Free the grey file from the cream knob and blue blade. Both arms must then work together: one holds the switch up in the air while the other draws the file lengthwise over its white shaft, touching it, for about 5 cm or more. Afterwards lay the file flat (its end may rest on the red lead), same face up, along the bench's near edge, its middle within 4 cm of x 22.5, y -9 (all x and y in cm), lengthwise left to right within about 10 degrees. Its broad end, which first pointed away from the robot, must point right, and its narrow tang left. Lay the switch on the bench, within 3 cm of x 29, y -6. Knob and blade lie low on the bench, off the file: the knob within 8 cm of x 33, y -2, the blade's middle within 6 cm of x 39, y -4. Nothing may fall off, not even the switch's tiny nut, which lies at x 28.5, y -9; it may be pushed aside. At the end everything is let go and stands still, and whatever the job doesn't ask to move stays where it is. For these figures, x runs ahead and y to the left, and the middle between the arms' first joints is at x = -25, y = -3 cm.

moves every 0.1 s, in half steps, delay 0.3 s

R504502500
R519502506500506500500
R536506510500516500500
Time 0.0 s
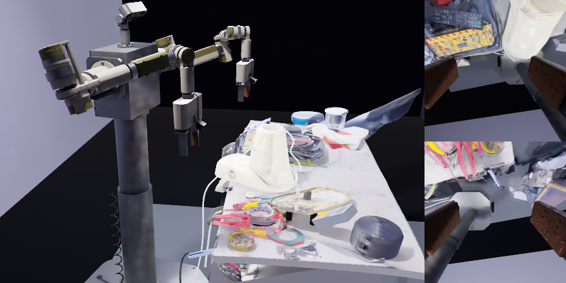C520 R480638602501600500465500406084 L538641778498600501463500407084

R550514516502522499500
R563522521502526499500
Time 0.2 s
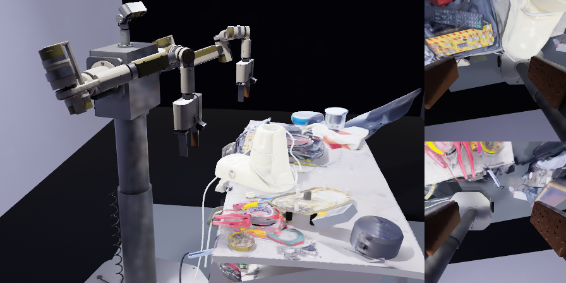C520 R481639602500600500463500407084 L538641779498600501463500407084

R574528528500530500500
R583538535500534500500
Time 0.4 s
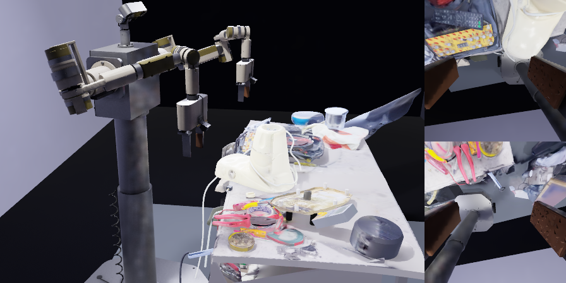C520 R485640603500600500456500410084 L538641779498600501463500407084

R589546544500540500500
R592556553500542500500
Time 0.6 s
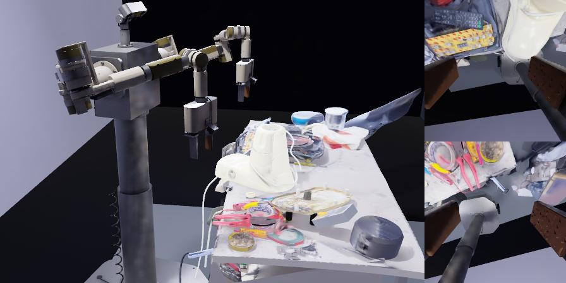C520 R492643605501600500446500416084 L538641779498600501463500407084

R592564564500544500500
R588572572501546502500
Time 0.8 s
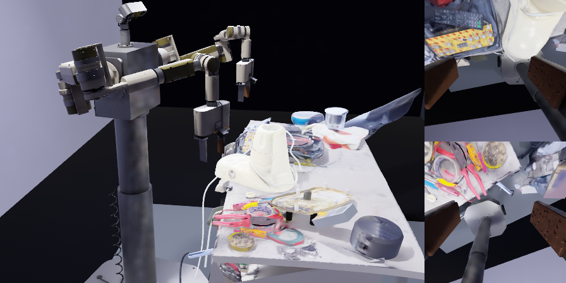C520 R502647609501600500434500425084 L538641779498600501463500407084

R585580582503546501500
R580586590502548499500
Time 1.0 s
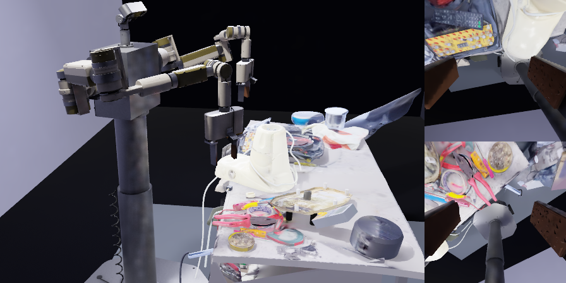C520 R512654614501600500421500438084 L538641779498600501463500407084

R569588596500548500500
R559590602500546500500
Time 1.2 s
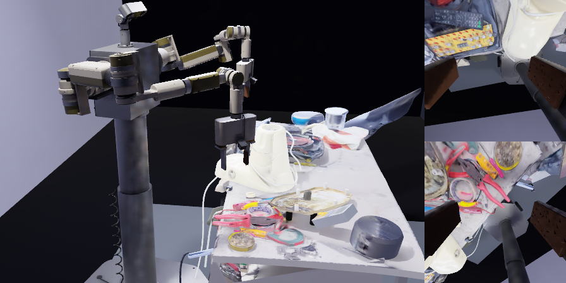C520 R521662621500600500411500454084 L538641779498600501463500407084

R548588606500544500500
R537584606501542502500
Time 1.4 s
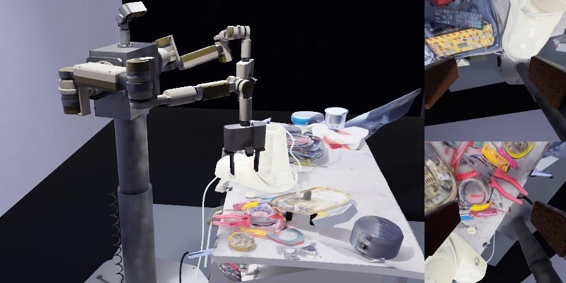C520 R529672630500600500404500473084 L538641779498600501463500407084

R528580605501540502500
R518572602500536500500
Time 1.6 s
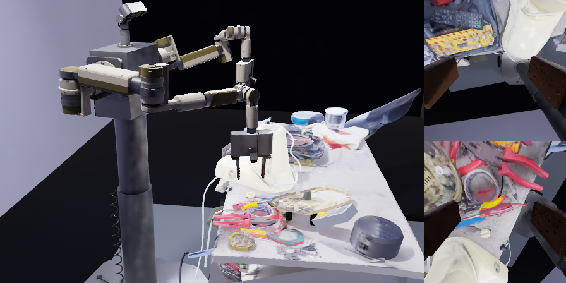C520 R536682641500600499400500491084 L538641779498600501463500407084

R510564597502532499500
R504556586502530499500
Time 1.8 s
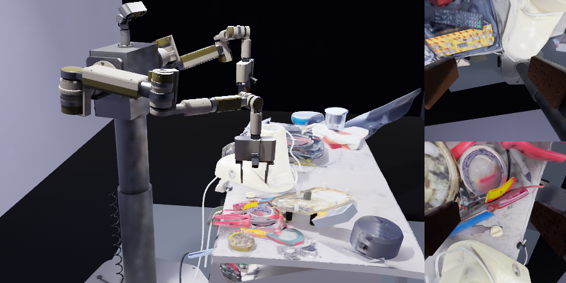C520 R539691651500600499400500509084 L538641779498600501463500407084

R502546574500526500500
R499534562500520500500
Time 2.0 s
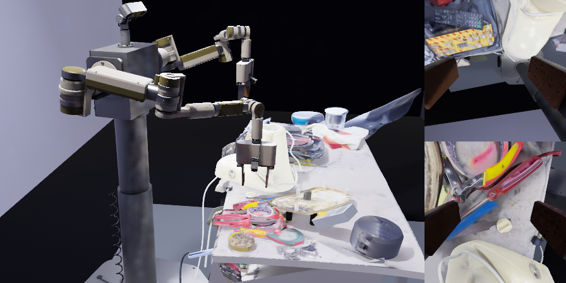C520 R541699661500600499403500523084 L538641779498600501463500407084

R498522546502512499500
R499510526502506499500
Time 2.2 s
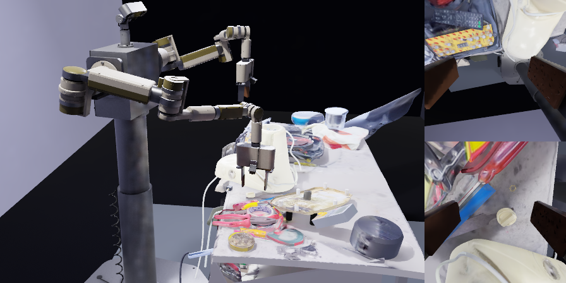C520 R541705670500600499406500534084 L538641779498600501463500407084

R502502512
R504498505
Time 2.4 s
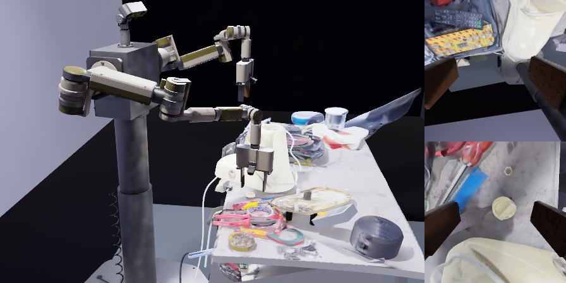C520 R541708675499600500408500540084 L538641779498600501463500407084

R503496503
R503496501
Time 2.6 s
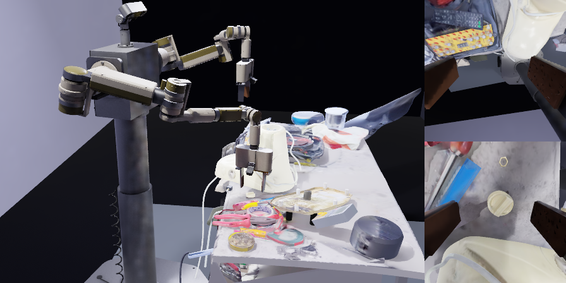C520 R540709677499600500409499542084 L538641779498600501463500407084

R504496500
R505496502
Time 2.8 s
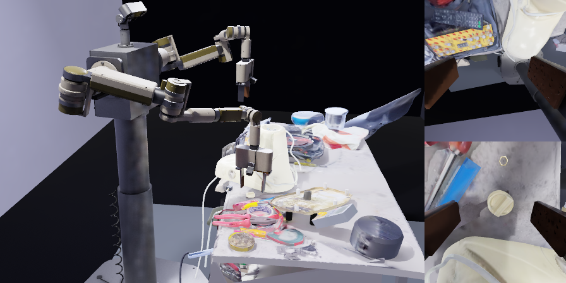C520 R540710677499600500409499542084 L538641779498600501463500407084

R503496501
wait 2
R498506501500512500468
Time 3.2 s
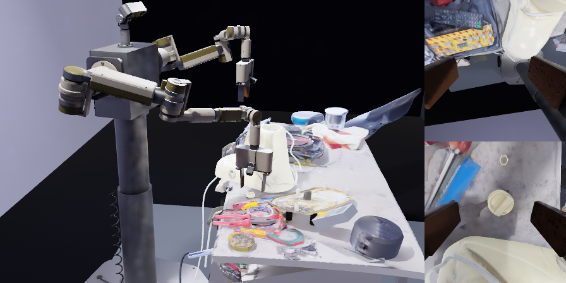C520 R541710677499600500409499542084 L538641779498600501463500407084

R496512500500526500468
R493514498500530500489
R493514498500530500500
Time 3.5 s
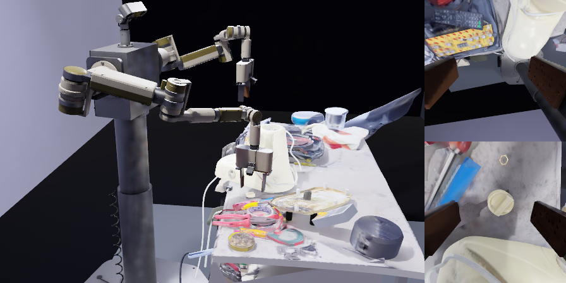C520 R541710678499600500410499544074 L538641779498600501463500407084

R495514498500528500500
R496514500500528500500
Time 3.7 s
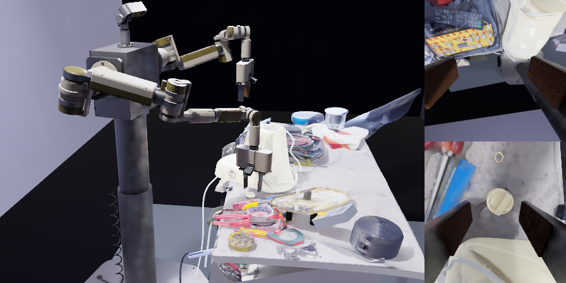C520 R540711678500600500416500554055 L538641779498600501463500407084

R497518499500516500500
R498520501
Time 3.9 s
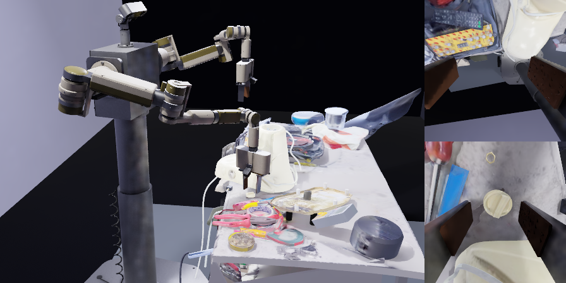C520 R540712678500600500422500563054 L538641779498600501463500407084

R498512501
R500510500
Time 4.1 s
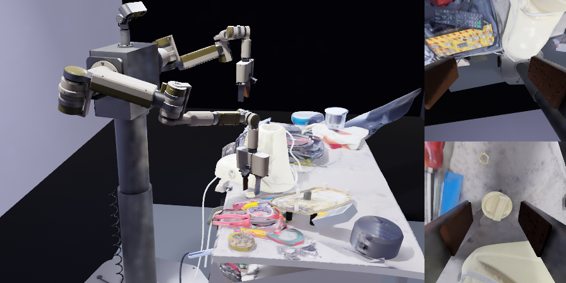C520 R539714678500600500429500570054 L538641779498600501463500407084

R500512500
R498508501500500500474
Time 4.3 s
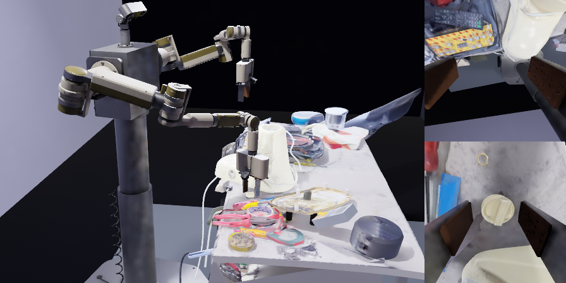C520 R539716677500600500429500571054 L538641779498600501463500407084

R500502500500500500474
R502498499500500500489
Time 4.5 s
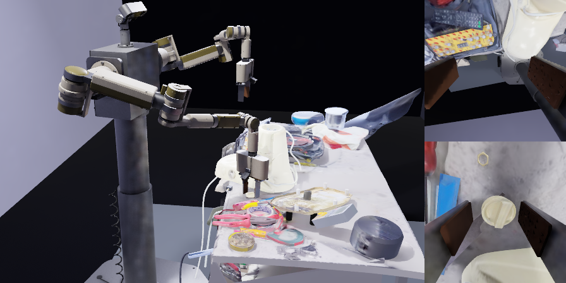C520 R539717677500600500429500571054 L538641779498600501463500407084

R500500500500500500489
R500500500500500500489
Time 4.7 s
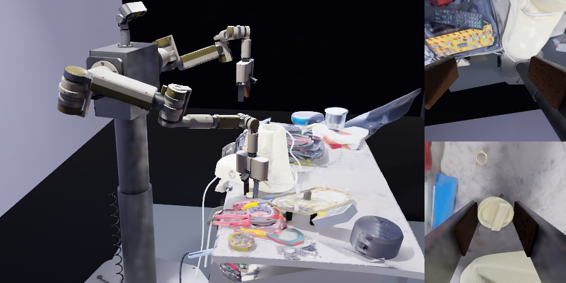C520 R539718677500600500429500571040 L538641779498600501463500407084

R502488499500502500490
R500478500500506500490
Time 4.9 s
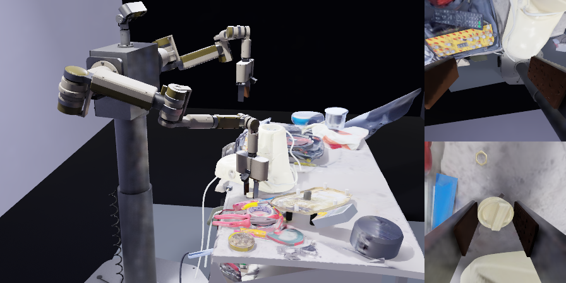C520 R539718677500600500429500571040 L538641779498600501463500407084

R500474500500518500490
R501474497500528500490
R501476497500528500490
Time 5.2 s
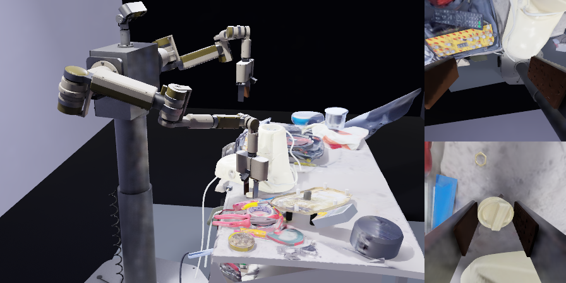C520 R539717678500600500430500571040 L538641779498600501463500407084

R502478499500526500490
R500488500500514500490
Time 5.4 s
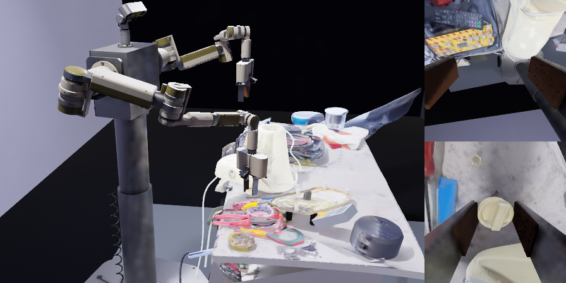C520 R539714678500600500437500577040 L538641779498600501463500407084

hold
hold
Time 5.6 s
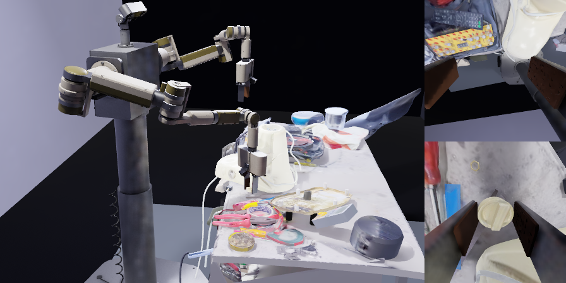C520 R539711678500600500446500584040 L538641779498600501463500407084

hold
hold
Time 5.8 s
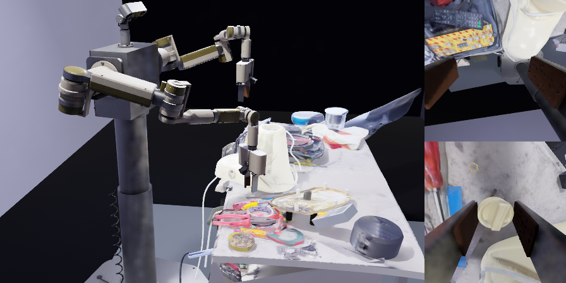C520 R539710678500600500449500586040 L538641779498600501463500407084

R498504507500504500490
R495512521500516500490
R488520536500528500490
R484524544500532500490
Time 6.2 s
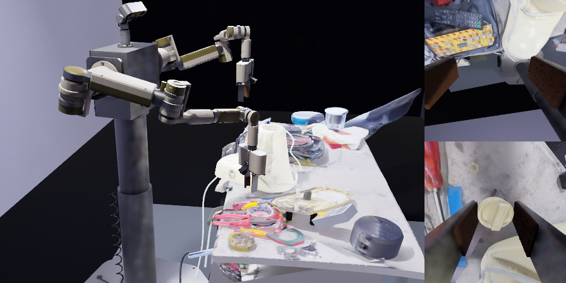C520 R539710678500600500449500586040 L538641779498600501463500407084

R485522542500528500490
R489516528500518500490
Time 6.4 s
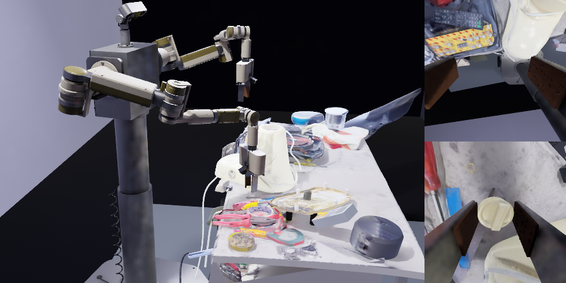C520 R538711680500600500457500590040 L538641779498600501463500407084

R494506513500508500490
R499500503
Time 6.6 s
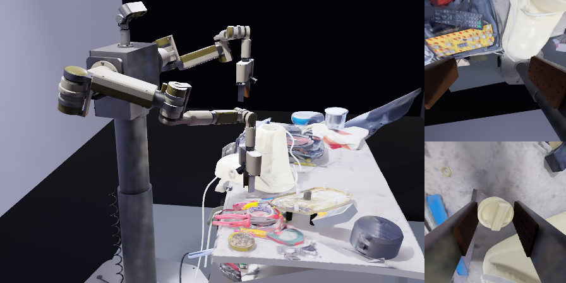C520 R537714685500600500469500595040 L538641779498600501463500407084

R501500502
hold
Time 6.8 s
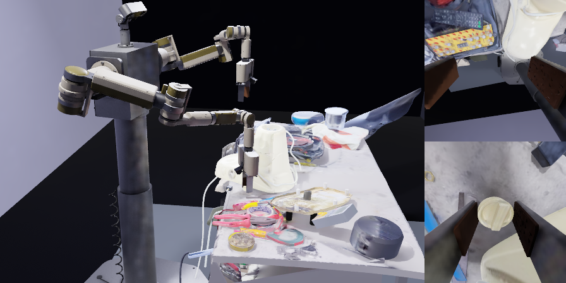C520 R536715687500600500474500597040 L538641779498600501463500407084

hold
R500504500
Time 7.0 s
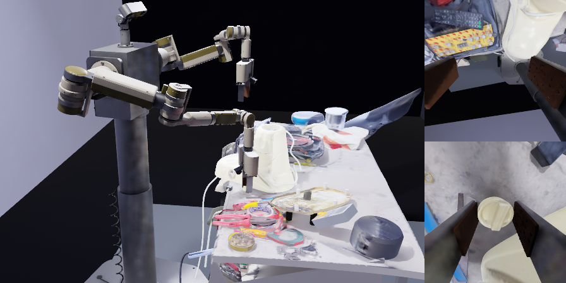C520 R536715687500600500475500597040 L538641779498600501463500407084

R500508500
R498510501
R498510501
R500506500500498500514
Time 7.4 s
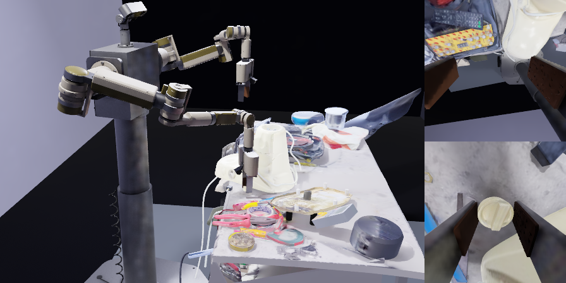C520 R536716687500600500475500597040 L538641779498600501463500407084

R500502500500498500510
hold
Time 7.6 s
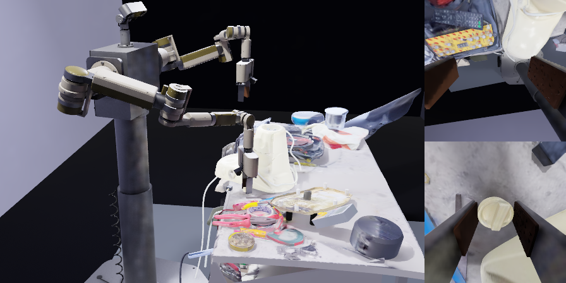C520 R536717687500600500475500597040 L538641779498600501463500407084

hold
hold
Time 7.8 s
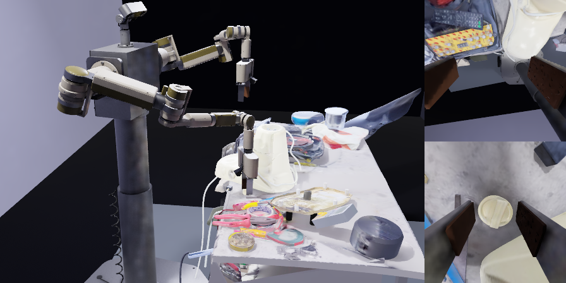C520 R536717687500600500474500597049 L538641779498600501463500407084

hold
R500488500
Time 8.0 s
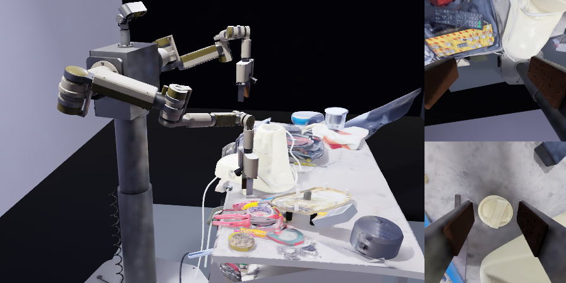C520 R536717687500600500474500597050 L538641779498600501463500407084

R500478500
R500476500
R502476499
R502476499500502500486
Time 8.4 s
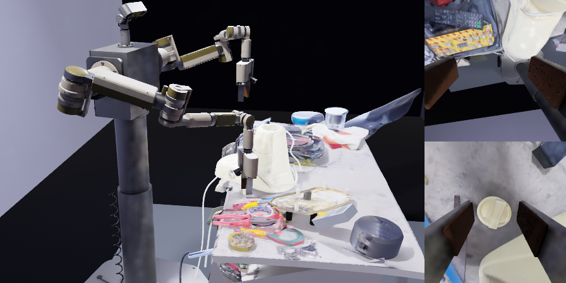C520 R535716688500600500474500596050 L538641779498600501463500407084

R502476499500502500486
R502486499500500500495
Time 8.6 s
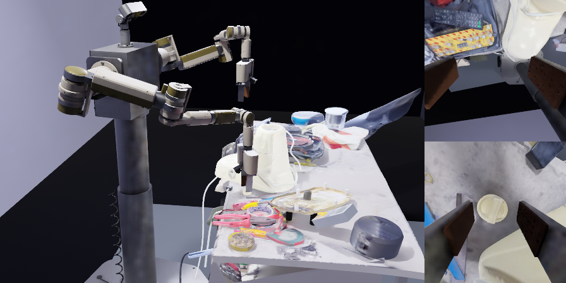C520 R535714688500600500473500596050 L538641779498600501463500407084

R500496500
hold
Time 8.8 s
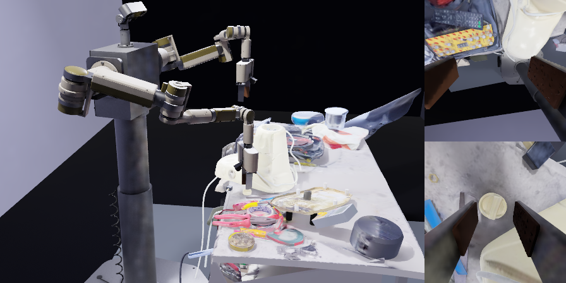C520 R535711688500600500474500597039 L538641779498600501463500407084

hold
hold
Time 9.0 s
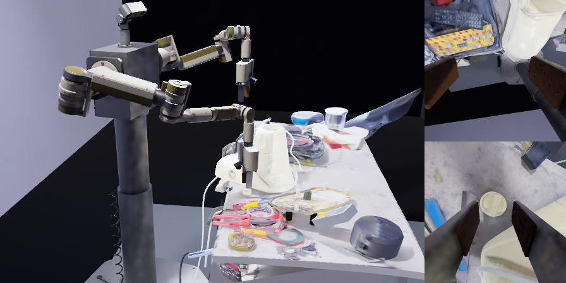C520 R535710688500600500474500597037 L538641779498600501463500407084

R515510477500510500500
R542530434500530500500
R542534423500532500500
R518516461500514500500
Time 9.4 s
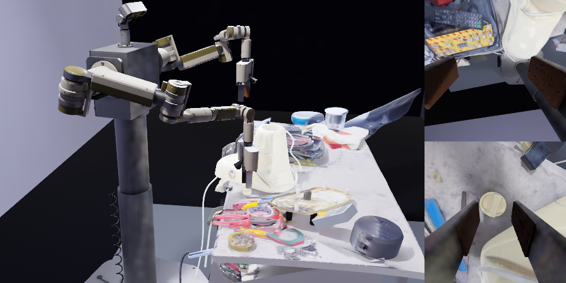C520 R536710687500600500475500597037 L538641779498600501463500407084

R504504492
hold
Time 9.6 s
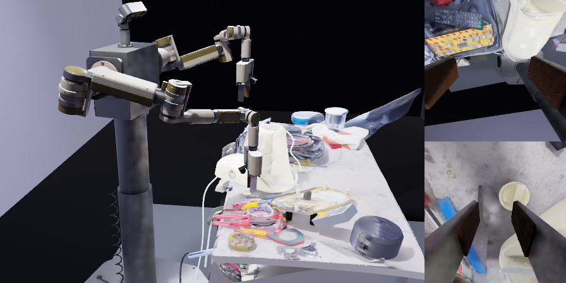C520 R541713679500600500487500599037 L538641779498600501463500407084

hold
hold
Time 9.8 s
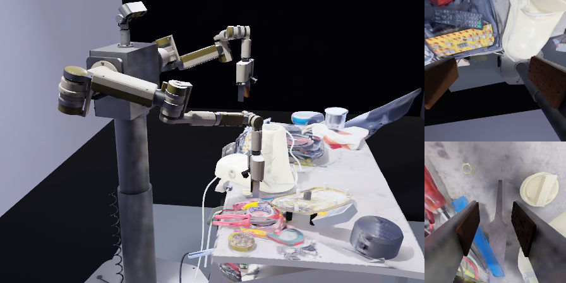C520 R543715675500600499491501600037 L538641779498600501463500407084

hold
R494510502500502500483
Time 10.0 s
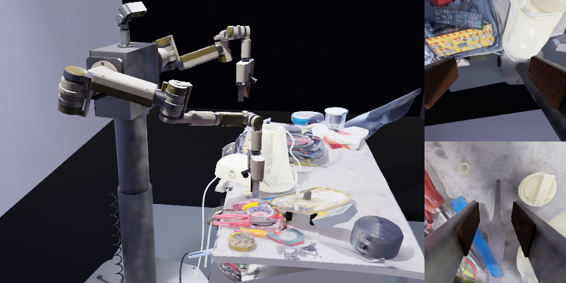C520 R543715676500600499491501600037 L538641779498600501463500407084

R491520503500502500483
R492518503500502500494
R496514501
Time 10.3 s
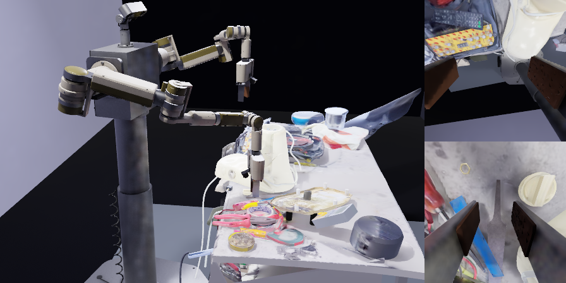C520 R542715676500600499491501600031 L538641779498600501463500407084

R498512501
R498508501
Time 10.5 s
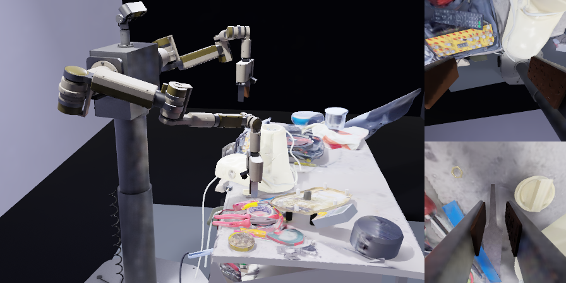C520 R541717677500600500492500600022 L538641779498600501463500407084

R499504498500500500479
R500500500500500500479
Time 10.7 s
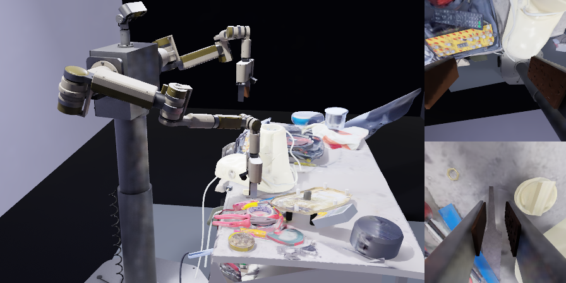C520 R541718677500600500492500600021 L538641779498600501463500407084

R500500500500498500494
R500500500500498500494
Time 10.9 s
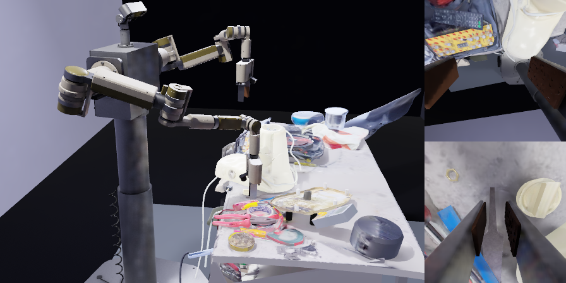C520 R541719677500600500493500600014 L538641779498600501463500407084

R502500499500500500494
R496492500501500504494
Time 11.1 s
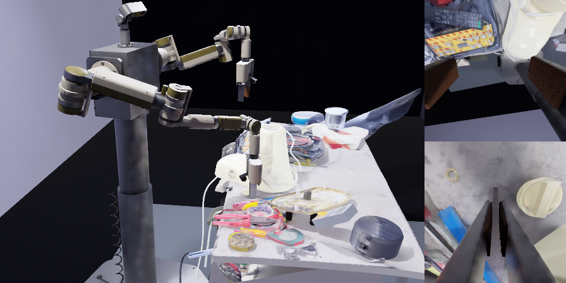C520 R541719677500600500493500600007 L538641779498600501463500407084

R489484498
R482488498505500502494
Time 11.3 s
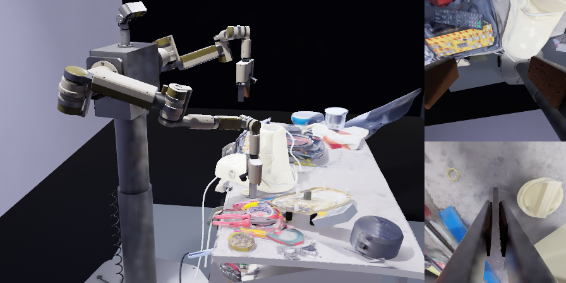C520 R541719677500600500492500600007 L538641779498600501463500407084

R478496498510500503494
R485498495518502502494
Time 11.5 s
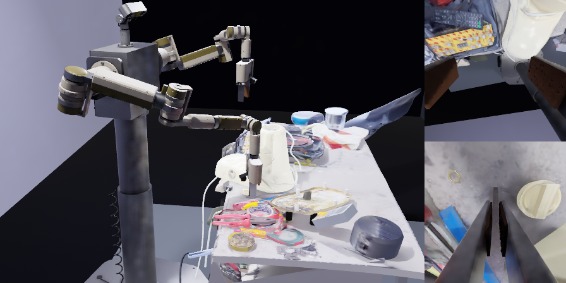C520 R540719677499600500492500600007 L538641779498600501463500407084

R494496496525502504494
R497496492529502504494
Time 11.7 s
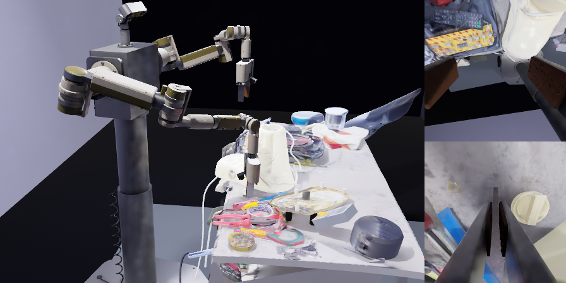C520 R537718677497600503492497600007 L538641779498600501463500407084

R498494494533502503494
R498496494533502503494
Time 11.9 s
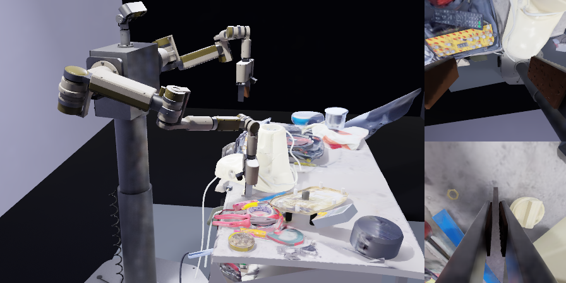C520 R536718678496599511492488599007 L538641779498600501463500407084

R500496494533502503494
R495496493524502502494
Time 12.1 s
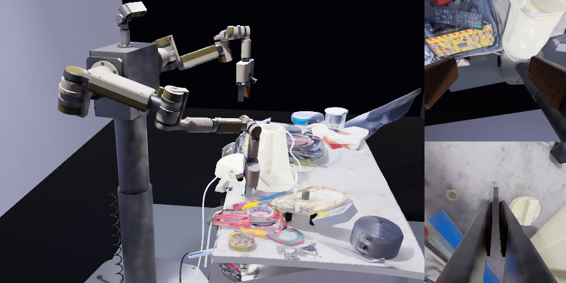C520 R536717678495597523493476597007 L538641779498600501463500407084

R492498495514502503494
R486498497507500502494
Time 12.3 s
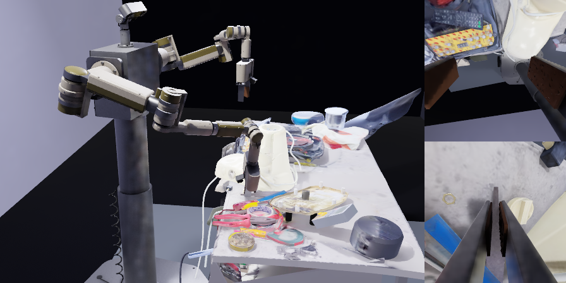C520 R535716678494593536493464593007 L538641779498600501463500407084

R484500497503500501494
R479498495498500501494
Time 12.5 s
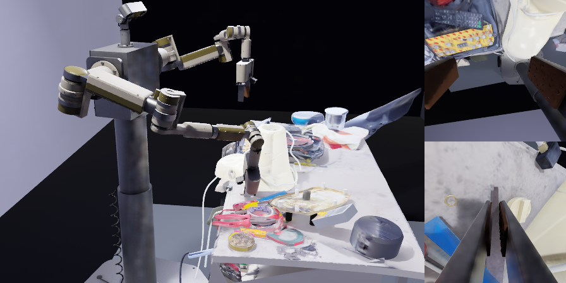C520 R535716677494590543494456590007 L538641779498600501463500407084

R475498496
R475498496496500500494
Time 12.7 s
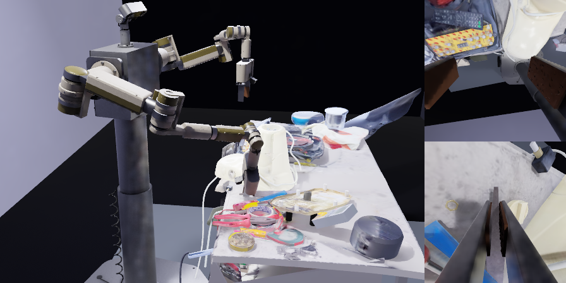C520 R533716677493589545495455589007 L538641779498600501463500407084

R475498496492500501494
R475496496492498501494
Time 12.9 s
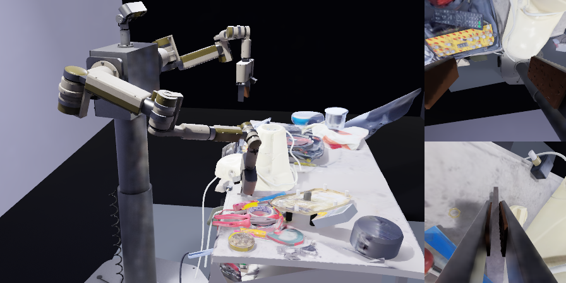C520 R531715677493589544495455589007 L538641779498600501463500407084

R478492498492498501494
R480488499488500502494
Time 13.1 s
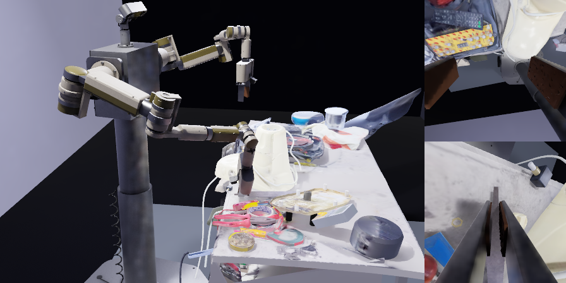C520 R528715676493590542495457590007 L538641779498600501463500407084

R480486499484498504494
R480484499482498502494
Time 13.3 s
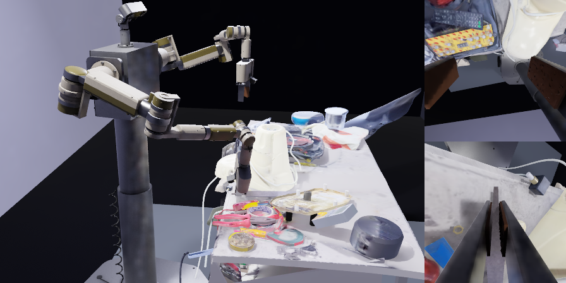C520 R525715676492592540495460592007 L538641779498600501463500407084

R483482500483498500494
R483484500482498498494
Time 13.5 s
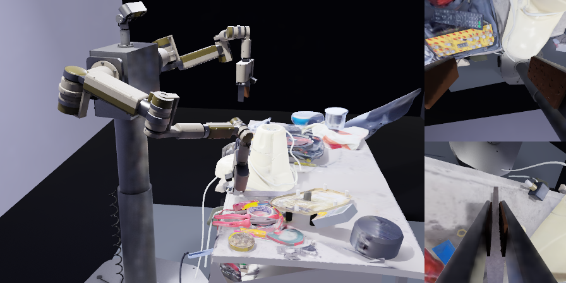C520 R523714675491593534496465594007 L538641779498600501463500407084

R483484500482498496494
R481482501483498495494
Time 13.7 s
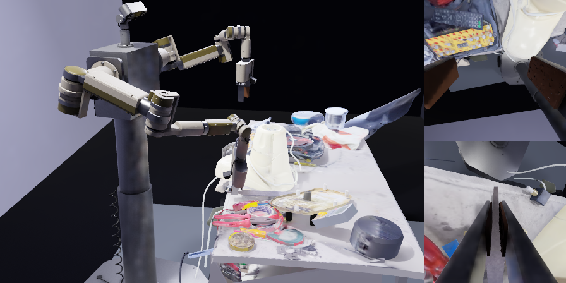C520 R521712675490596528496472596007 L538641779498600501463500407084

R481484501483498495494
R483484500483498495494
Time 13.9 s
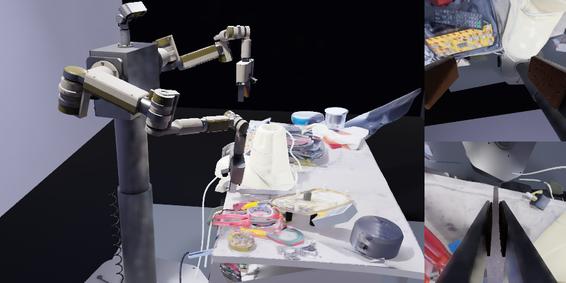C520 R519710674491597521495479598007 L538641779498600501463500407084

R483484500483498495494
R490492502490498497494
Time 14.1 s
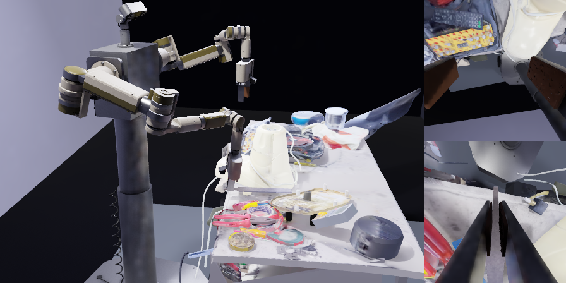C520 R517708674492599514494485599007 L538641779498600501463500407084

R499498503
hold
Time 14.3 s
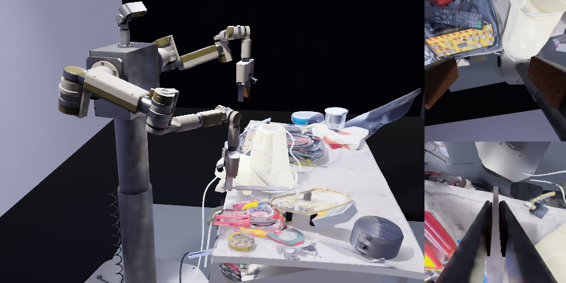C520 R515707674494600507493492599007 L538641779498600501463500407084

hold
R494498496500504500494
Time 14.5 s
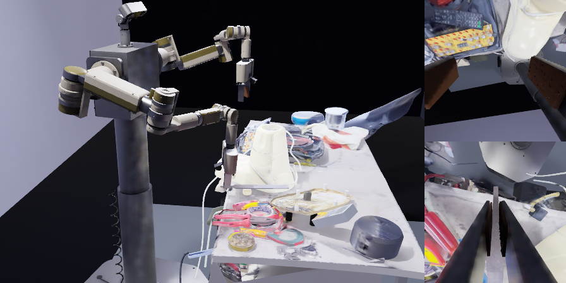C520 R514706674494600505493495600007 L538641778498600501463500407084

R481492483497512499494
R466482470497518499494
R453476453497526499494
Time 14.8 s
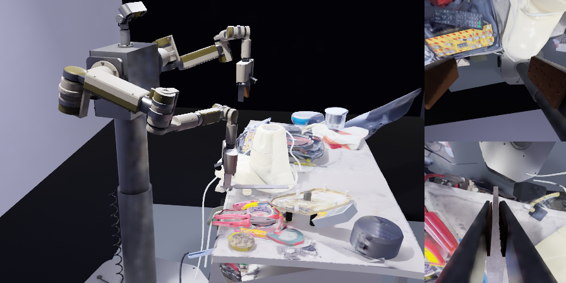C520 R514706675494600505493495600007 L538641778498600501463500407084

R439474446495530498494
R432472444494532496494
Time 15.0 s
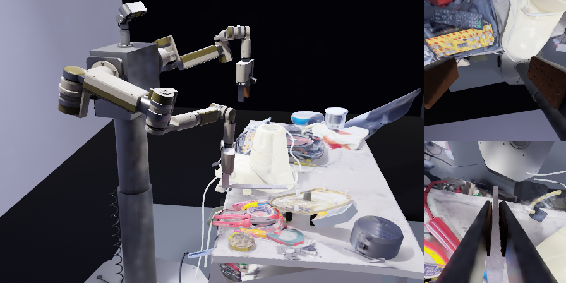C520 R511705673495600504498496600007 L538641778498600501463500407084

R432470448495532498494
R437472455497528497494
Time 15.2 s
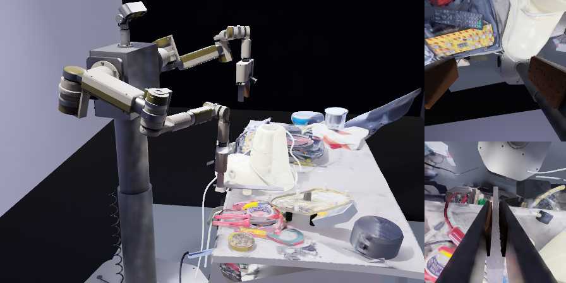C520 R505702668496600503509497600007 L538641778498600501463500407084

R449480466499522496494
R466488478497512499494
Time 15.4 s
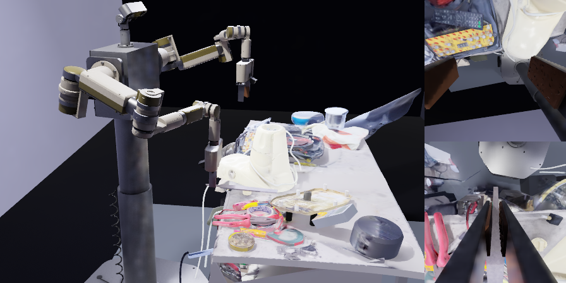C520 R498699662498600502522499598007 L538641778498600501463500407084

R488496491
hold
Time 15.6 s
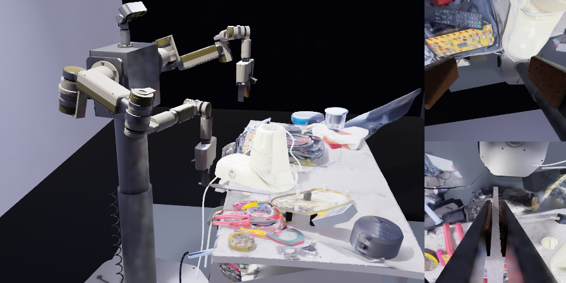C520 R491696658499600501531500595007 L538641778498600501463500407084

hold
hold
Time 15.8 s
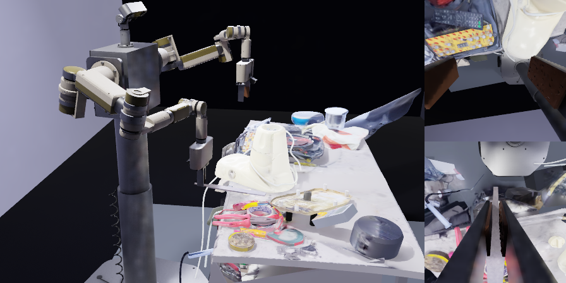C520 R488695656499600500535501594007 L538641778498600501463500407084

hold
L500502489500504500500
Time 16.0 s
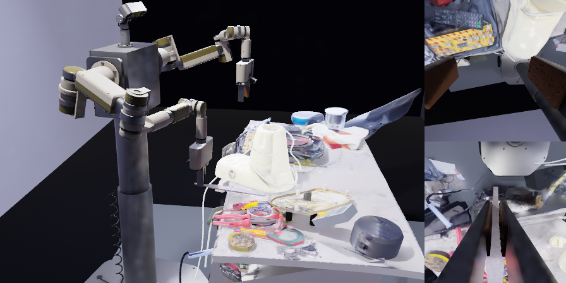C520 R488695656499600499535501594007 L538641778498600501463500407084

L501508463502518499500
L498518430502534499500
L490528397502548499500
L480536369504558499500
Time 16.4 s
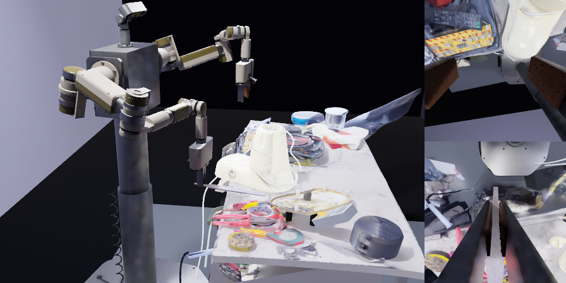C520 R488695656499600499535501594007 L538641776498600502460501409084

L461546348502566499500
L439552339500570500500
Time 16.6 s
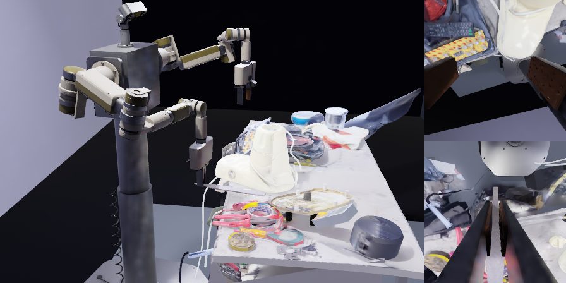C520 R488695656499600499535501594007 L537643767499600502446502416084

L420554340501572502500
L405554347499570503500
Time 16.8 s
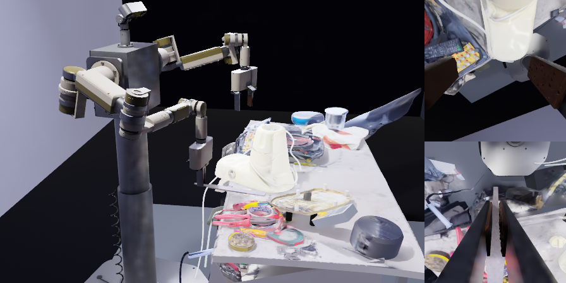C520 R488695656499600499535501594007 L535647752501600503428503431084

L398550363497562503500
L403542387497554503500
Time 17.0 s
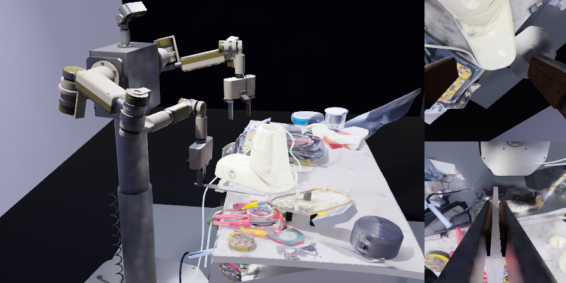C520 R488695656499600499535501594007 L528653735501600503412503453084

L418532417498542501500
L449518453498524501500
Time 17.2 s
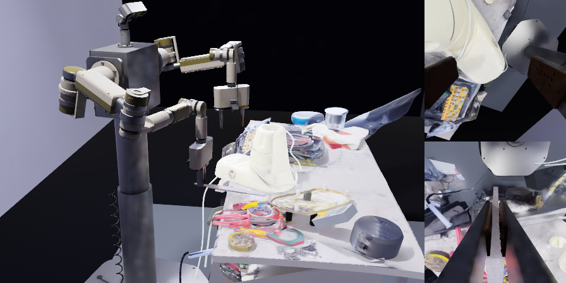C520 R488695656499600499535501594007 L518659719501600501403501477084

L479506482501508502500
hold
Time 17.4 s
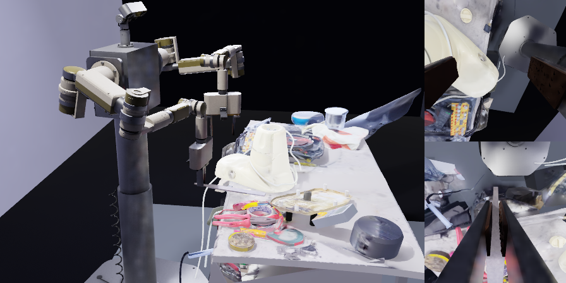C520 R488695656499600499535501594007 L509663708500600500400500495084

hold
hold
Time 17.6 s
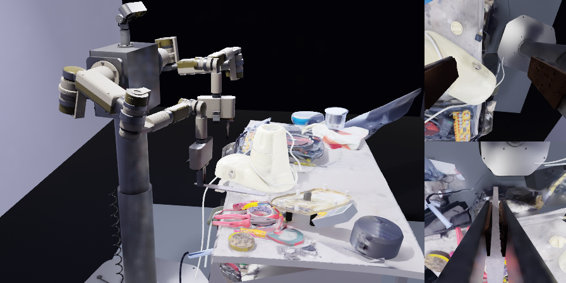C520 R488695656499600499535501594007 L504664704500600499400500502084

hold
L505510496498502501500
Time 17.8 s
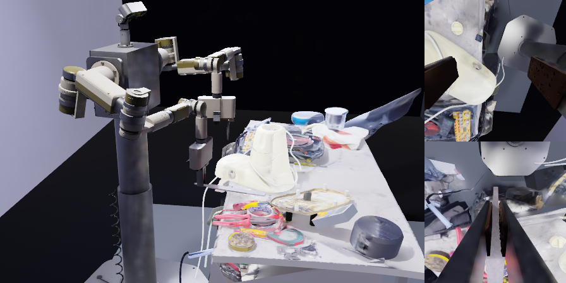C520 R488695656499600499535501594007 L505664703500600500400500502084

L515532484496510501500
L528562473496518501500
L537590467498524501500
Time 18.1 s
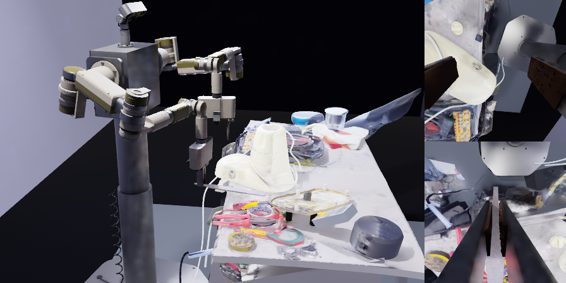C520 R488695656499600499535501594007 L504664703500600500400500503084

L538614469498528501500
L532628477500530500500
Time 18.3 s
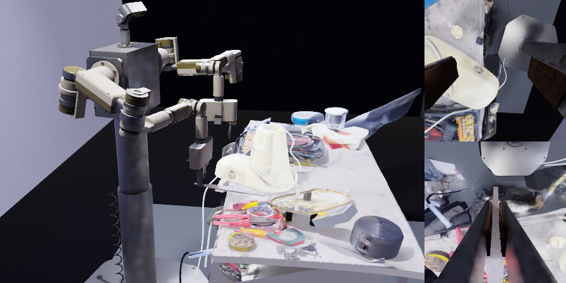C520 R488695656499600499535501594007 L507669701500600498400500508084

L526630490503530501500
L517620500504526500500
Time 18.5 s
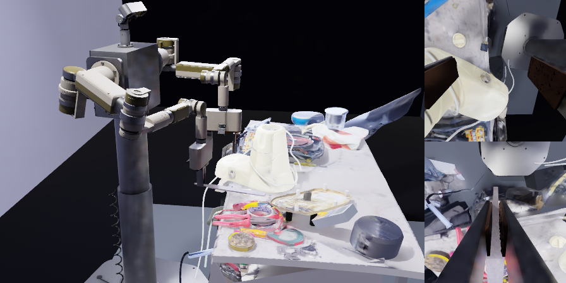C520 R488695656499600499535501594007 L512680697500600497402500519084

L507596506504520499500
L500558504503512501500
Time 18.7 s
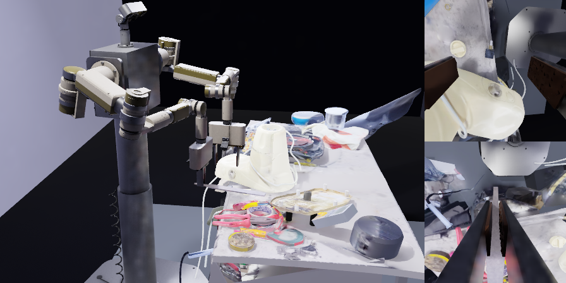C520 R488695656499600499535501594007 L516694695500600497405501531084

L499522503
L500504500
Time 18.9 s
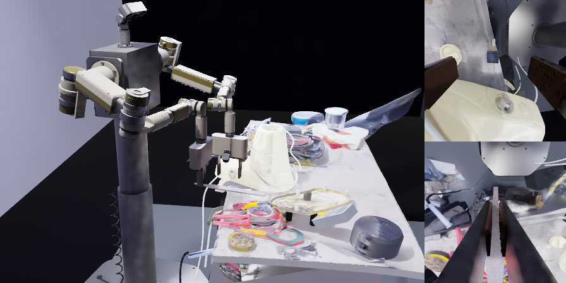C520 R488695656499600499535501594007 L518706696500600499408501540084

hold
hold
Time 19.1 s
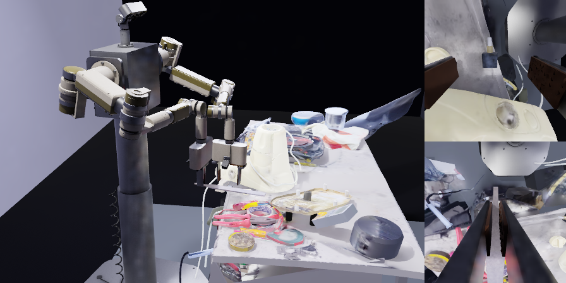C520 R488695656499600499535501594007 L517711696499600500410499543084

hold
L502506499500500500460
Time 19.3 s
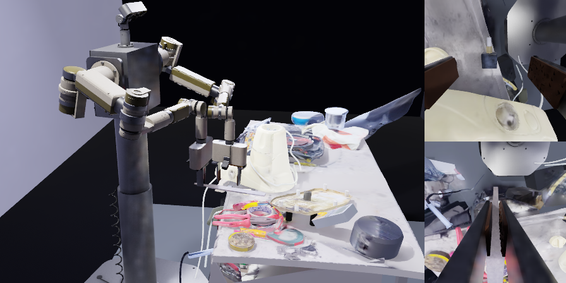C520 R488695656499600499535501594007 L517711696499600500410499543084

L504508499500500500460
L504510499500500500475
L503510497500500500489
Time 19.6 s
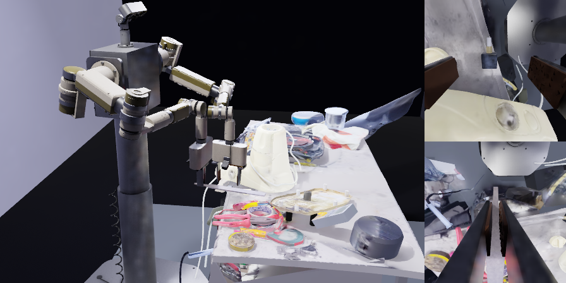C520 R488695656499600499535501594007 L517711696499600500410499543073

L501512497
L502512499
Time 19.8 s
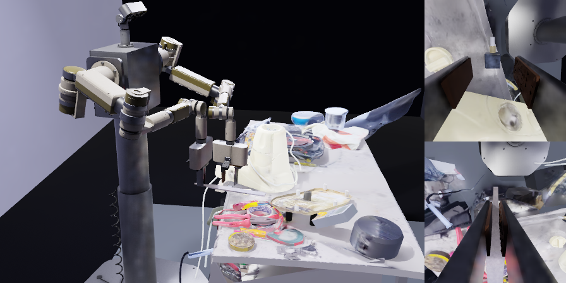C520 R488695656499600499535501594007 L518712696500600500410500543045

L502516499
L500520500
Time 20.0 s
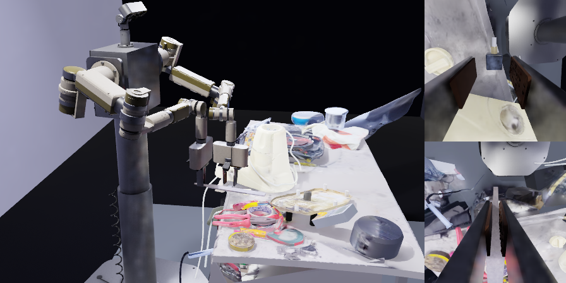C520 R488695656499600499535501594007 L519713696500600500410500543039

L498512501
L499510498
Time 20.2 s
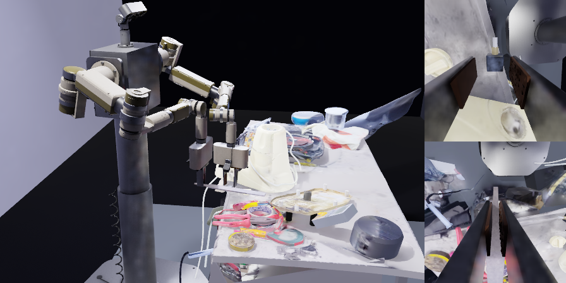C520 R488695656499600499535501594007 L519714695500600500410500543038

L499514498
L498508501500502500462
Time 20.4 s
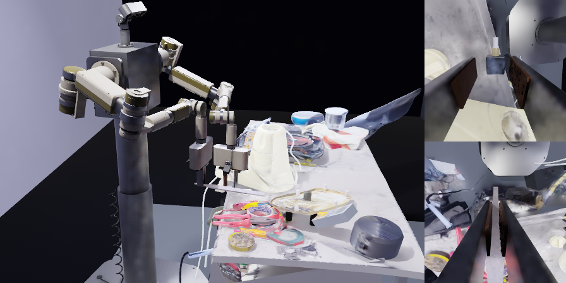C520 R488695656499600499535501594007 L519716696500600500410500543038

L500502500500502500462
L500500500500500500479
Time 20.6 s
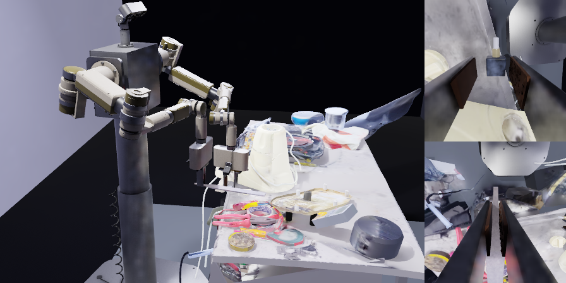C520 R488695656499600499535501594007 L519718695500600500410500543038

L500500500500500500479
L500500500500500500479
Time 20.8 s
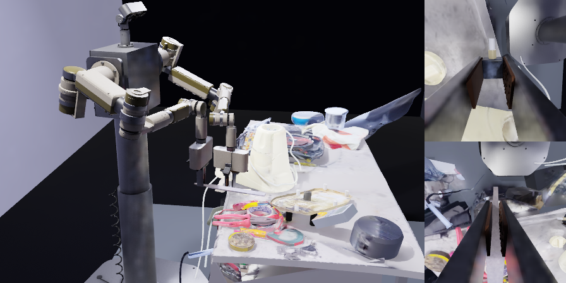C520 R488695656499600499535501594007 L519718695500600500410500544021

L500490500
L500478500
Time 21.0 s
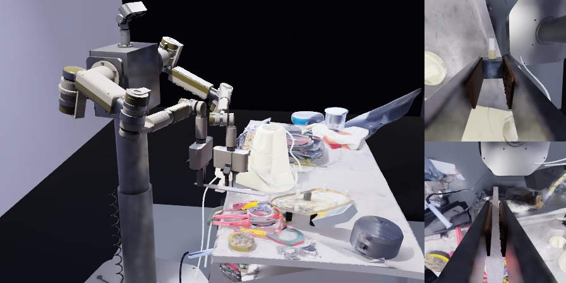C520 R488695656499600499535501594007 L519718695499600500410500544021

L500474500
L502476499
L502476499
L500476500
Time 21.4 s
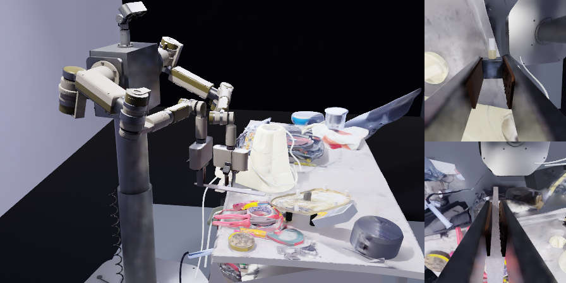C520 R488695656499600499535501594007 L519716695499600500410499544021

L500488500
hold
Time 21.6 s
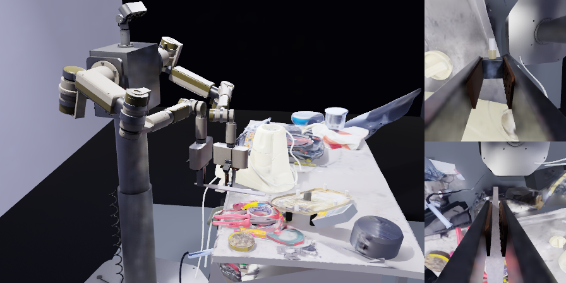C520 R488695656499600499535501594007 L519714695499600500410499544021

hold
hold
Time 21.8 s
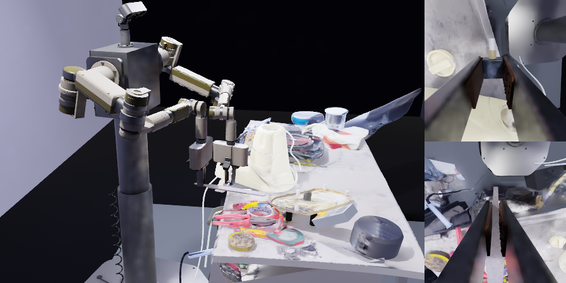C520 R488695656499600499535501594007 L519711695499600500410500544021

L506498487498498501490
L525492457491496505490
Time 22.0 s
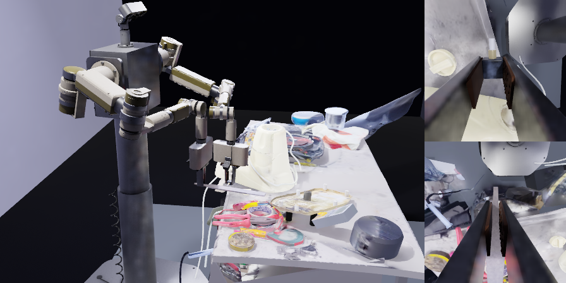C520 R488695656499600499535501594007 L519711695499600500410500544021

L546482423485492512490
L564468402479488512490
L573456397474488510490
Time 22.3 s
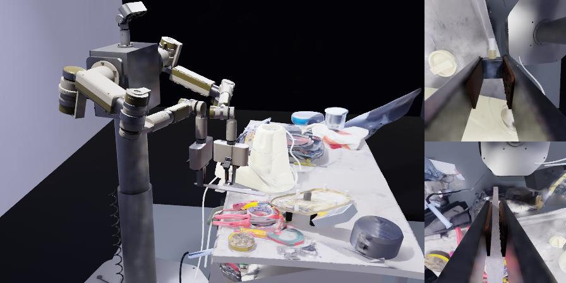C520 R488695656499600499535501594007 L520711693498600498410499543021

L568454413476490505490
L546468445484492502490
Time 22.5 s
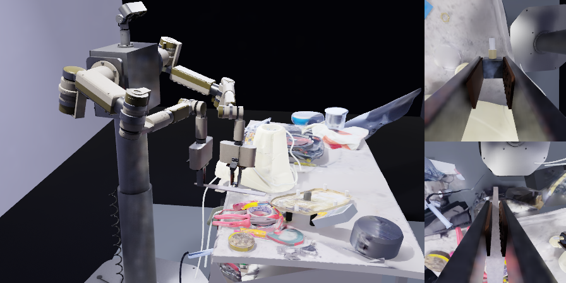C520 R488695656499600499535501594007 L526709683493599491408498540021

L516488479494496502490
L503498497
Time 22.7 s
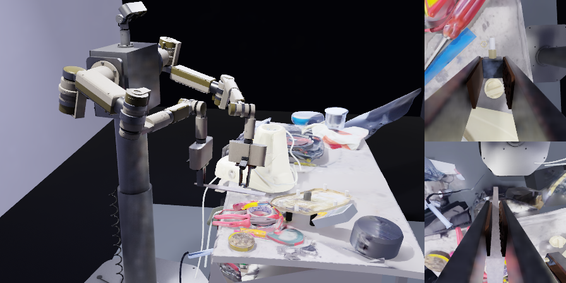C520 R488695656499600499535501594007 L534704673491598481407499536021

hold
hold
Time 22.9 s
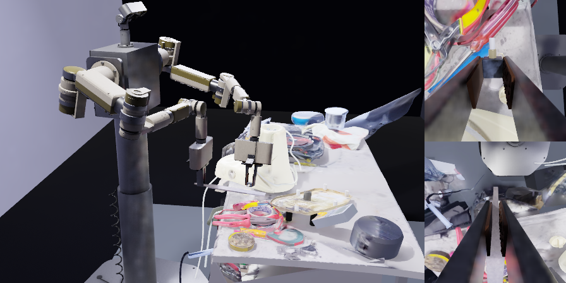C520 R488695656499600499535501594007 L538701668491597476406500534021

hold
R491500529
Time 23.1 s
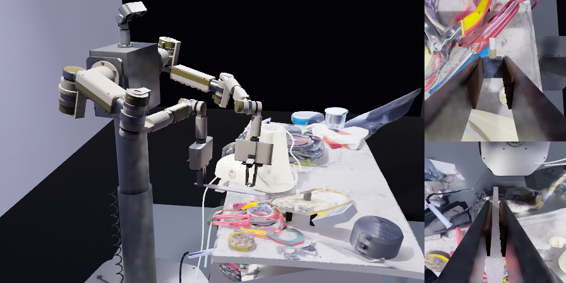C520 R488695656499600499535501594007 L538701667491596475406500534021

R474498591
R458496635
R462494612
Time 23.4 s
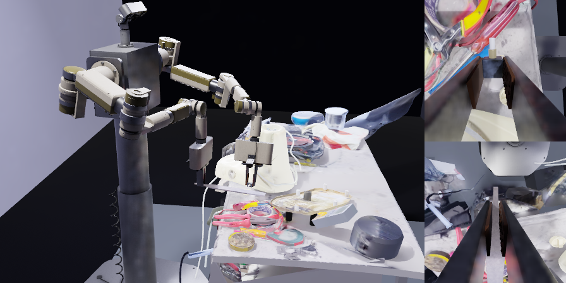C520 R488695657499600499536501593007 L538701667491596475406500534021

R482496549
R496500512
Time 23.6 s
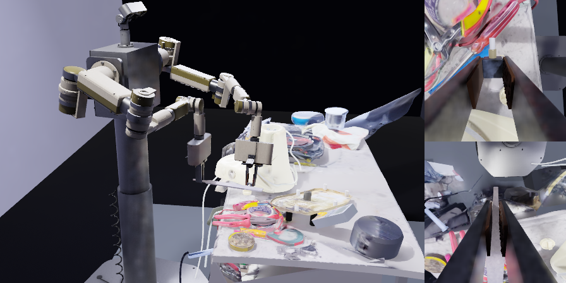C520 R485694668500600499537501593007 L538701667491596475406500534021

hold
hold
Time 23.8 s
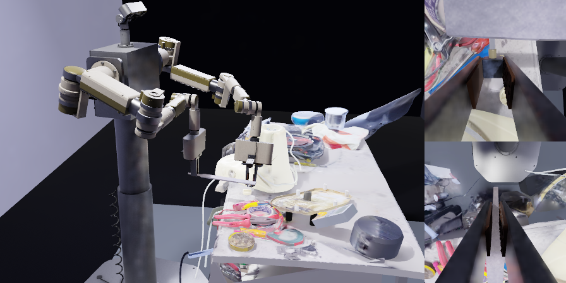C520 R481694678499600500534500594007 L538701667491596475406500534021

hold
hold
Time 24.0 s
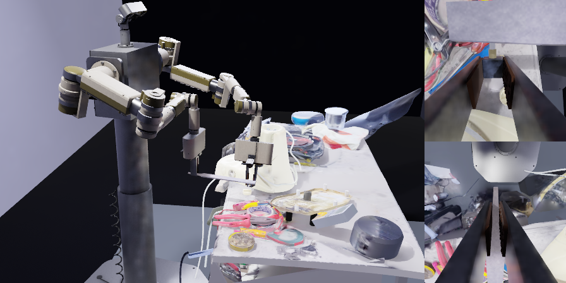C520 R481694679499600500534500594007 L538701667491596475406500534021

R503508501
R506516504
R508516504
R509514501
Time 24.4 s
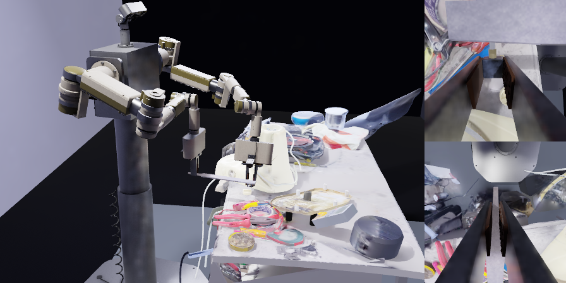C520 R481694679500600500535501594007 L538701667491596475406500534021

R514512497
R517508494
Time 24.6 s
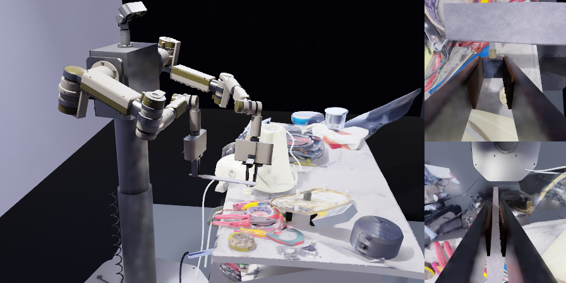C520 R482696679500600499535501594007 L538701667491596475406500534021

R521504492
R523502492
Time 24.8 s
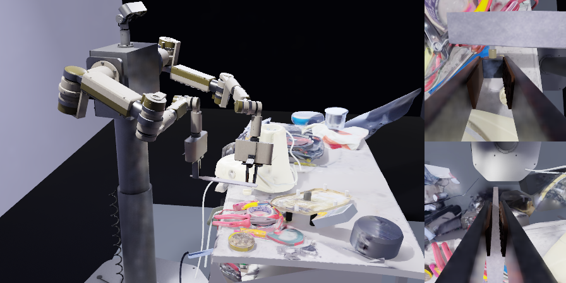C520 R483697679499600499535501594007 L538701667491596475406500534021

R524502491
R524502491
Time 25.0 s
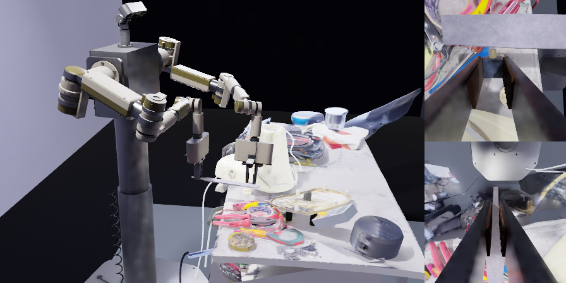C520 R485698678499600499535501594007 L538701667491596475406500534021

R524502491
R524502491
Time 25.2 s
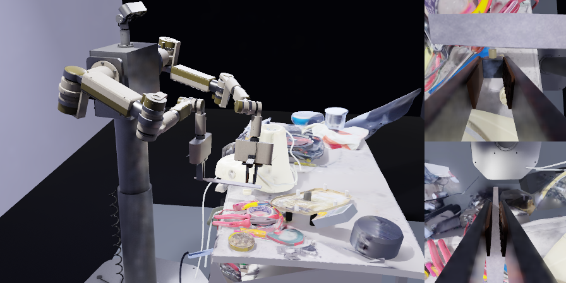C520 R488698677499600499535501594007 L538701667491596475406500534021

R524502491
R525502493
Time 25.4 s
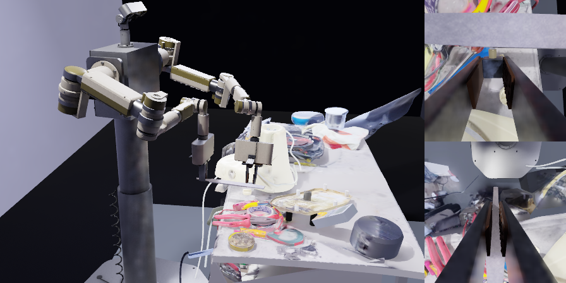C520 R490699676499600499535501594007 L538701667491596475406500534021

R524502491
R521502492
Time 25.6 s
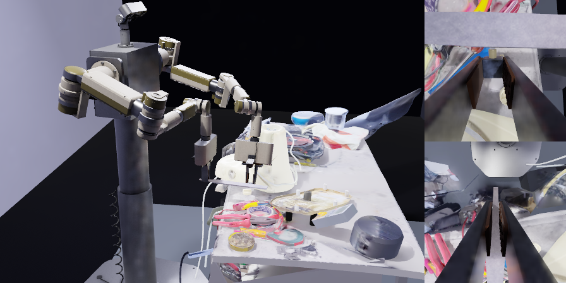C520 R493699675499600499535501594007 L538701667491597475406500534021

R513500495
R513500495
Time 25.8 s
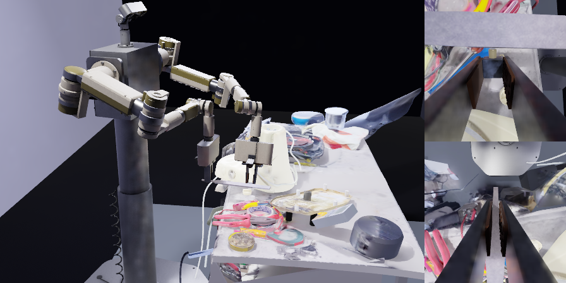C520 R496699674499600499535501594007 L538701668491597475406500534021

R518500496
R516500496
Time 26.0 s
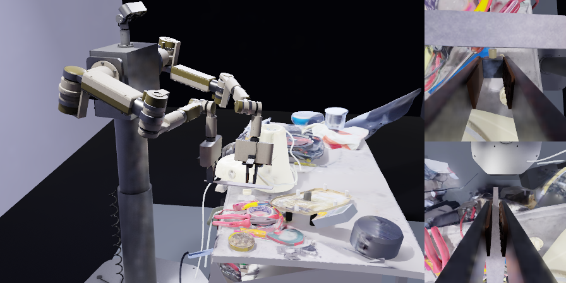C520 R498700673499600499535501594007 L538701668491597475406500534021

R508500497
R508502497
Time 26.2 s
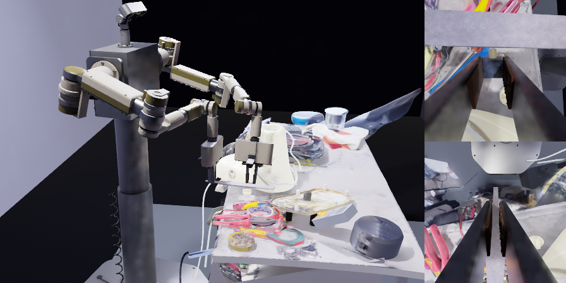C520 R499700673499600499535501594007 L538701668491597475406500534021

R511502496
R511500496
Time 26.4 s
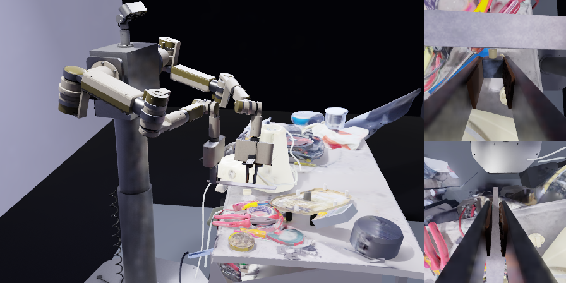C520 R501700672499600499535501594007 L538701668491597475406500534021

R509500497
R508500497
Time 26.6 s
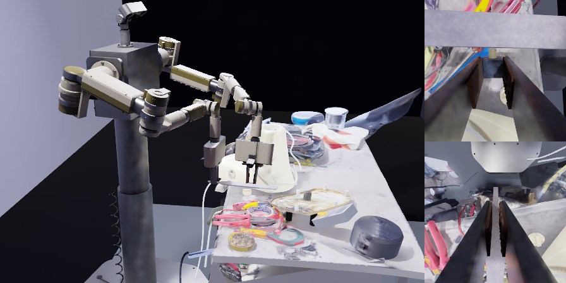C520 R502700672499600499535501594007 L538701668491597476406500533021

R510496498
R514490497
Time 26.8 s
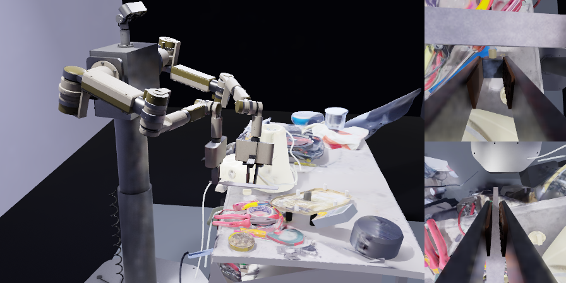C520 R503700671499600499535501594007 L538701668491597476406500533021

R511482500
R508476504
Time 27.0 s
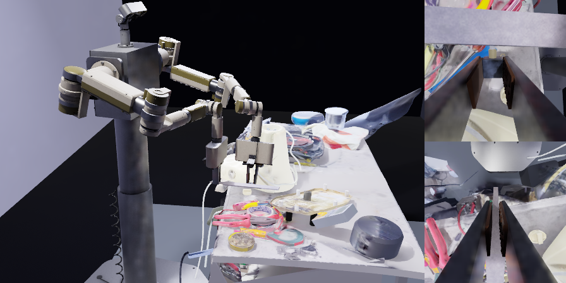C520 R504700671499600499535501594007 L538701668491597476406500533021

R505486502
R503496501
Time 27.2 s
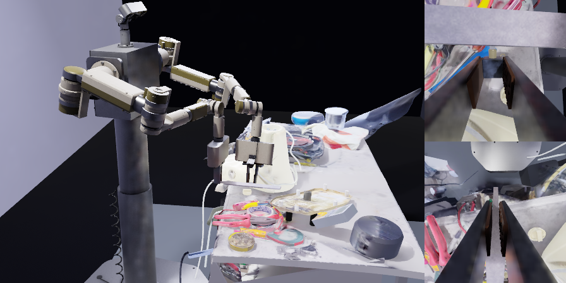C520 R505698671499600500535501594007 L538701668491597476406500533021

hold
hold
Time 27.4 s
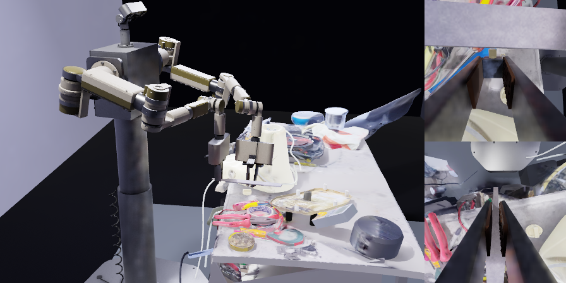C520 R506696671499600500535501594007 L538701668491597476406500533021

R491500493500506500494 L501508508506500498490
R482500485500510500494 L501516515513500495490
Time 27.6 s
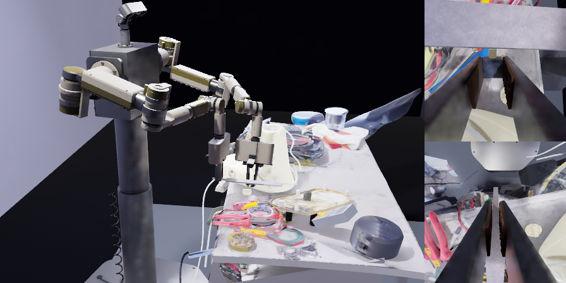C520 R506696671499600500535501594007 L538701668491597476406500533021

R479500484500510500494 L496520512513500495490
R479500482500512500494 L499520513513500495490
R479500482500512500494 L499522515513500495490
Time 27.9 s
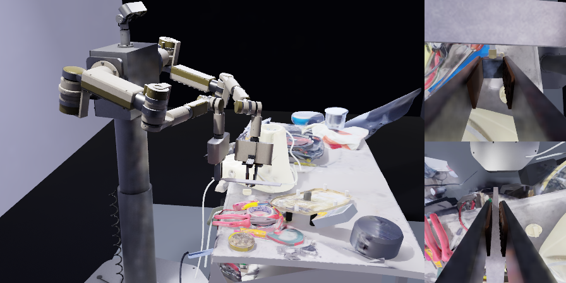C520 R505696671499600500537501593007 L538702669492597479406500534021

R481500483500512500494 L497522514513500495490
R479500484500520500494 L497520514513500495490
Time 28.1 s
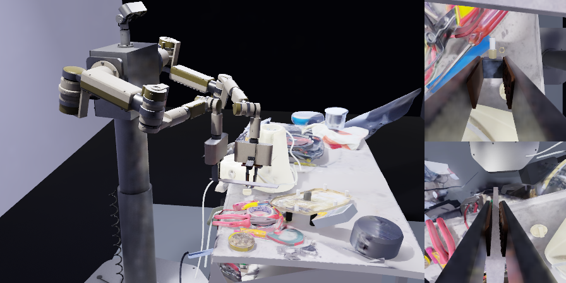C520 R503696670499600500540501592007 L538703670494598482406500534021

R479500482500528500494 L498520511513500495490
R480502482500528500494 L498522511511500496490
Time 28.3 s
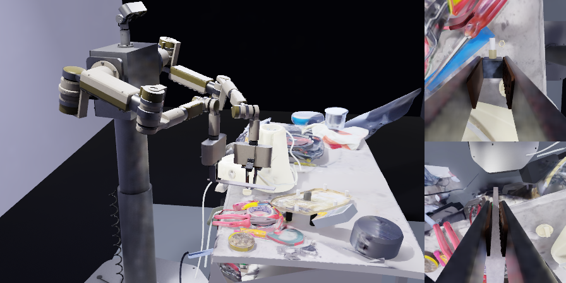C520 R500696667499600500546501589007 L538706672496599489406500534021

R481502483500528500494 L496522508509500497490
R483496487500528500494 L500524504
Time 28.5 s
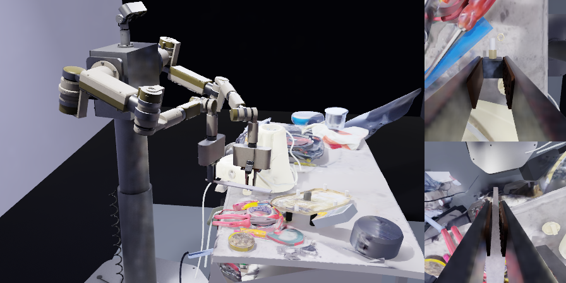C520 R498696666499600500554501584007 L539708674498600494406500534021

R486492490500528500494 L497524499
R493492494500528500494 L498524501
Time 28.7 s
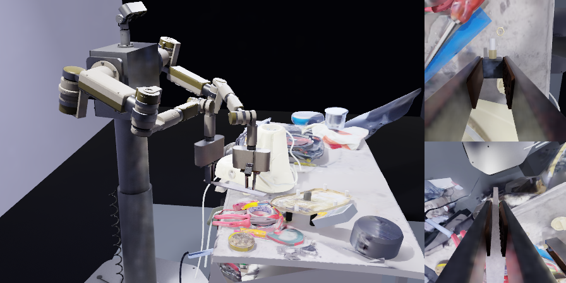C520 R496696664499600500563501578007 L539710675500600498406500534021

R499492498500526500494 L498524501
R500496500500516500494 L498516501
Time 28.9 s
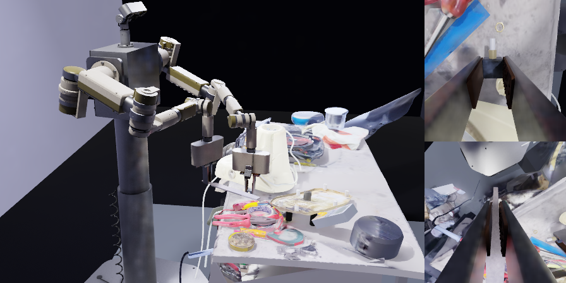C520 R494695663499600500571501570007 L538713676500600500406500534021

R500496500500518500494 L498510501
R500492500500526500494 L500510500
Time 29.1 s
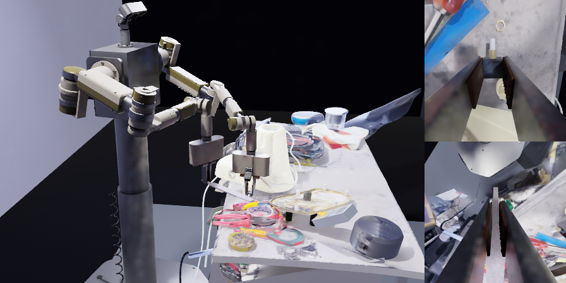C520 R493695662499600500577501564007 L538715676500600500406500534021

R500490500500528500494 L500506500500500500515
R502492499500528500494 L498502501500500500515
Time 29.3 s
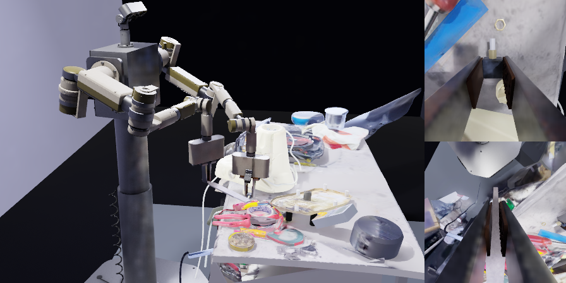C520 R493694662499600500583501556007 L538717676500600500406500534021

R502488499500528500494 L500490500500500500507
R500484500500528500494 L500480500
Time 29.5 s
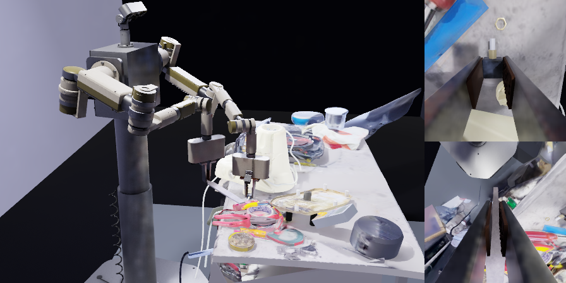C520 R493693662499600500588501547007 L538718676500600500406500534025

R500484500499528498494 L502476499
R500484500499528498494 L502476499
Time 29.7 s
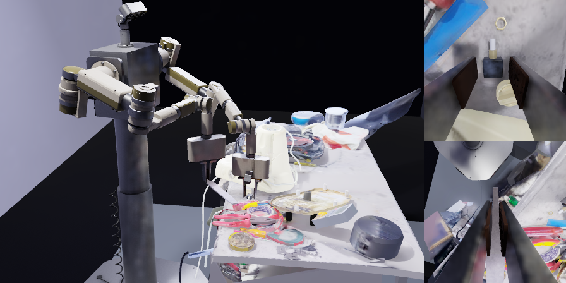C520 R494692662499600500593501537007 L538718676500600500406500534036

R499484498500528500494 L500476500
R502484499500528500494 L500476500
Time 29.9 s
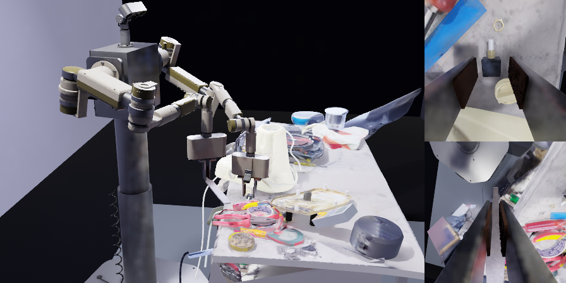C520 R494691662499600500597501526007 L538716676500600500406500534036

R502490499500514500494 L502486499
L502498499
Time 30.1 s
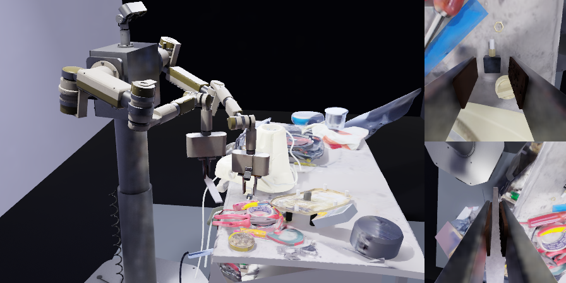C520 R494689662499600500599501515007 L538713676500600500406500534036

L498500501
hold
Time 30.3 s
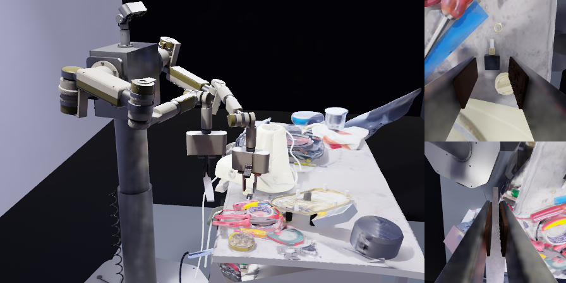C520 R494687662499600500600501506007 L538711675500600500406500534036

hold
L521476492499500496500
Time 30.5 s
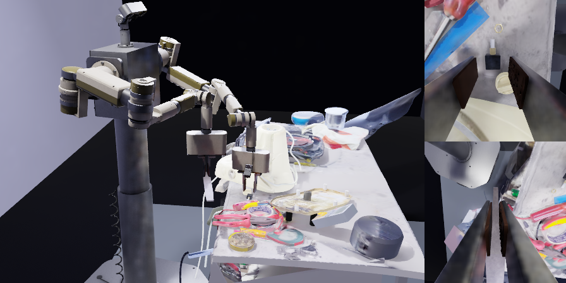C520 R494687662499600500600501506007 L538711675500600500406500534036

L568406475494500483500
L614324458488500466500
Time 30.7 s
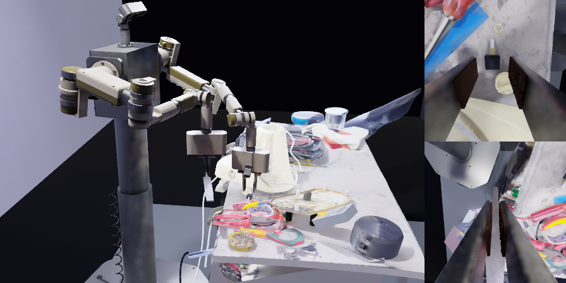C520 R494687662499600500600501506007 L538711675500600500406500534036

L631266450485500459500
L616248455484500457500
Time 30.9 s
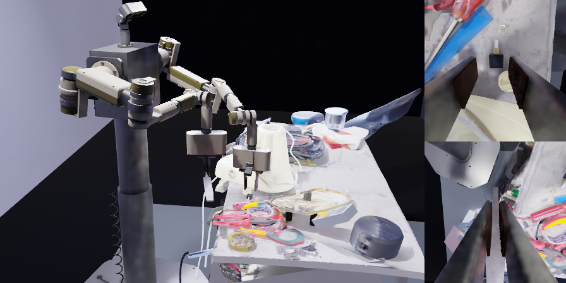C520 R494687662499600500600501506007 L542706674503600499406503534036

L586276466486500462500
L549354482492500477500
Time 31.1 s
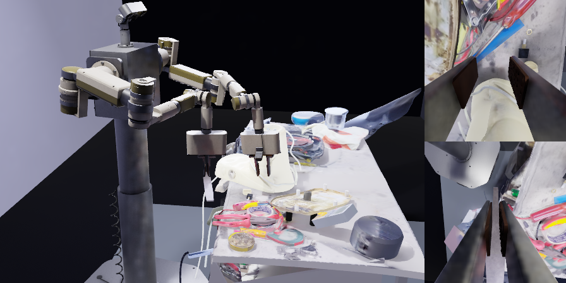C520 R494687662499600500600501506007 L555684669517598494407518533036

L514440493497500491500
L502488499
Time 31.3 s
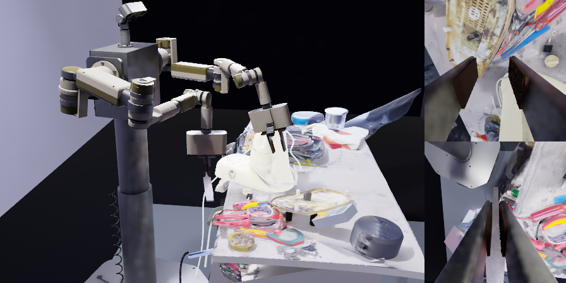C520 R494687662499600500600501506007 L567658665532594489411534532036

hold
hold
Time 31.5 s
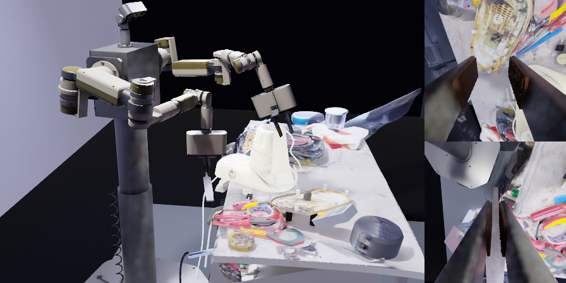C520 R494687662499600500600501506007 L571645663539591486414541531036

hold
R506504504500502500494
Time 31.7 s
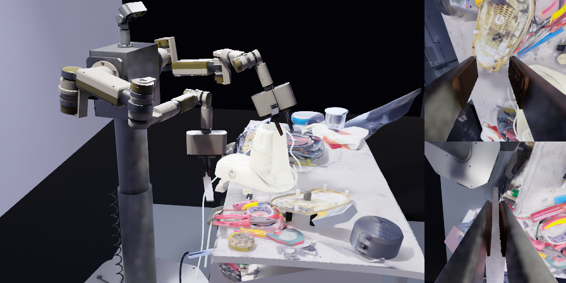C520 R494687662499600500600501506007 L571644663539591486414542531036

R526512518500506500494
R547524536502510499494
R562534552502512499494
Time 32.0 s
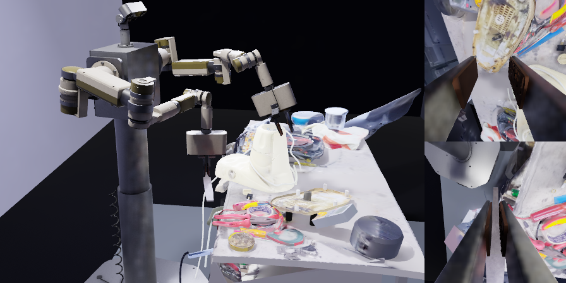C520 R494687662499600500600501505007 L571644663539591486414542531036

R571542566503516501494
R573548577503518501494
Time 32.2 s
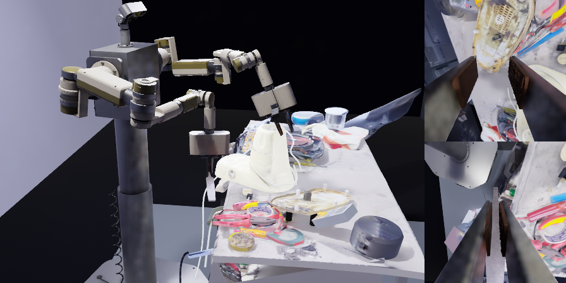C520 R498689664500600500600500503007 L571644663539591486414542531036

R569552583502518499494
R560554587502518499494
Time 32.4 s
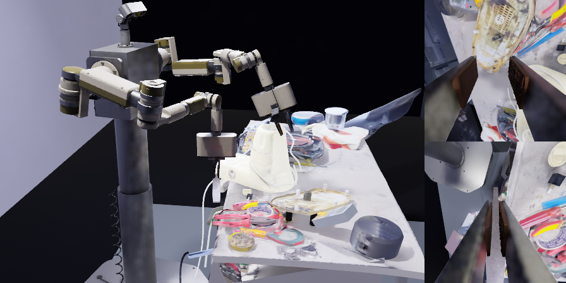C520 R506693669500600500600500497007 L571644663539591486414542531036

R548550585501516502494
R537544578501514502494
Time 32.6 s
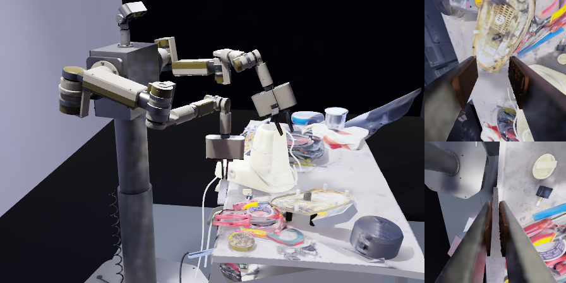C520 R514698677500600501599500489007 L571644663539591486414542531036

R525536568500512500494
R514526550498510501494
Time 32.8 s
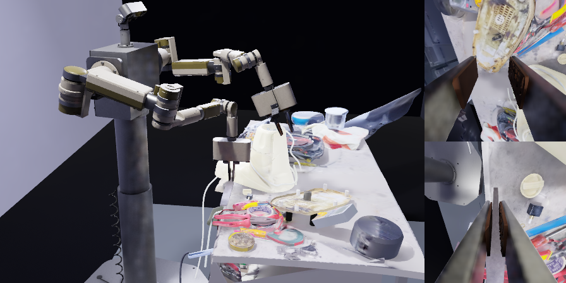C520 R521704686500600502598500482007 L571644663539591486414542531036

R507516531
R500506513
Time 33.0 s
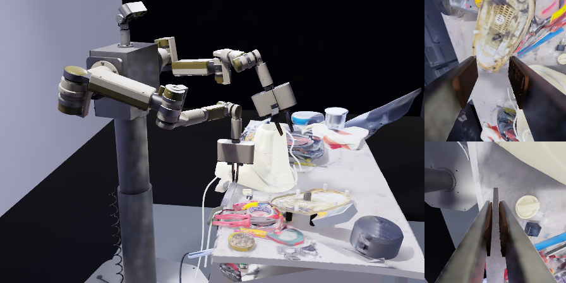C520 R524709694500600502597500477007 L571644663539591486414542531036

R499502503
hold
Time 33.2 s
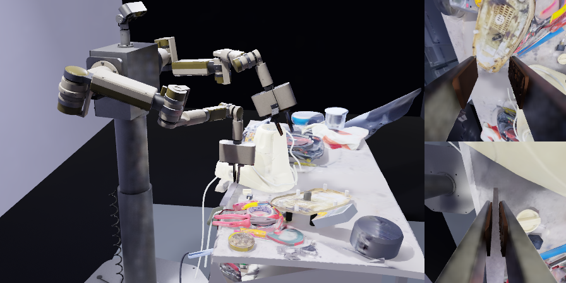C520 R526711698500600501597501474007 L571644663539591486414542531036

hold
hold
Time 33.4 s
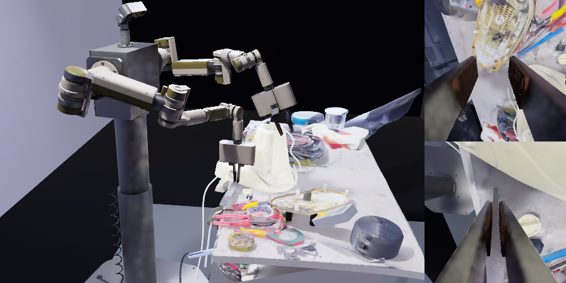C520 R526712699500600501596501474007 L571644663539591486414542531036

R501510502506500498494
R503520501511500496494
R500520496508502499494
R500518496
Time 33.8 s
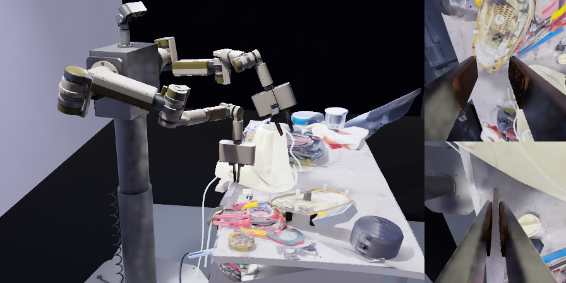C520 R526712700500600502597500474007 L571644663539591486414542531036

R499514498
R500512500
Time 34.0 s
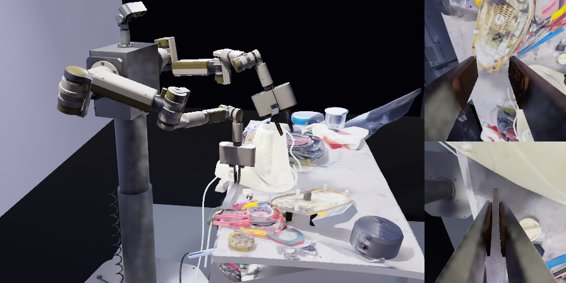C520 R526714700501600506596500474007 L571644663539591486414542531036

R500512500
R500512500
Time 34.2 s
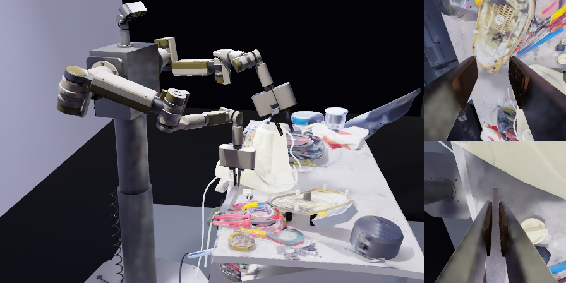C520 R526716699501600506596501473007 L571644663539591486414542531036

R501510502
R498508501
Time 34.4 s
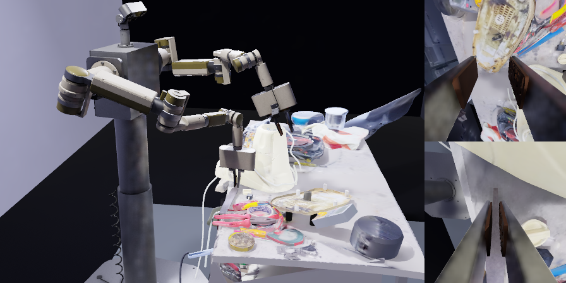C520 R526717699501600506596501472007 L571644663539591486414542531036

R498504501500498500516
R500500500500498500516
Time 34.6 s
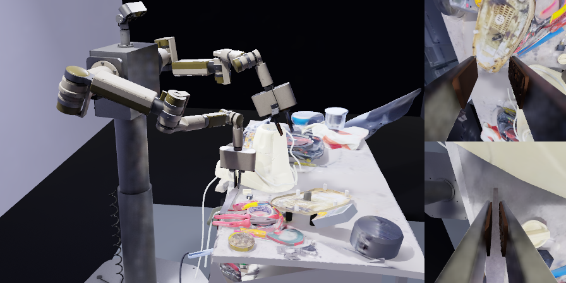C520 R527718698501600506596501472007 L571644663539591486414542531036

R500500500500500500505
hold
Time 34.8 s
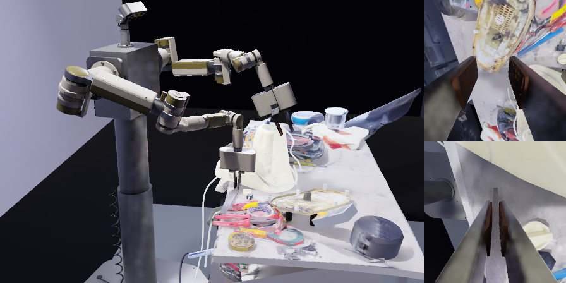C520 R527718699501600506596501473012 L571644663539591486414542531036

hold
hold
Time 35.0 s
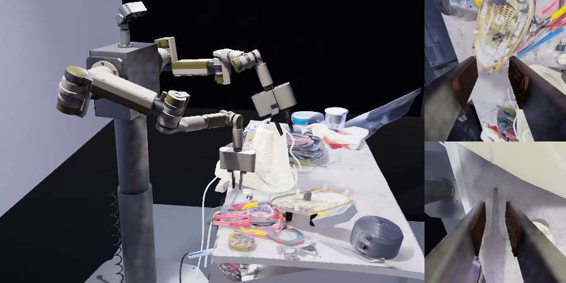C520 R527718699501600506596500473022 L571644663539591486414542531036

R500490500
R500482500
R500480500
R502478499
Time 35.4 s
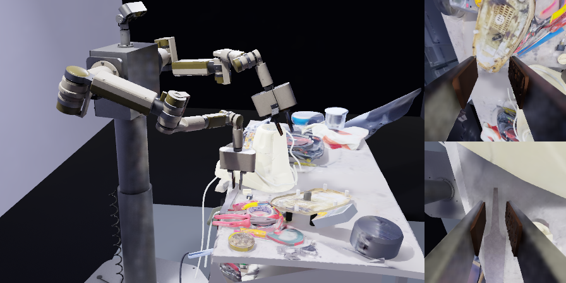C520 R526718699501600506596501473022 L571644663539591486414542531036

R502478499
R502478499
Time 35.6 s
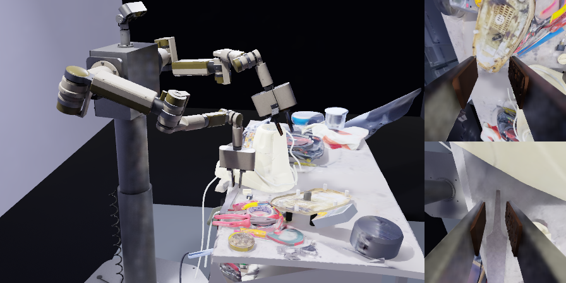C520 R526717699501600506596501474022 L571644663539591486414542531036

R500478500500500500522
R502478499500500500522
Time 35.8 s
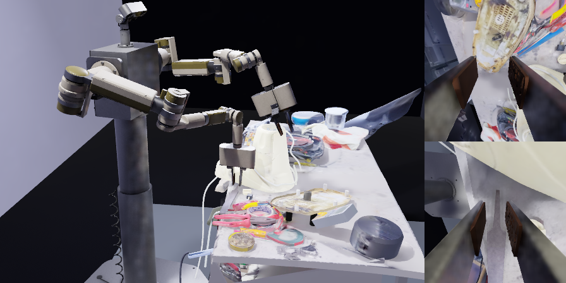C520 R526714699501600506596501474022 L571644663539591486414542531036

R502478499500500500505
R502478499
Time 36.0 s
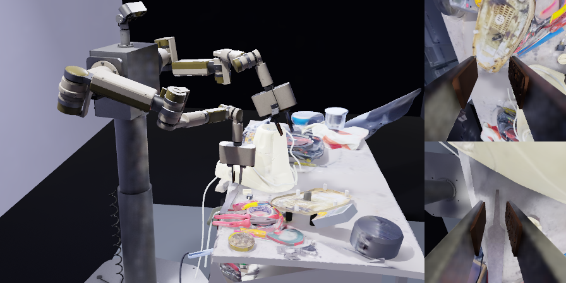C520 R526712700501600506596501474030 L571644663539591486414542531036

R502488499
hold
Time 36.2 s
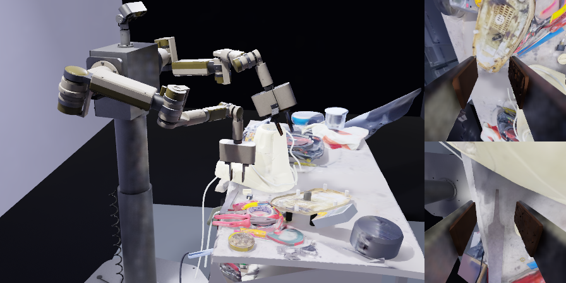C520 R526710699501600506596501474044 L571644663539591486414542531036

hold
hold
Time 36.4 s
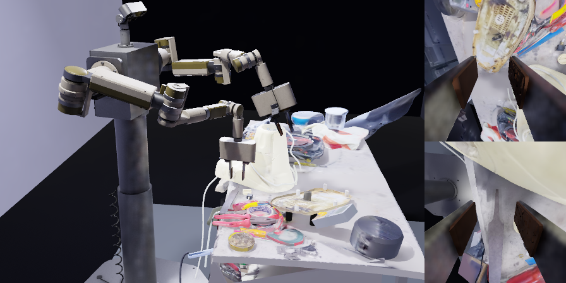C520 R526708699501600506597501474044 L571644663539591486414542531036

hold
hold
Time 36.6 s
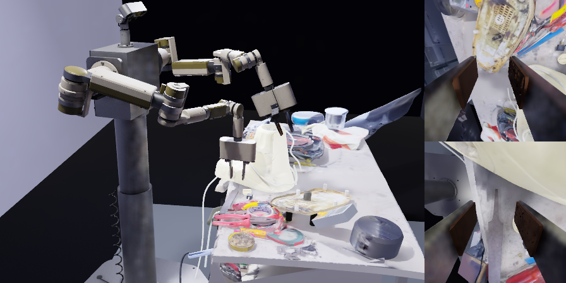C520 R527707699501600506596501474044 L571644663539591486414542531036

hold
hold
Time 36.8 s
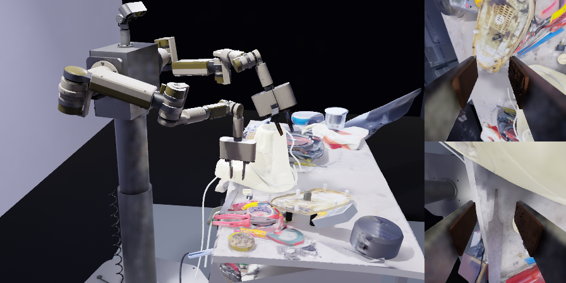C520 R527707699501600506596501474044 L571644663539591486414542531036

hold
hold
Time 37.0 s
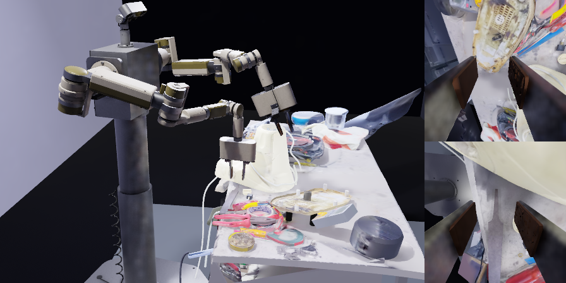C520 R527707699501600506596501474044 L571644663539591486414542531036

hold
hold
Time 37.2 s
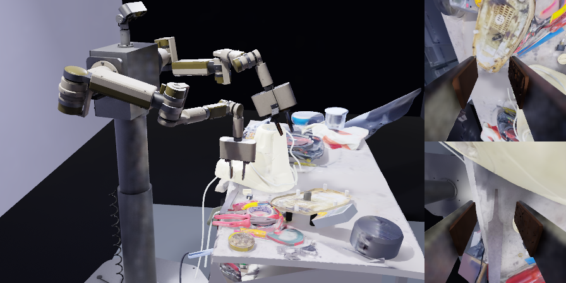C520 R527707699501600506596501474044 L571644663539591486414542531036

hold
hold
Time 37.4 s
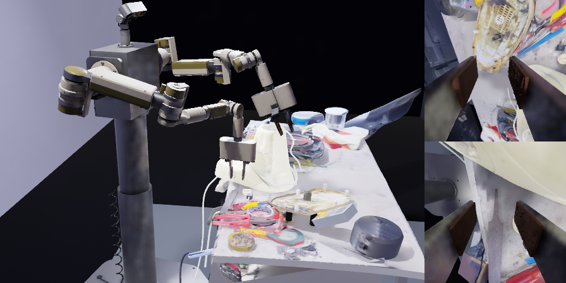C520 R527707699501600506596501474044 L571644663539591486414542531036

done
